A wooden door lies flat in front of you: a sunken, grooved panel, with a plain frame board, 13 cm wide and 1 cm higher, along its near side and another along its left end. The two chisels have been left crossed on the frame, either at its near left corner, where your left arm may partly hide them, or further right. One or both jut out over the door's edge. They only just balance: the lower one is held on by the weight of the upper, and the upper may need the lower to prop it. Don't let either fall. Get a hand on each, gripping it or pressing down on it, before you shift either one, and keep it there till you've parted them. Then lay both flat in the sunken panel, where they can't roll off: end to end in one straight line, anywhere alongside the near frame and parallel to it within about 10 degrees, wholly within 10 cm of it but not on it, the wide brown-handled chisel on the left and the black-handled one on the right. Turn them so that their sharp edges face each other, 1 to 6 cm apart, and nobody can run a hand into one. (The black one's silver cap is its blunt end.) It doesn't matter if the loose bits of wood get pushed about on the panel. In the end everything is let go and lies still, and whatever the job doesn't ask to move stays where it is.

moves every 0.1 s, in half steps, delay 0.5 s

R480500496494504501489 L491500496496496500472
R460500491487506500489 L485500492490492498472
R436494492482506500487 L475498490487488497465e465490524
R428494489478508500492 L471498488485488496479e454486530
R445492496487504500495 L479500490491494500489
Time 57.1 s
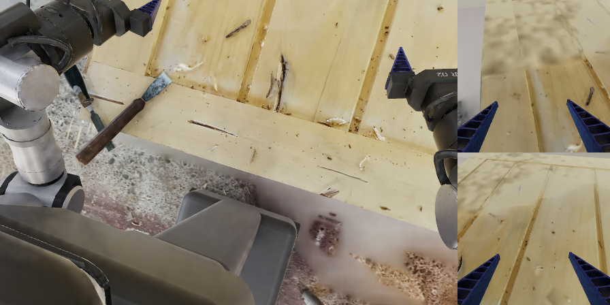C580 R556638294500556583600500500104e552613176 L431641330536558572589500455103e388636232

R446492496488504499492 L483498493493492499500
R438498488480510501493 L477500489488490499500e464486522
R424492491480508501500 L477498489488490499500e454482528
R427490492479508499492 L476500487489490501500
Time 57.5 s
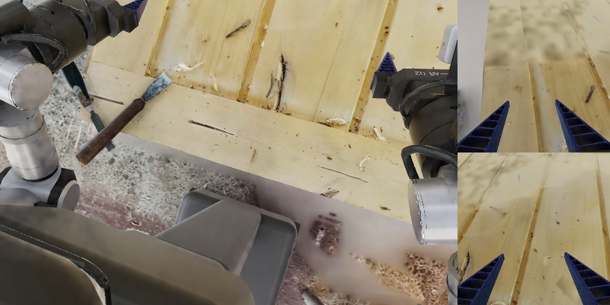C580 R548639292505566575600501493089e553614182 L427642328533564570592495461065e385636235

R426492490478508500492e505464607 L479502486488490499500
R427492492479508499495e533412602 L477500489488488499500e473486518
R434496488479508497492 L476502487488488499500e464482518
R436496488478508496493 L475504486489490501500
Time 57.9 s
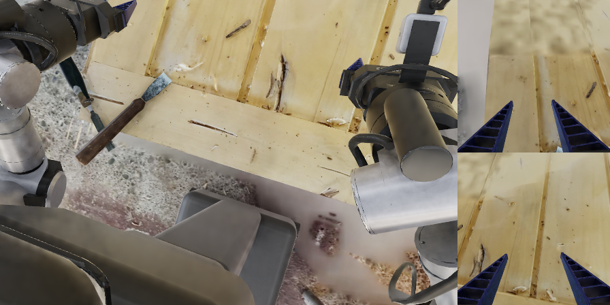C580 R536638289509575565599500486080e554613196 L423642326529569566594491468059e379634239

R438496488479508497500e490400597 L477504485488490499500
R439496490479508497492 L475502486488488499500
R436496489477510498492 L473504487488486499500e459478512
R434496488478510500495e447440573 L475504486491488500500e447472511
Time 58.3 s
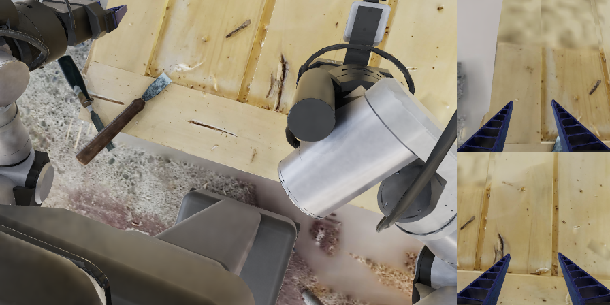C580 R521638286512585552598499478071e555604217 L418643323524575562597488477059e375631242

R435496490480510501500e446450563 L473510482490490503500
R432498489480510501500 L476510479487488502500
R432500489481510503500 L474508484488486499500e459474507
R434504488483510506500 L472510485489488501500
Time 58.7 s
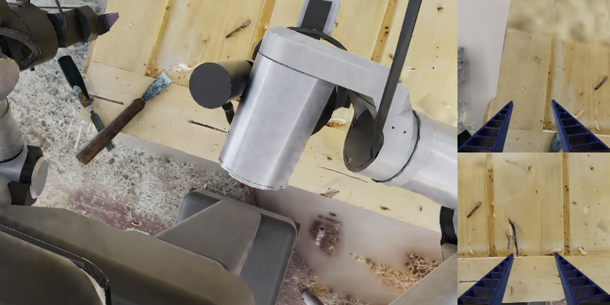C580 R509637283515591538596495472063e554587234 L414644320520579558598487485059e373630244

R431508488485508510500e460480527 L472512480490488503500
R431510488487508511500e466474521 L472512480489488501500e461470502
R435514490494508514500 L474512479489488501500e460468500
R431518488496508518500 L472512480490488503500
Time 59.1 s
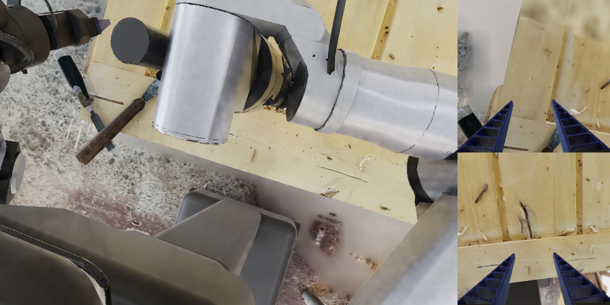C580 R493637280516597520593491465058e541578249 L408645317514584552599485497059e364625246

R429522484494508519500 L474514479490488503500
R456512493497504513500e494480505 L483508488494492501500e470472502
R458514492498504514500e502476504 L481508489494492501500e468466503
R447518493500506518500 L477512480490490503500
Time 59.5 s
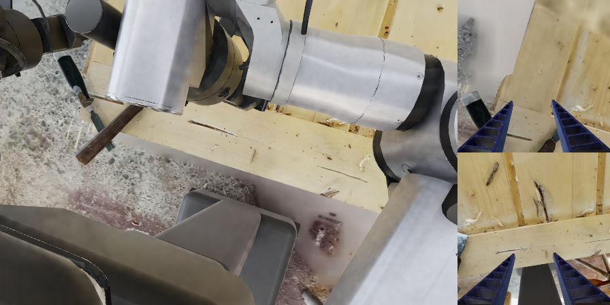C580 R479639277510599510592495460058e532576254 L403647313510588547599485507059e357620247

R434524484497506521500 L473516478488486504500
R458516488498504514500 L483508488494490501500e476470501
R456516488500504513500 L483508488494492501500e467462501
R438520488501504520500 L475514481493490504500
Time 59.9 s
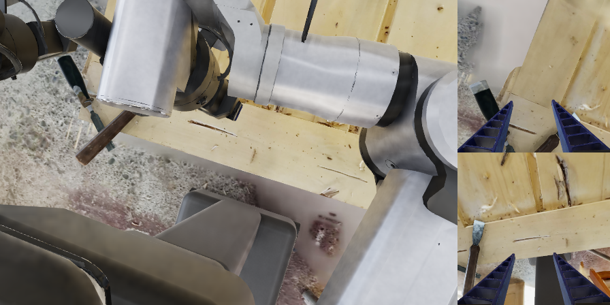C580 R467642275498600506590504456058e530577255 L398649310506590543598486515059e351615246

R428524482498504523500 L473518478490486503500
R458516488498504514500 L481510485495492503500e478468500
R457516486498504514500 L484510486495492503500e470458504
R440520488498506519500 L477514480491488504500
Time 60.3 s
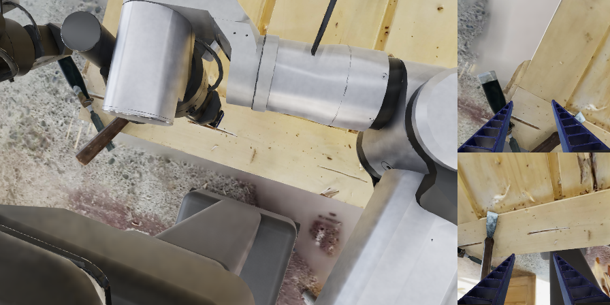C580 R456646274487599506586515452058e529580255 L395651307502592538597488523059e347611246

R430526481497506521500 L475518477490486503500
R456518488498504514500 L481512485494492501500e479466499
R457518486498504514500 L483512484494492501500e476456501
R440520488499506521500 L475514481493488504500
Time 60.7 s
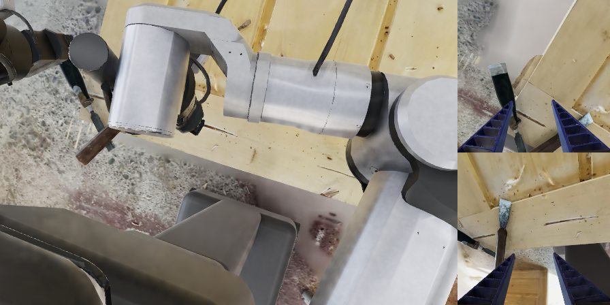C580 R445649272474596507582526449058e527586254 L390653304498594534595491531059e343606245

R432524480498504523500 L475518477491486504500
R458516488498504514500 L483512484495492503500e485466505
R463514489496504511500e487532487 L487510488495494503500e482454509
R458514492498504514500 L485510487495494503500
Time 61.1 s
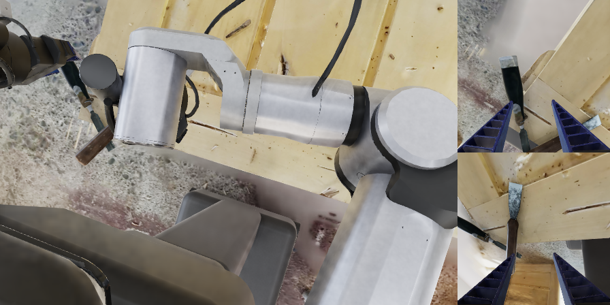C580 R434653269463593508576535446058e525593252 L386656300494596529592494538059e340601245

R457514490498504514500 L490508489496494502500
R469512491498504510500 L491506491496494502500e490468507
R479508495498502505500 L493504495e489460510
R484508495500502504500 L495502498
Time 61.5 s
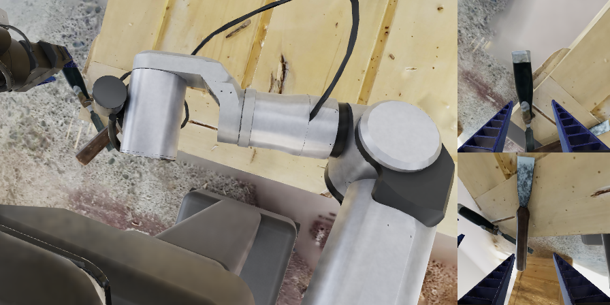C580 R424656267453588509570543443058e523599250 L383658297491596525589497545059e337596244

R482506496501502506500 L498502496
R483506493498500505500
R485504496500500504500 Le495474507
R487506496500502504500 Le494468510
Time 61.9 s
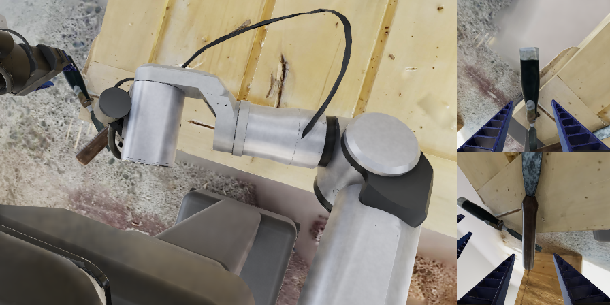C580 R416659266445583509564549441058e521605247 L381660295489597522587499549059e335590246

R488506495e499498503
R488504495498500505500e498494505
R490502498
R498504501
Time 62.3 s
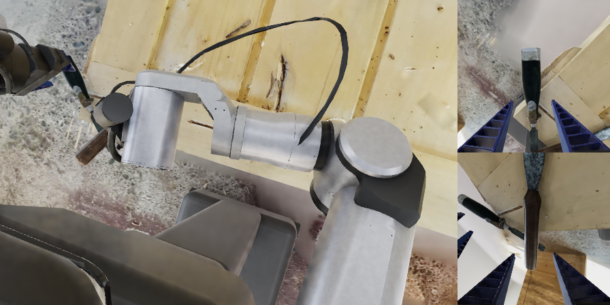C580 R413660265442581510562551440058e520607246 L381660295489597521587500549059e335588246

hold
hold
hold
R489510501 L499514503
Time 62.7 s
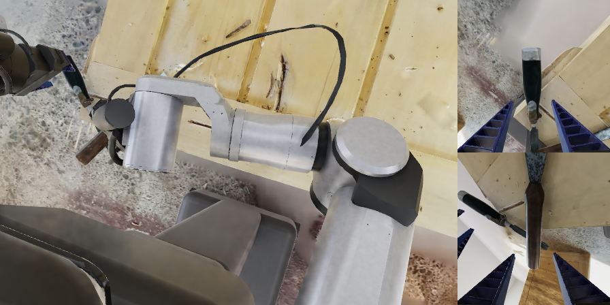C580 R410661264440579510560553440058e519607246 L380660295488597521587500549059e334584247

R481520503 L496526506
R479528504 L496536506
R480530505 L496536506
R484524504 L497530504
R488520504 L497524504500498500500
R489516501e490494507 L497520504
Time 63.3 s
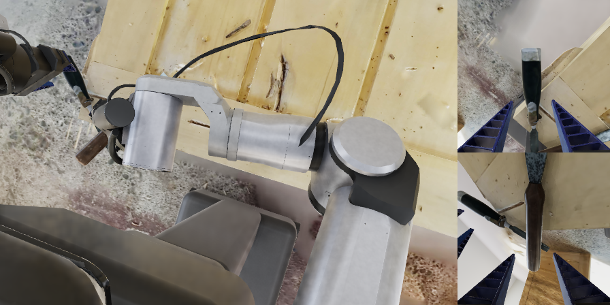C580 R409662265440579510560553440058e518608246 L380661296488597521587500549059e334585247

R489514501e491492509 L497518504
R492510502 L497514504
R494508501 L499510503
R494508501 L499510503
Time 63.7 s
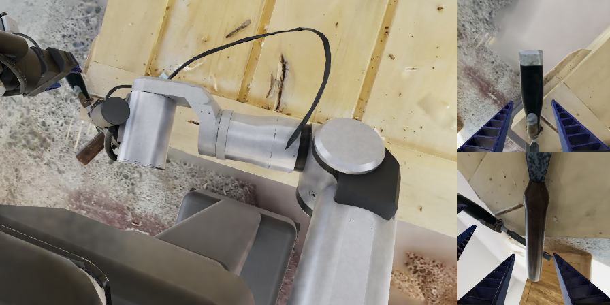C580 R406667266440579510560553440058e514609246 L380667297488597521587500549059e335588247

R494510501 L500512504
R493510499 L499514503
R495508498e496490509 L499508503
R497504499500500500460e498488510 L500504500500500500460
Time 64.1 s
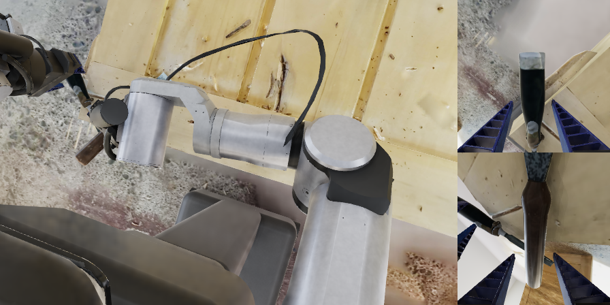C580 R404669266440579510560553440058e512609247 L379671297488597521587500550059e335590247

R504502503502500499460 L500500500500500500460
R504502503500500500460 L500500500500500500460
R501500502500500500471 L500500500500500500465
R501500502500500500470 L500500500500500500465
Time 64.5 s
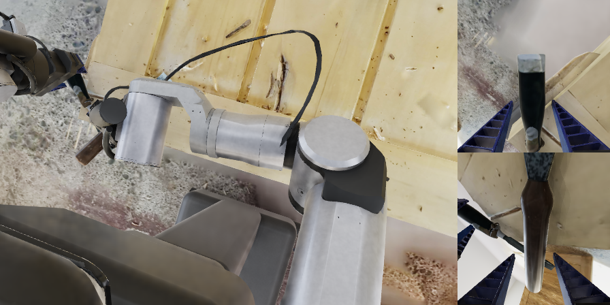C580 R402671266440579510559553440058e511609247 L379673298488597521587500550059e336592246

R503500501500500500470 L500500500500500500465
hold
hold
hold
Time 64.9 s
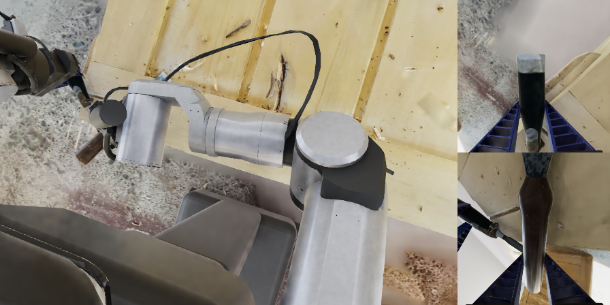C580 R402671266439579510560553440030e511607248 L379673298488597521587500550036e336592246

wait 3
R502488499
R504476498
R507460501
R514454502501502502490
R537460506501508502490 L501490502
R555468506503512501490 L503480501
R566480507502514499490 L512472510502508499490
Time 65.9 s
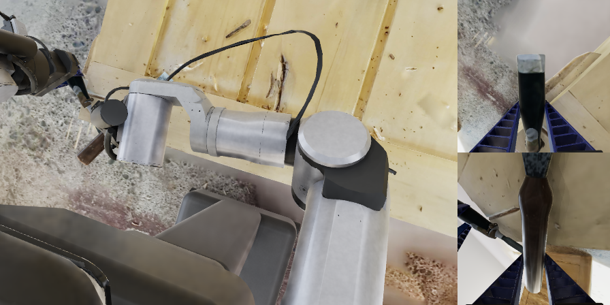C580 R403671266440579510560553440030e512607248 L379673298488597521587500550036e336592246

R564484504501514502490 L523472515502512499490
R552488505501512502490 L521476516503512501490
R552490505501512502490 L536482518501518502490
R560488508501514502490 L549486522500526500490
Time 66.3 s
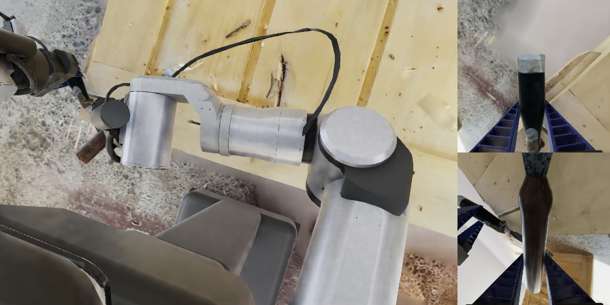C580 R407664266440579511558553438030e516604249 L379673297488597520587500550036e336592246

R553492507501512502490 L547488523501522497490
R550490506501512502490 L545490522500524500490
R560490508501514502490 L555492524500530500490
R549492509501512502490e538506461 L549492522502524499490
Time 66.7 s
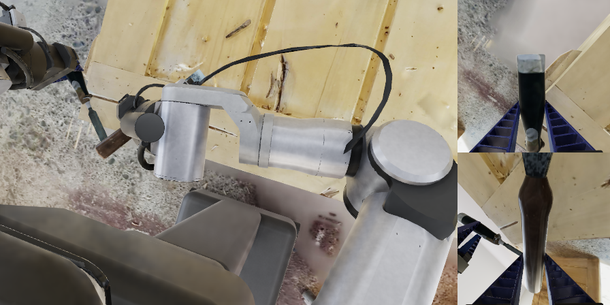C580 R422662268443580519551553432030e530603244 L383668300490597522590500543036e337591250

R548492507501512502490e537508457 L547492519500524500490
R560492508501514502490 L555492521500530500490e530500543
R552494510501512502490 L550492520502522499490e525494537
R547492508501512502490 L547492517503522501490
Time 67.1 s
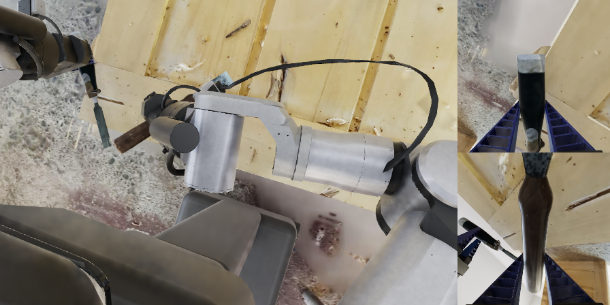C580 R435661270445580524545553428030e540602238 L393666304494597523597500525036e342593257

R558492509501516502490 L557494516500530500490
R547494510501512502490 L547494517500524500490
R547494508501512502490 L546494515500524500490
R558494509501514502490e531492451 L556494514500530500490
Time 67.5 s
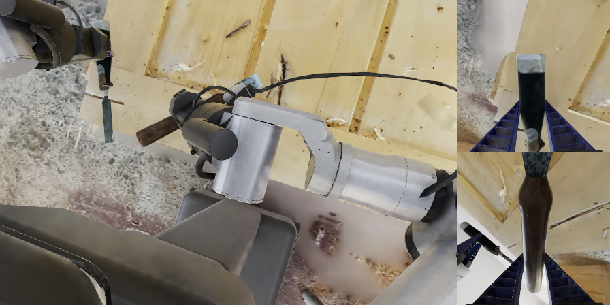C580 R447660271447580529538553424030e549602230 L403664308499597524600499507036e347595264

R547498508502512499490e521498458 L548494512502522499490e526490529
R545496509501512502490 L546494511500522500490e528488529
R558496509501516502490 L553494512500530500490
R549500509502512499490 L546494511502522499490
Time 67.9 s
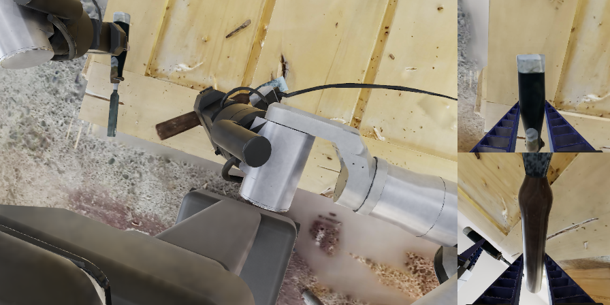C580 R458660273450580534531553421030e556599223 L413664311503597524599500488036e353596270

R543498505503510501490 L544496507500522500490
R558496509501516502490 L555496508500532500490
R547500508500512500490 L544496507502522499490
R542500508503512501490e510492466 L543496505502522499490
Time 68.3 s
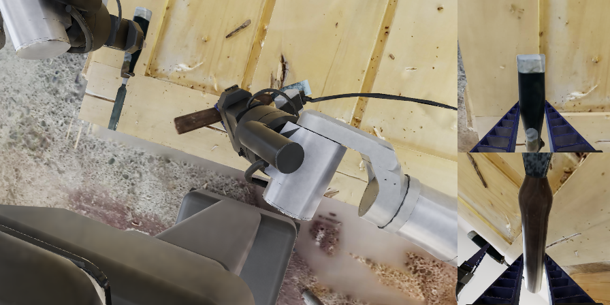C580 R469659274453580539523553418030e561596215 L424663313508597522595499469036e359596275

R556500510501516502490e513488455 L555498504500532500490
R544502507500512500490 L545496504500522500490
R543500510503512501490 L540498504500522500490e529488517
R558502509503516501490 L552498501500532500490e537488520
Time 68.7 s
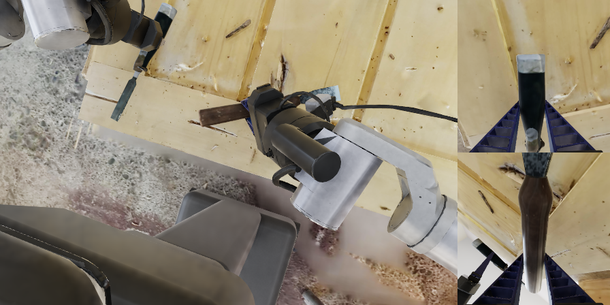C580 R480660275458580543516553417030e566591207 L434662314512597520588499452036e367597279

R574508510502520499490 L567496500502538499490
R572508511500520500490 L563498500500538500490
R570508510500520500490 L561500496500538500490
R568508511502520499490 L558500495502536499490
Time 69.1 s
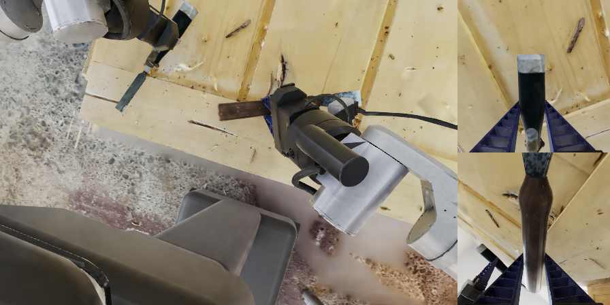C580 R489660277461580547508553416030e568589201 L443662314516597518577499437036e374597282

R567510509502520499490 L558502491500536500490
R566510507502520499490 L556502492500536500490
R564512508502518499490 L555502493500536500490
R562512507500518500490 L552504492500536500490
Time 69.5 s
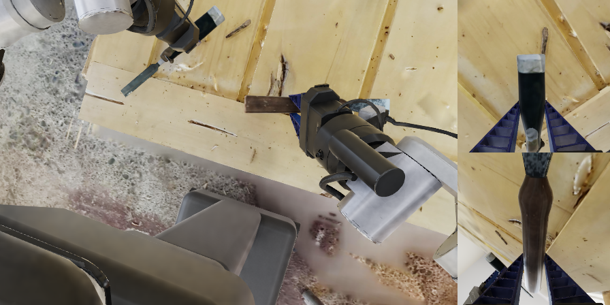C580 R503662278468579552497554416030e570584194 L455662313520597512557499418036e382596286

R552510505500516500490e498504479 L551504490500538500490
R541506506502512499490e497508481 L548504489500538500490
R520504504502508499490 L546506488502536499490
R506500504 L539506489502532499490
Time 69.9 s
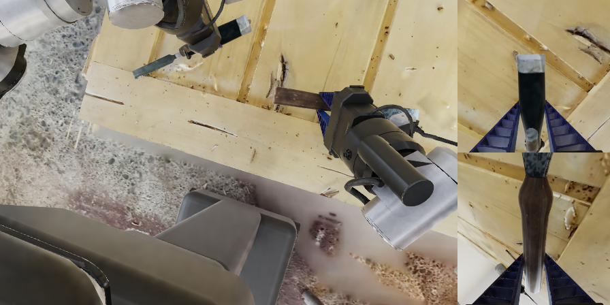C580 R516664279476579556485554417030e571581189 L467663311523597506532499405036e392596287

R496498502 L526504494500520500490
R497496504 L522502496500516500490e529504495
R497496504 L521502494500518500490
R497498504 L521502494500516500490
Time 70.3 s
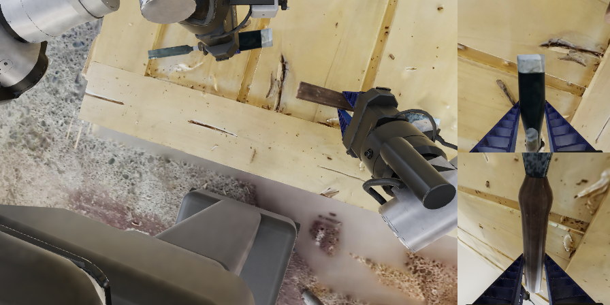C580 R526666280482580558478554419030e570580186 L477664309524597500504499400036e402595288

R497498504 L515500499500512500490
R497496504 L513500498500510500490
R499496503 L510500497500508500490
R497496504 L512500496502508499490
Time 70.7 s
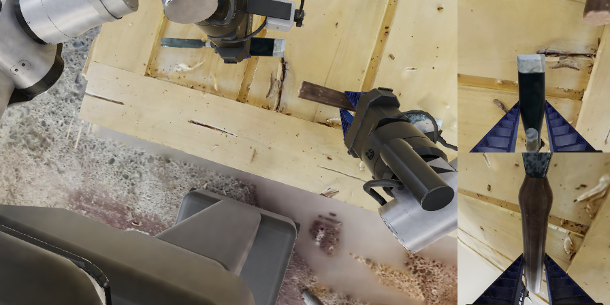C580 R527666280483579558477554419030e570581186 L482666306523597496487499401036e408595287

R499498503 L512500496502510499490
R499498503 L513500498500512500490
R497496504 L509500500500506500490
R497498504 L504498503
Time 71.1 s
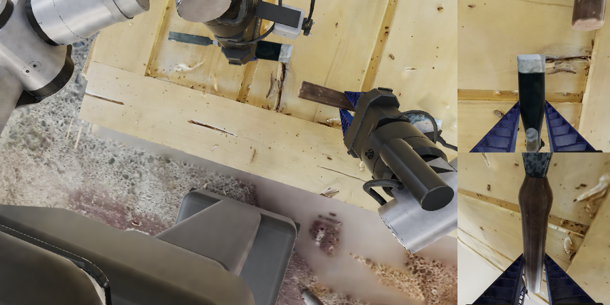C580 R526666280483579558477554419030e570581186 L485666305522597493478498402036e412595286

R499498503
R499498503
R499498503
R499498503
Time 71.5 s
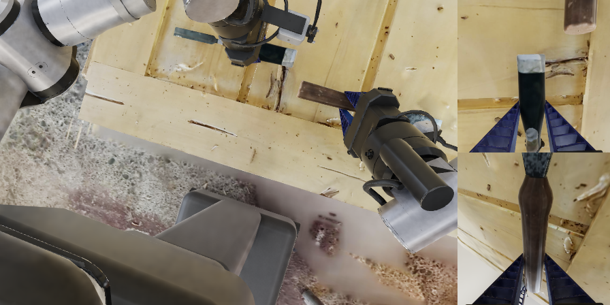C580 R526666280483579558477554419030e570581186 L487667304522597492472498404036e414595286

R499498503
R499496503
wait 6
R500510500 L500512500
R500520500501500502490 L500524500
R500528500 L498534496
R501532497 L500536496
R501524497 L498528496
R501518497 L498520496
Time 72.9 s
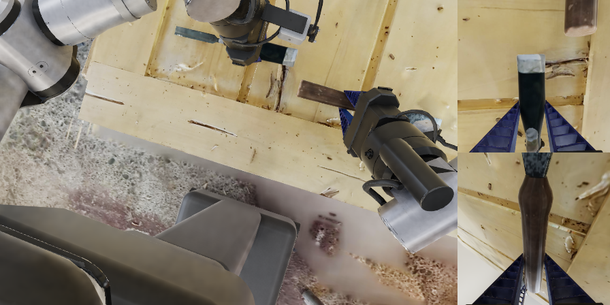C580 R526666280482579559477555419030e570581185 L488667305522597492472499404036e414595286

R502510499 L499510498
R499506498 L501504497
R499502498498500501514 L501502497500500500519
R499502498498500501514 L501502497500500500519
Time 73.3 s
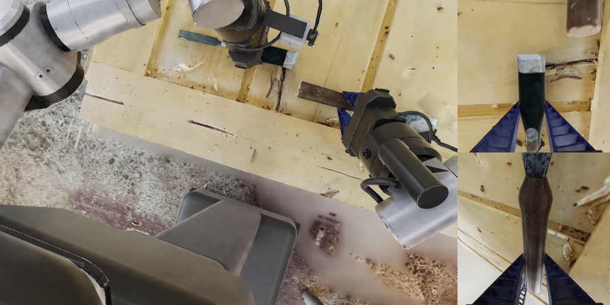C580 R526671280482579559477555420030e569584186 L488672305522597492472499404036e415597285

R502502499500500500512 L500502496498502501517
R504504498 L498504496
R504504498 L498502496
R504504498 L500502496
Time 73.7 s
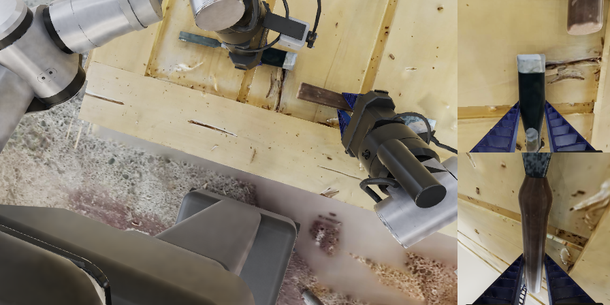C580 R526672280482579559477555420030e569586185 L488674305522597492472499404036e415597284

R504504498 L500502496
R503502496 L500502496
R503502496 L498502496
R506488490 L495484498
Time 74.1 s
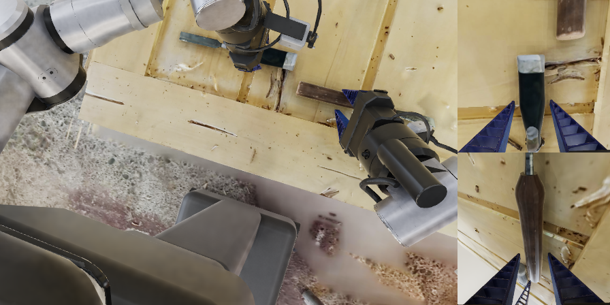C580 R526672281481578559477555420043e569585186 L488674305522597492471499404053e415597284

R509478482 L493464499
R504464480496500500500 L479448508501494497500
R499458480493500499500 L462442510501492497500
R492462497491500496509 L445460514500488500500
R483472511488502495509 L438476515499484498500
R479474517487502497505 L434486515499484498500
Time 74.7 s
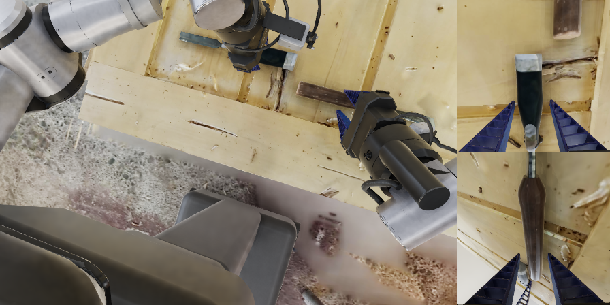C580 R527670280482578559477555420043e570583185 L487672305521597492471498404053e414597285

R476478523485502496505 L434486515499484498500
R474484529484502495505e493540557 L433488513499482498500
R473484531484504495500e488544566 L430490517500482500500
R484488521489502496500 L455496509500490500500
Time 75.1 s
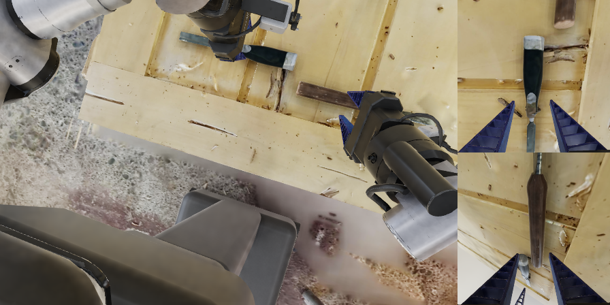C580 R526663277483582555477551417049e571577186 L479662308523597494479499402053e405593288

R480488523489502496500 L455494509499488498500
R476494523484504495500 L442492513499484498500
R469488531482502496500 L428490521500480500500e440504483
R480494519487502497500 L455494509499488498500e462508488
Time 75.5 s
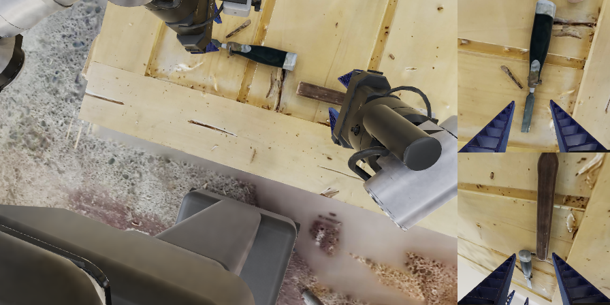C580 R521659282487588545476542412055e570581196 L465659312525597498491500400053e391593288

R475498521489502496500 L453494510499488498500
R463506521484502495500 L441492516499484498500
R452502529484502495500 L428490521500480500500
R470504517489502496500 L453494510500488500500
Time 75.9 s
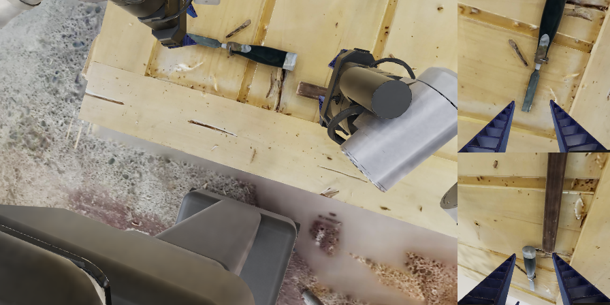C580 R517656286490592539476536410056e568586206 L455658314525597500500500400053e382592287

R462510519489502496500 L456494511502488499500
R451516522484504495500 L442492513501484497500
R437514530484502495500 L427490519499480498500
R466510517489502496500 L458496510499488498500
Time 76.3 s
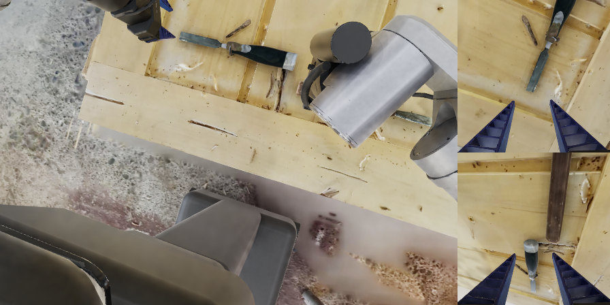C580 R510655292493596529475526407056e561589221 L442655318526597503512500401053e371591284

R467512514489502496500 L470496508500492500500
R464514518488502495500 L471496505500492500500
R456510520488500495500 L469496509500492500500
R470510515488502495500 L476498505499494498500e487504488
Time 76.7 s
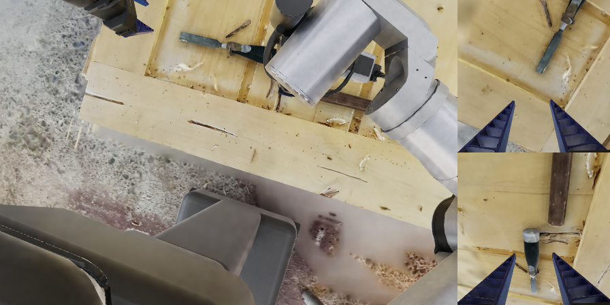C580 R500657297496598521474519405056e552592234 L431653321526596507523500403053e363589281

R479508508492502497500 L482500504e491506491
R485508505495502498500 L489502501
R485506505494500496500 L497502499
R485506505494500496500
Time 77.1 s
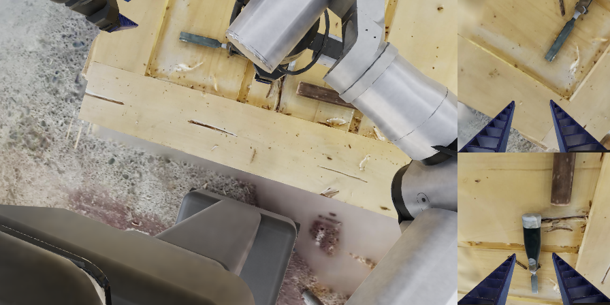C580 R492659301498599514473513405056e542592243 L424652323526596508529501404053e358587278

R490504503
R491506500
R491504500495500498500
R492504502e485484514
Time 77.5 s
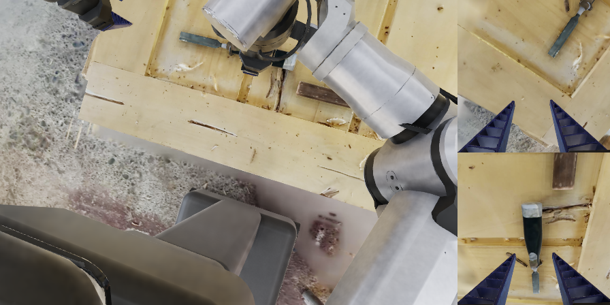C580 R487660304500600509472509404056e535592248 L422652324527596509531500405053e356587277

R493504504e487482513
R499504503
hold
R498502496
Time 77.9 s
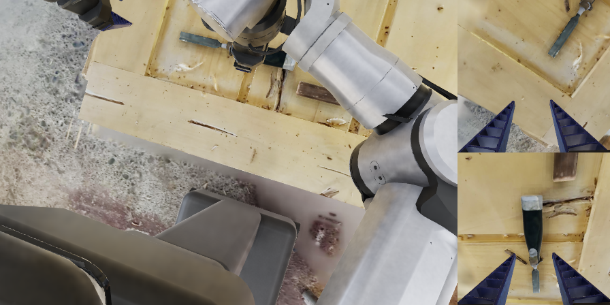C580 R484661305501600507472507404056e531591251 L422652324527596509531500405053e356587277

hold
hold
hold
hold
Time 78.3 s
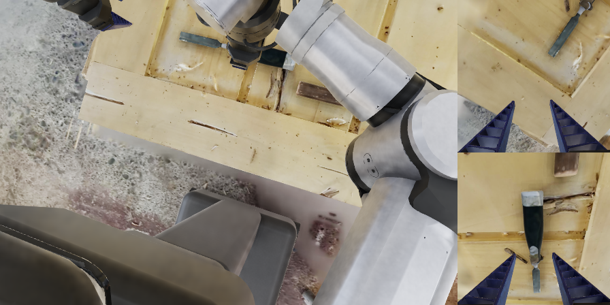C580 R483661306501600506471506404056e529589252 L422652324526596509531500405053e356587277

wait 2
R501514502496500493500
R501526502496500487500
R502538504499500485500
R503544505499500485500
R503544505499500489500
R504538504499500494500
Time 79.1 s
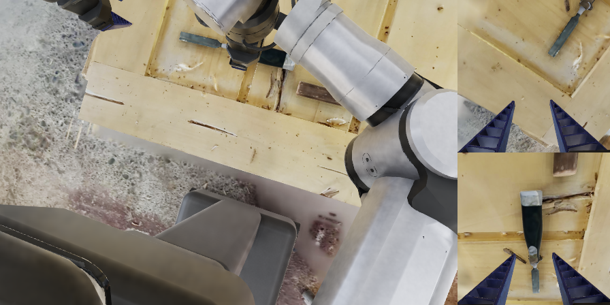C580 R482662305502600505472506404056e528589253 L422652324527596509531500405053e356587277

R507530501
R504524500
R503514501500502500460
R502506499500500500460
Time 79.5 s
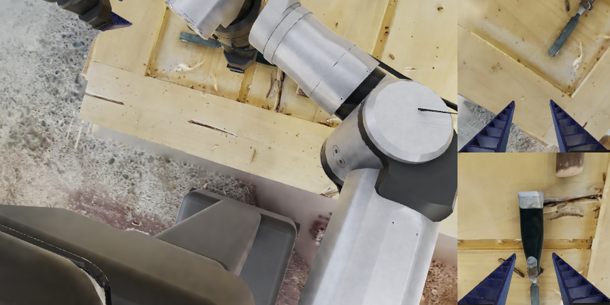C580 R482669306512599503472507404056e521591254 L422652324527596509531500405053e356587277

R502504499500500500460
R502502499500500500467
R502502499500500500467
R502502499500500500467
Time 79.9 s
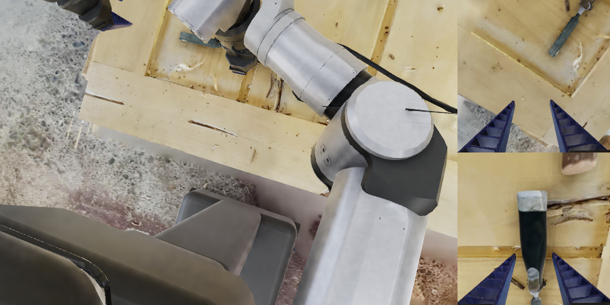C580 R483674306514599503472507404049e519593255 L422652324527596509531500405053e356587277

R502484499
R502466499
R500454504
R496450506
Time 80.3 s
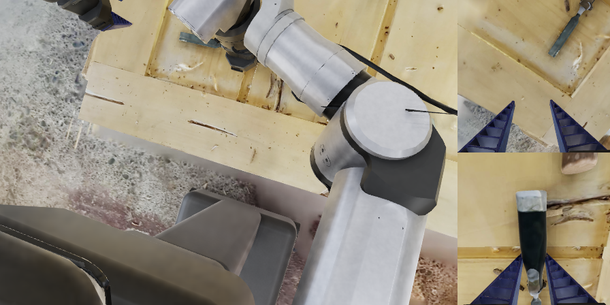C580 R483675306514599503472507404034e519592255 L422652324527596509531500405053e356587277

R498468505
R498486505
R501496502
hold
hold
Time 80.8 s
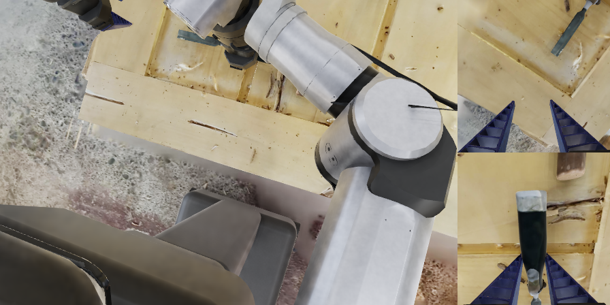C580 R483670306514599502472506404034e520591255 L422652324527596509531500405053e356587277

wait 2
R521494494
R546492484
R563494475
R562492471
R560492472
R561492474
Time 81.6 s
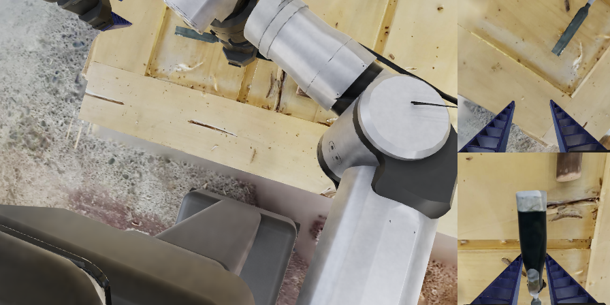C580 R483666306514599503472507404034e521589255 L422652324527596509531500405053e356587277

R563494473
R566494471e558480464
R538496481e535480480
R541496484
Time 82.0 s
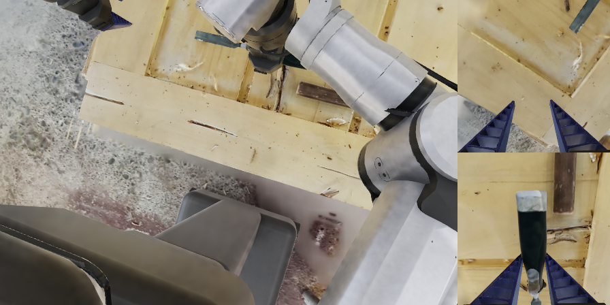C580 R496664302514599503472507404034e533588250 L422652324527596509531500405053e356587277

R551494481
R570496474
R535498485
R537498484
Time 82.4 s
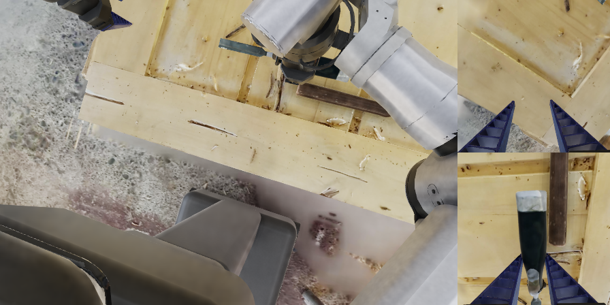C580 R509663296514599503472506404034e545586244 L422652324527596509531500405053e356587277

R552498478
R572498473
R537498484
R538498483
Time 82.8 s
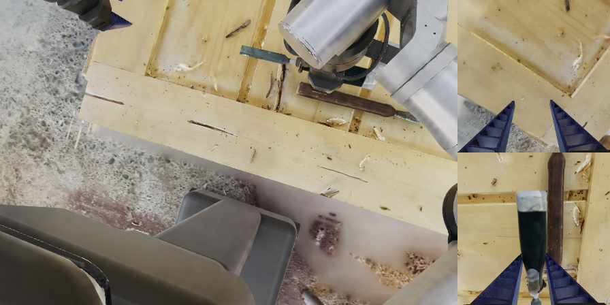C580 R519661292514599503472507404034e552583238 L422652324527596509531500405053e356587277

R552498478
R572500473
R538500486
R539500485
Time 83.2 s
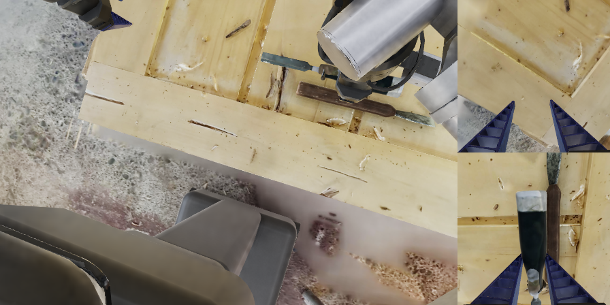C580 R530661288514599503472507404034e558581231 L422652324527596509531500405053e356587277

R552500478
R572502470
R541502484
R542502486
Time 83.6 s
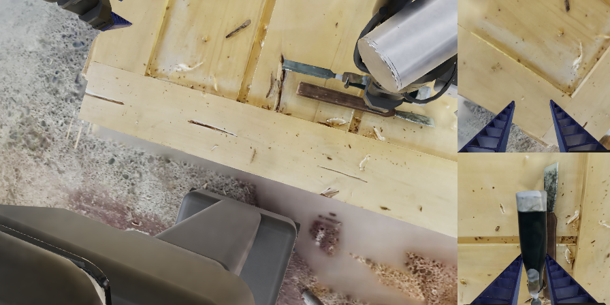C580 R540660284514599503472507404034e563579224 L422652324527596509531500405053e356587277

R555502479
R575504471
R544502485e508502476
R542502486e506504477
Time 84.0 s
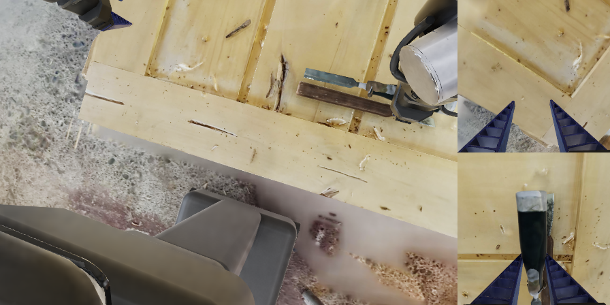C580 R549660280514599503473506404034e566576218 L422652324527596509531500405053e356587277

R555504479
R572506470
R544504485
R544504485
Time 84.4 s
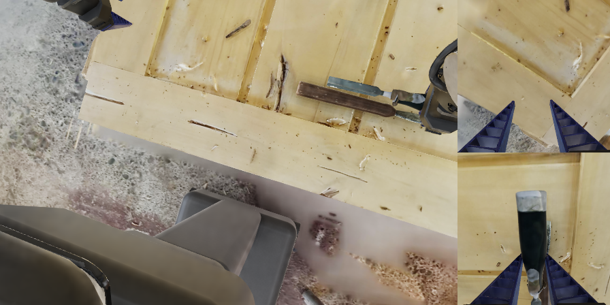C580 R561661275514599503473506404034e569574211 L422652324527596509531500405053e356587277

R557504480
R577506470
R543504483
R543504483
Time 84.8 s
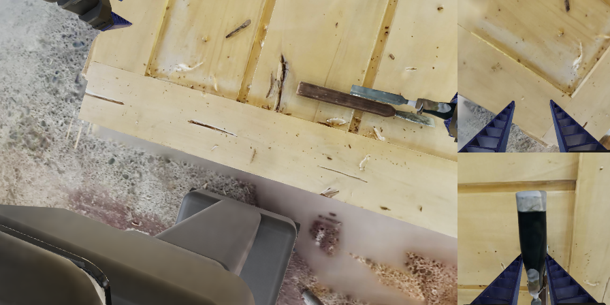C580 R571661271514599503473506404034e570573206 L422652324527596509531500405053e356587277

R557506480
R577508470
R545506482
R545506482
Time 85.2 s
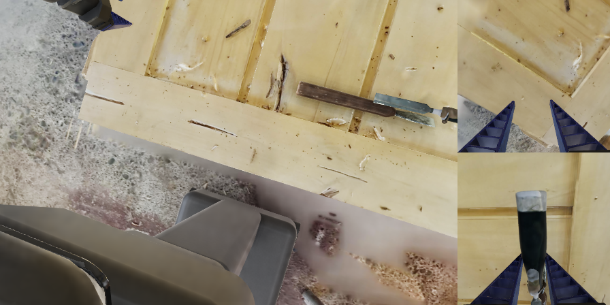C580 R582662267514599503473506404034e571572203 L422652324527596509531500405053e356587277

R557508480
R573510472
R544506485
R543508483
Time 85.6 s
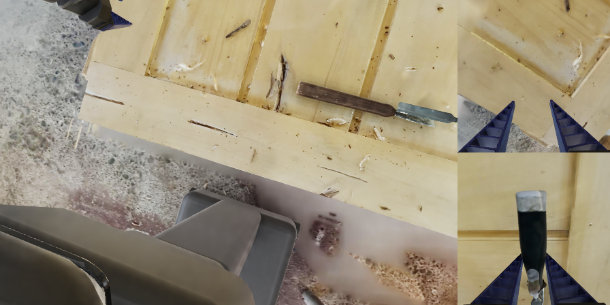C580 R592663263513599503473506404034e571572201 L422652324527596509531500405054e356587277

R553514480
R563514475
R538508486
R527512491
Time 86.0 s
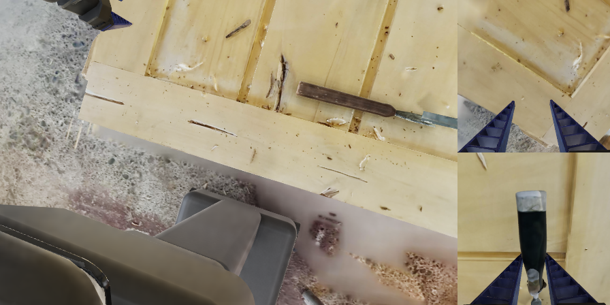C580 R603664259514599503473506404034e571573201 L422652324527596509531500405053e356587277

R524518495
R527520491
R521514496
R513514498
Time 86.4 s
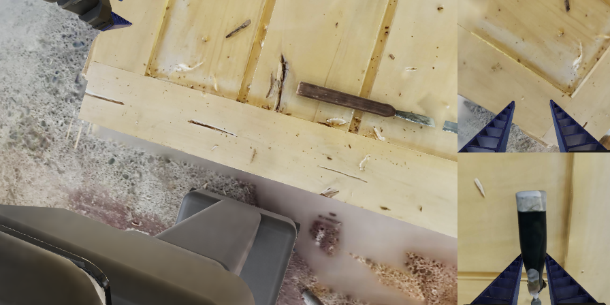C580 R612667255514599502473506404034e571576203 L422652324527596509531500405053e356587277

R505514502
R503514501
R503514501
R504512498
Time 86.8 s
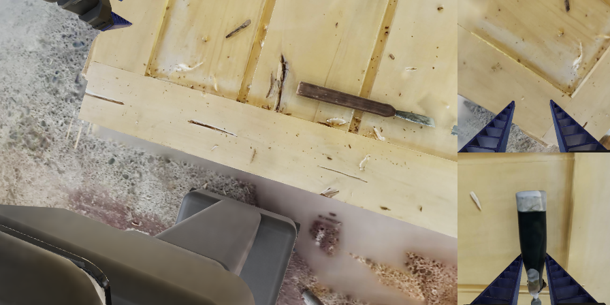C580 R617670253513599502473506404034e570579206 L422652324527596509531500405053e356587277

R504512498
R504512498
R504508498
R504504498
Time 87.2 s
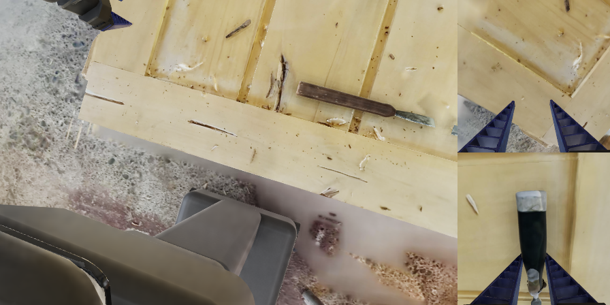C580 R618673253513599503472507404034e569581207 L422652324527596509531500405054e356587277

R503504496499500498518
R501504497499500498518
R501504497499500498516
R504504494
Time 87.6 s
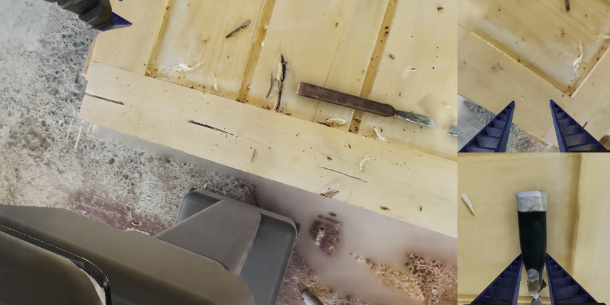C580 R618674253513599503472507404034e568582208 L422652324527596509531500405053e356587277

R504504494
R504502494
R504502494
R504504494
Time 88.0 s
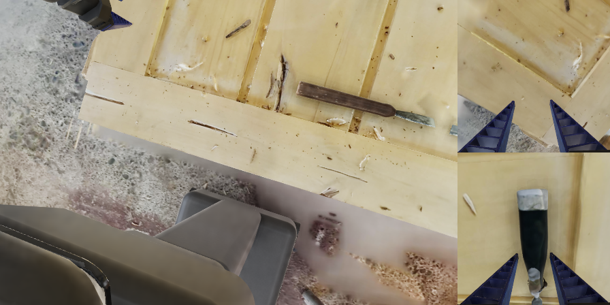C580 R618675254514599503472507404049e568582208 L422652324527596509531500405054e356587277

R504504494
R504504494
R502504495
R502504495
R500502496
R500502496
R501502497
R501502497
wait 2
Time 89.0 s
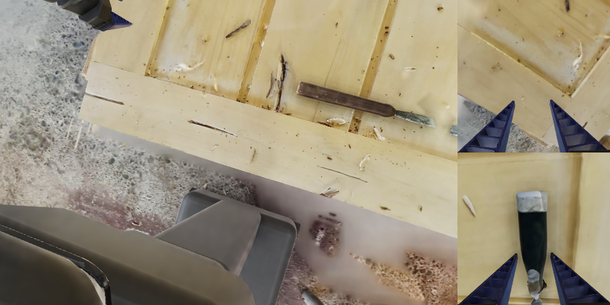C580 R618675254514599503472507404050e568582208 L422652324527596509531500405054e356587277

R503502496
R503502496
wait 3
R497486499
R495470498
R481456503498500501493
R465452511497500504493
R447464520496498504494
R437474527494498505500
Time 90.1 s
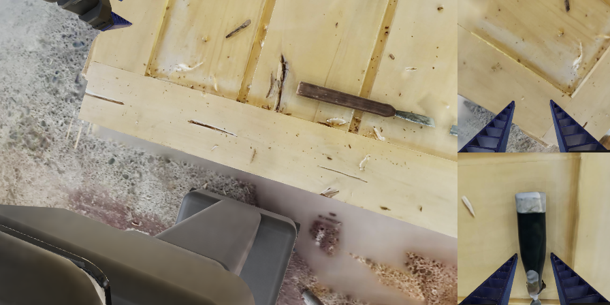C580 R618674253514599503472507404050e569581207 L422652324527596509531500405054e356587277

R438482524492498506500
R440484523494498505500
R433490527492498506500
R428492527492498506500
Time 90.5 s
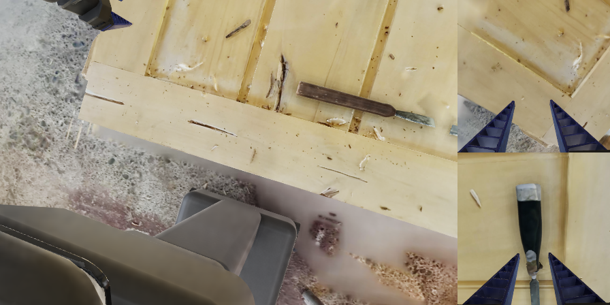C580 R613667254513599501471505405044e570576204 L422652324527596509531500405054e356587277

R456494520
R457494517495498503500
R443494520491500504500
R426492530492498506500
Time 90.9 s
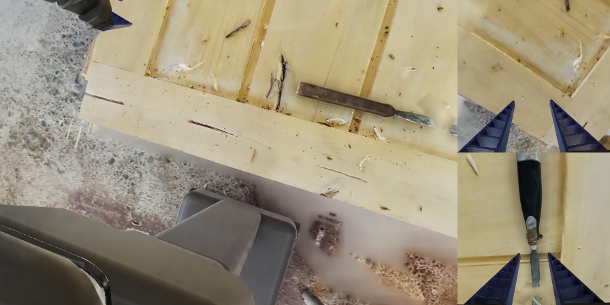C580 R601663258509599495470498405043e570574206 L422652324527596509531500405054e356587277

R457494517495500503500
R455496518496498504500
R443496520491500504500
R428496530492500506500
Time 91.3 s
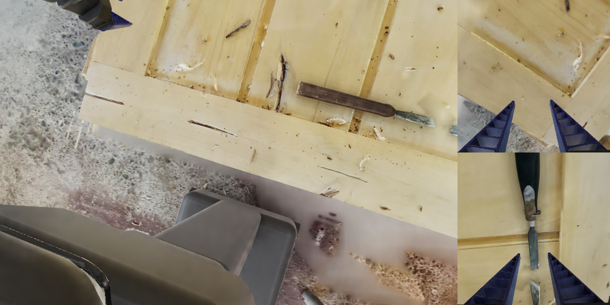C580 R593663261507599491470494405043e570575208 L422652324527596509531500405054e356587277

R457496517496498504500
R458498514496498504500
R443498520491500504500
R427498528492500506500
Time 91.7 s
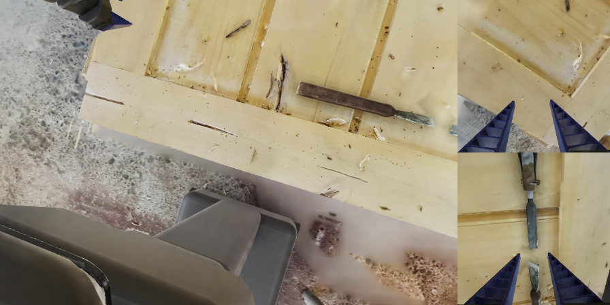C580 R580662266503599485470487405043e568576214 L422652324527596509531500405054e356587277

R457498517495500503500
R459500516495500503500
R444502522492502506500
R428502527492500506500
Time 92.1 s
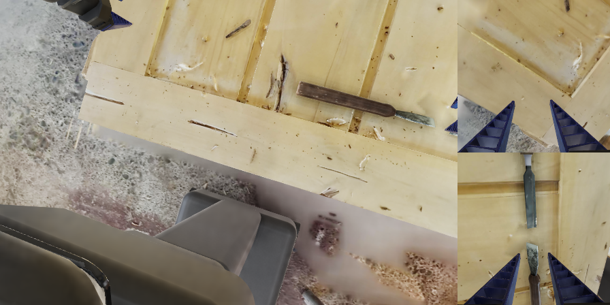C580 R569662269500598480471481406043e565578220 L422652324527596509531500405054e356587277

R458498514495500503500
R461500515496498504500
R454502516494500505500
R449502519494500505500e471494537
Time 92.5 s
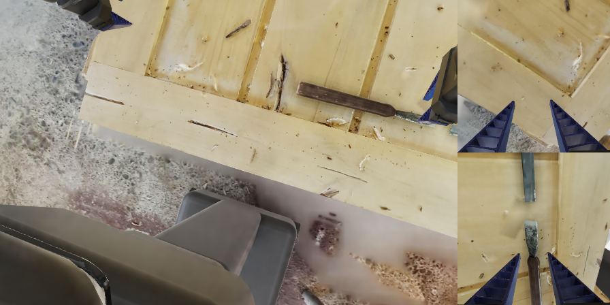C580 R560662273497597476471477407043e562580226 L422652324527596509531500405054e356587277

R462500514495502503500e477488530
R479500511
R479500508496500502500
R479500508
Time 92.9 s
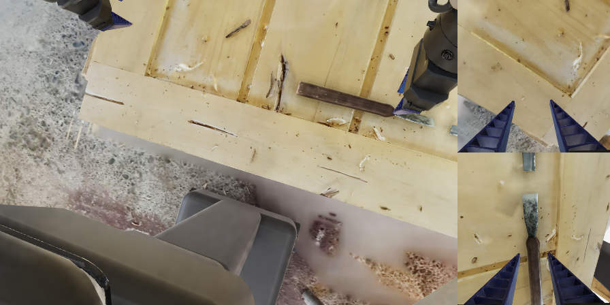C580 R548663277494596471472471408043e556582234 L422652324527596509531500405054e356587277

R479500508
R485500505498500501500
R485498505e489488514
R487498504496500502500e489486514
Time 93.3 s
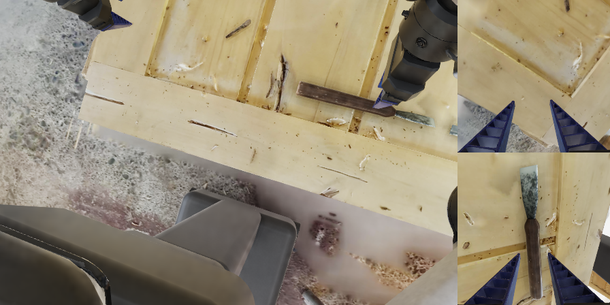C580 R541663279492594468472467410043e551582239 L422652324527596509531500405054e356587277

R492498506
R489500505
R493498504
R496498502
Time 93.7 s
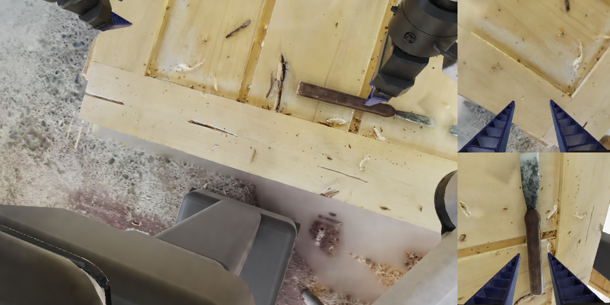C580 R537664281491594467473465410043e549583241 L422652324527596509531500405054e356587277

hold
hold
hold
hold
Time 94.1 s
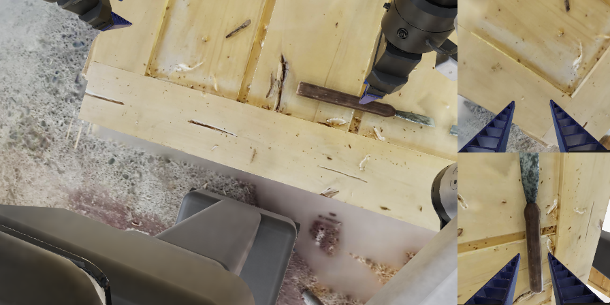C580 R535664282491593466473464411043e547581243 L422652324527596509531500405054e356587277

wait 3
R501508497
R502518495
R503528492501498502500
R504530491
R504524491
R503520492
R502518495
R502516495
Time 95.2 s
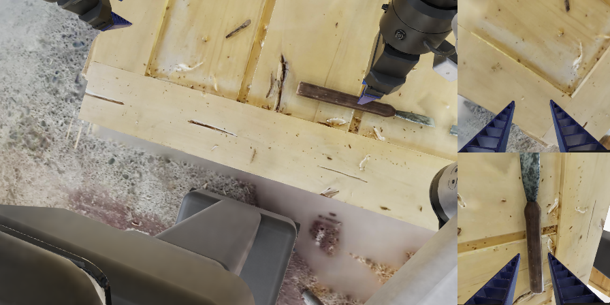C580 R534665282490593466473464411043e547582243 L422652324527596509531500405054e356587277

R500514496
R501516493
R499516494e502496499
R502512495e501494502
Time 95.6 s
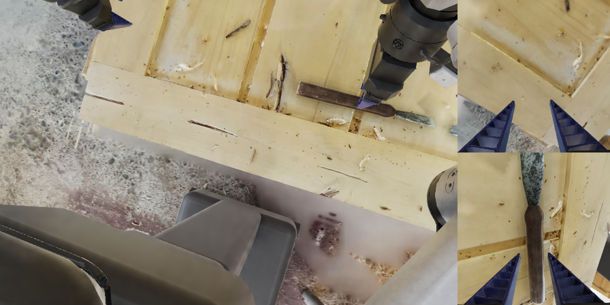C580 R535670280490593466474464410043e547584243 L422652324527596509531500405054e356587277

R506504499501500497460
R503500501500500500460
R503500501500500500471
R503500501500500500471
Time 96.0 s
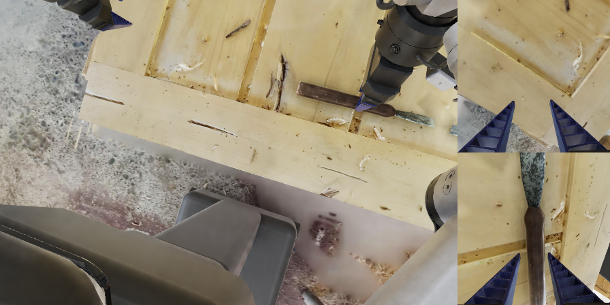C580 R535672279490593466474464410043e547585242 L422652324527596509531500405054e356587277

R501500502500500500471
hold
hold
hold
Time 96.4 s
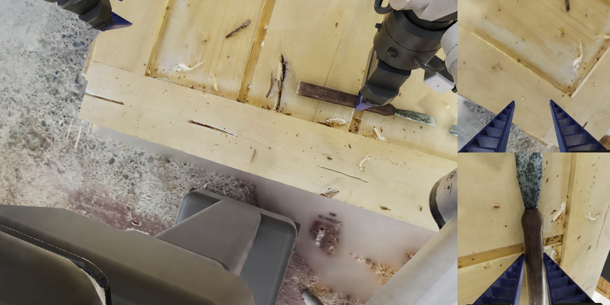C580 R534674279490593466474464410030e547584242 L422652324527596509531500405054e356587277

hold
R501496502512500496490
R501492502520500495490
R500490496528498493490
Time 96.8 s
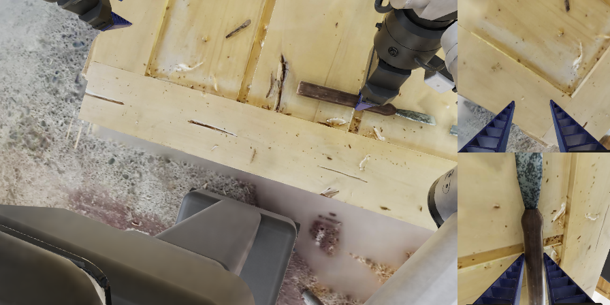C580 R535674279490593465474464410030e547585243 L422652324527596509531500405054e356587277

R496492497534498492490
R495494494536498491490
R492498493536498491490
R492498493536498491490
R493500490536498491490
R491502491536498491490
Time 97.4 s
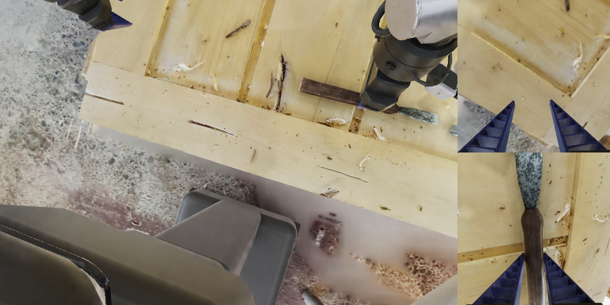C580 R536672280495598481471481406030e556580233 L422652324527596509531500405054e356587277

R490502489534498492490
R490504489530498494490
R494508492526498494490e510518457
R494510492518498496490
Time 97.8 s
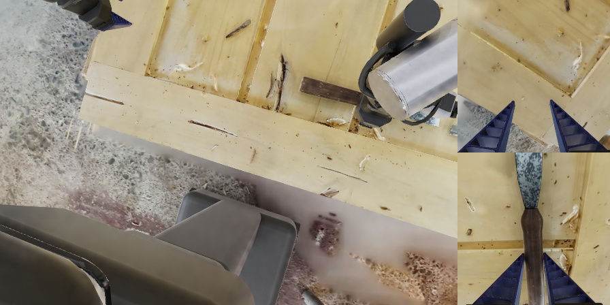C580 R536672280503600508470509405030e565575220 L422652324527596509531500405054e356587277

R496508496513500498490
R497502499506500499490
hold
hold
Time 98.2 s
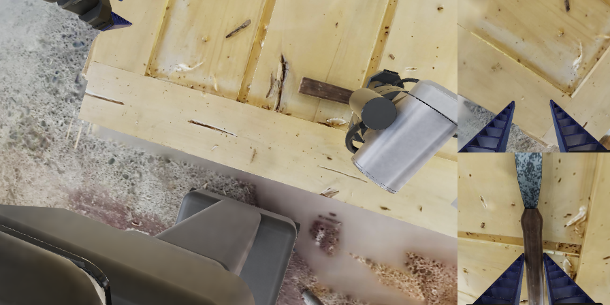C580 R535672280510594533472534410030e569574210 L422652324527596509531500405054e356587277

hold
hold
hold
hold
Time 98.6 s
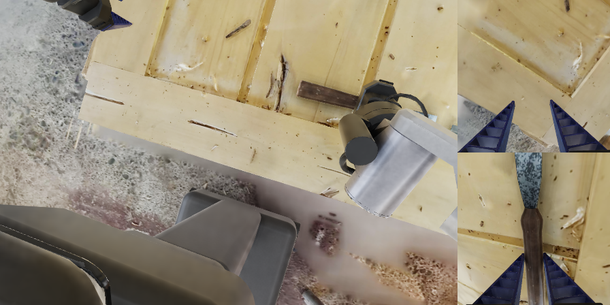C580 R535674279511591539473541413030e570577207 L422652324527596509531500405054e356587277

hold
R503500501500500500514
R503500501500500500512
R500500500500500500510
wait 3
R499490494
R499478489
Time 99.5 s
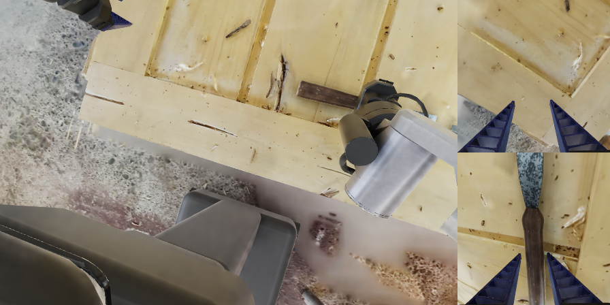C580 R535673279511591540473541413040e570577206 L422652324527596509531500405054e356587277

R503458492490500503500
R506446495485500505500
R520432513479500506500
R527432513470500508500
R531426527470500508500
R529430521469502509500
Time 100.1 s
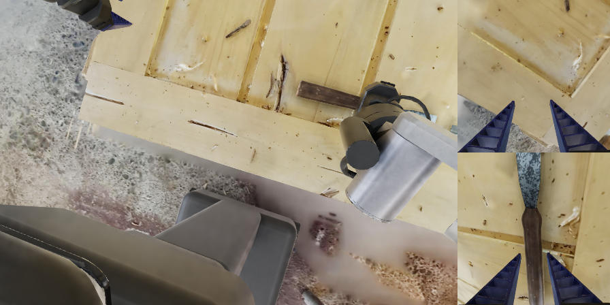C580 R535671278511591539473541413040e570575206 L422652324527596509531500405054e356587277

R523442520475502508500
R520454517480502505500
R510478511488502504500e492510524
R503492510e497510508
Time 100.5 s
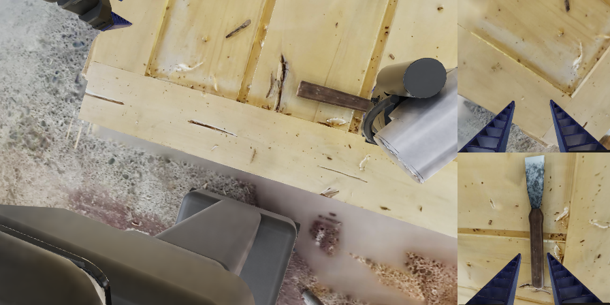C580 R538658276505598518472519406040e570566210 L422652324527596509531500405054e356587277

hold
hold
hold
hold
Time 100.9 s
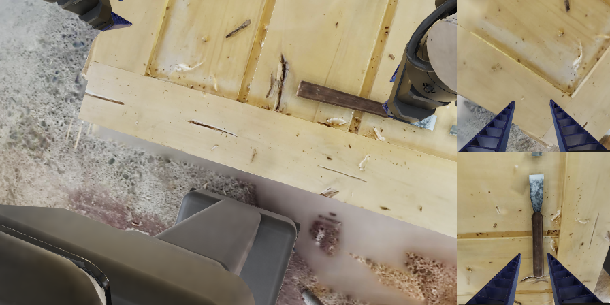C580 R542649278500600501472501404040e567564217 L422652324527596509531500405054e356587277

hold
hold
hold
hold
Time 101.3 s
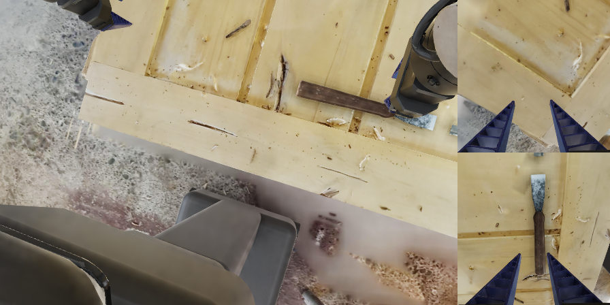C580 R542647280500600500471500404040e567565218 L422652324527596509531500405054e356587277

hold
hold
hold
hold
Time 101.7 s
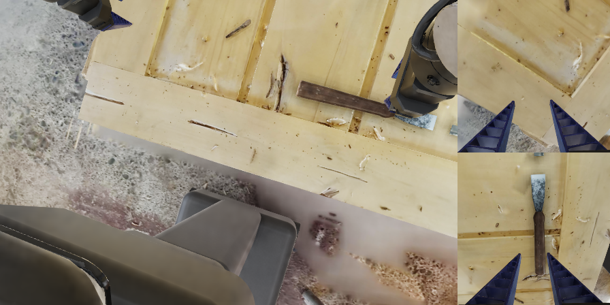C580 R542647280500600500471500404040e567565218 L422652324527596509531500405054e356587277

hold
hold
hold
hold
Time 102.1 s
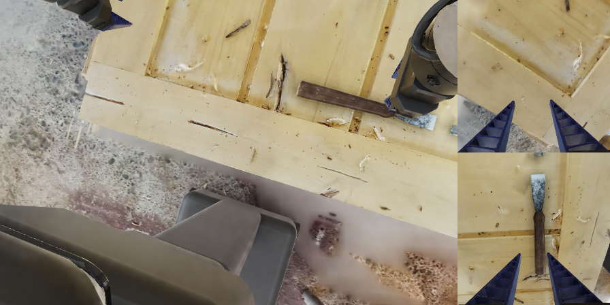C580 R542647280500600500471500404040e567565218 L422652324527596509531500405054e356587277

done
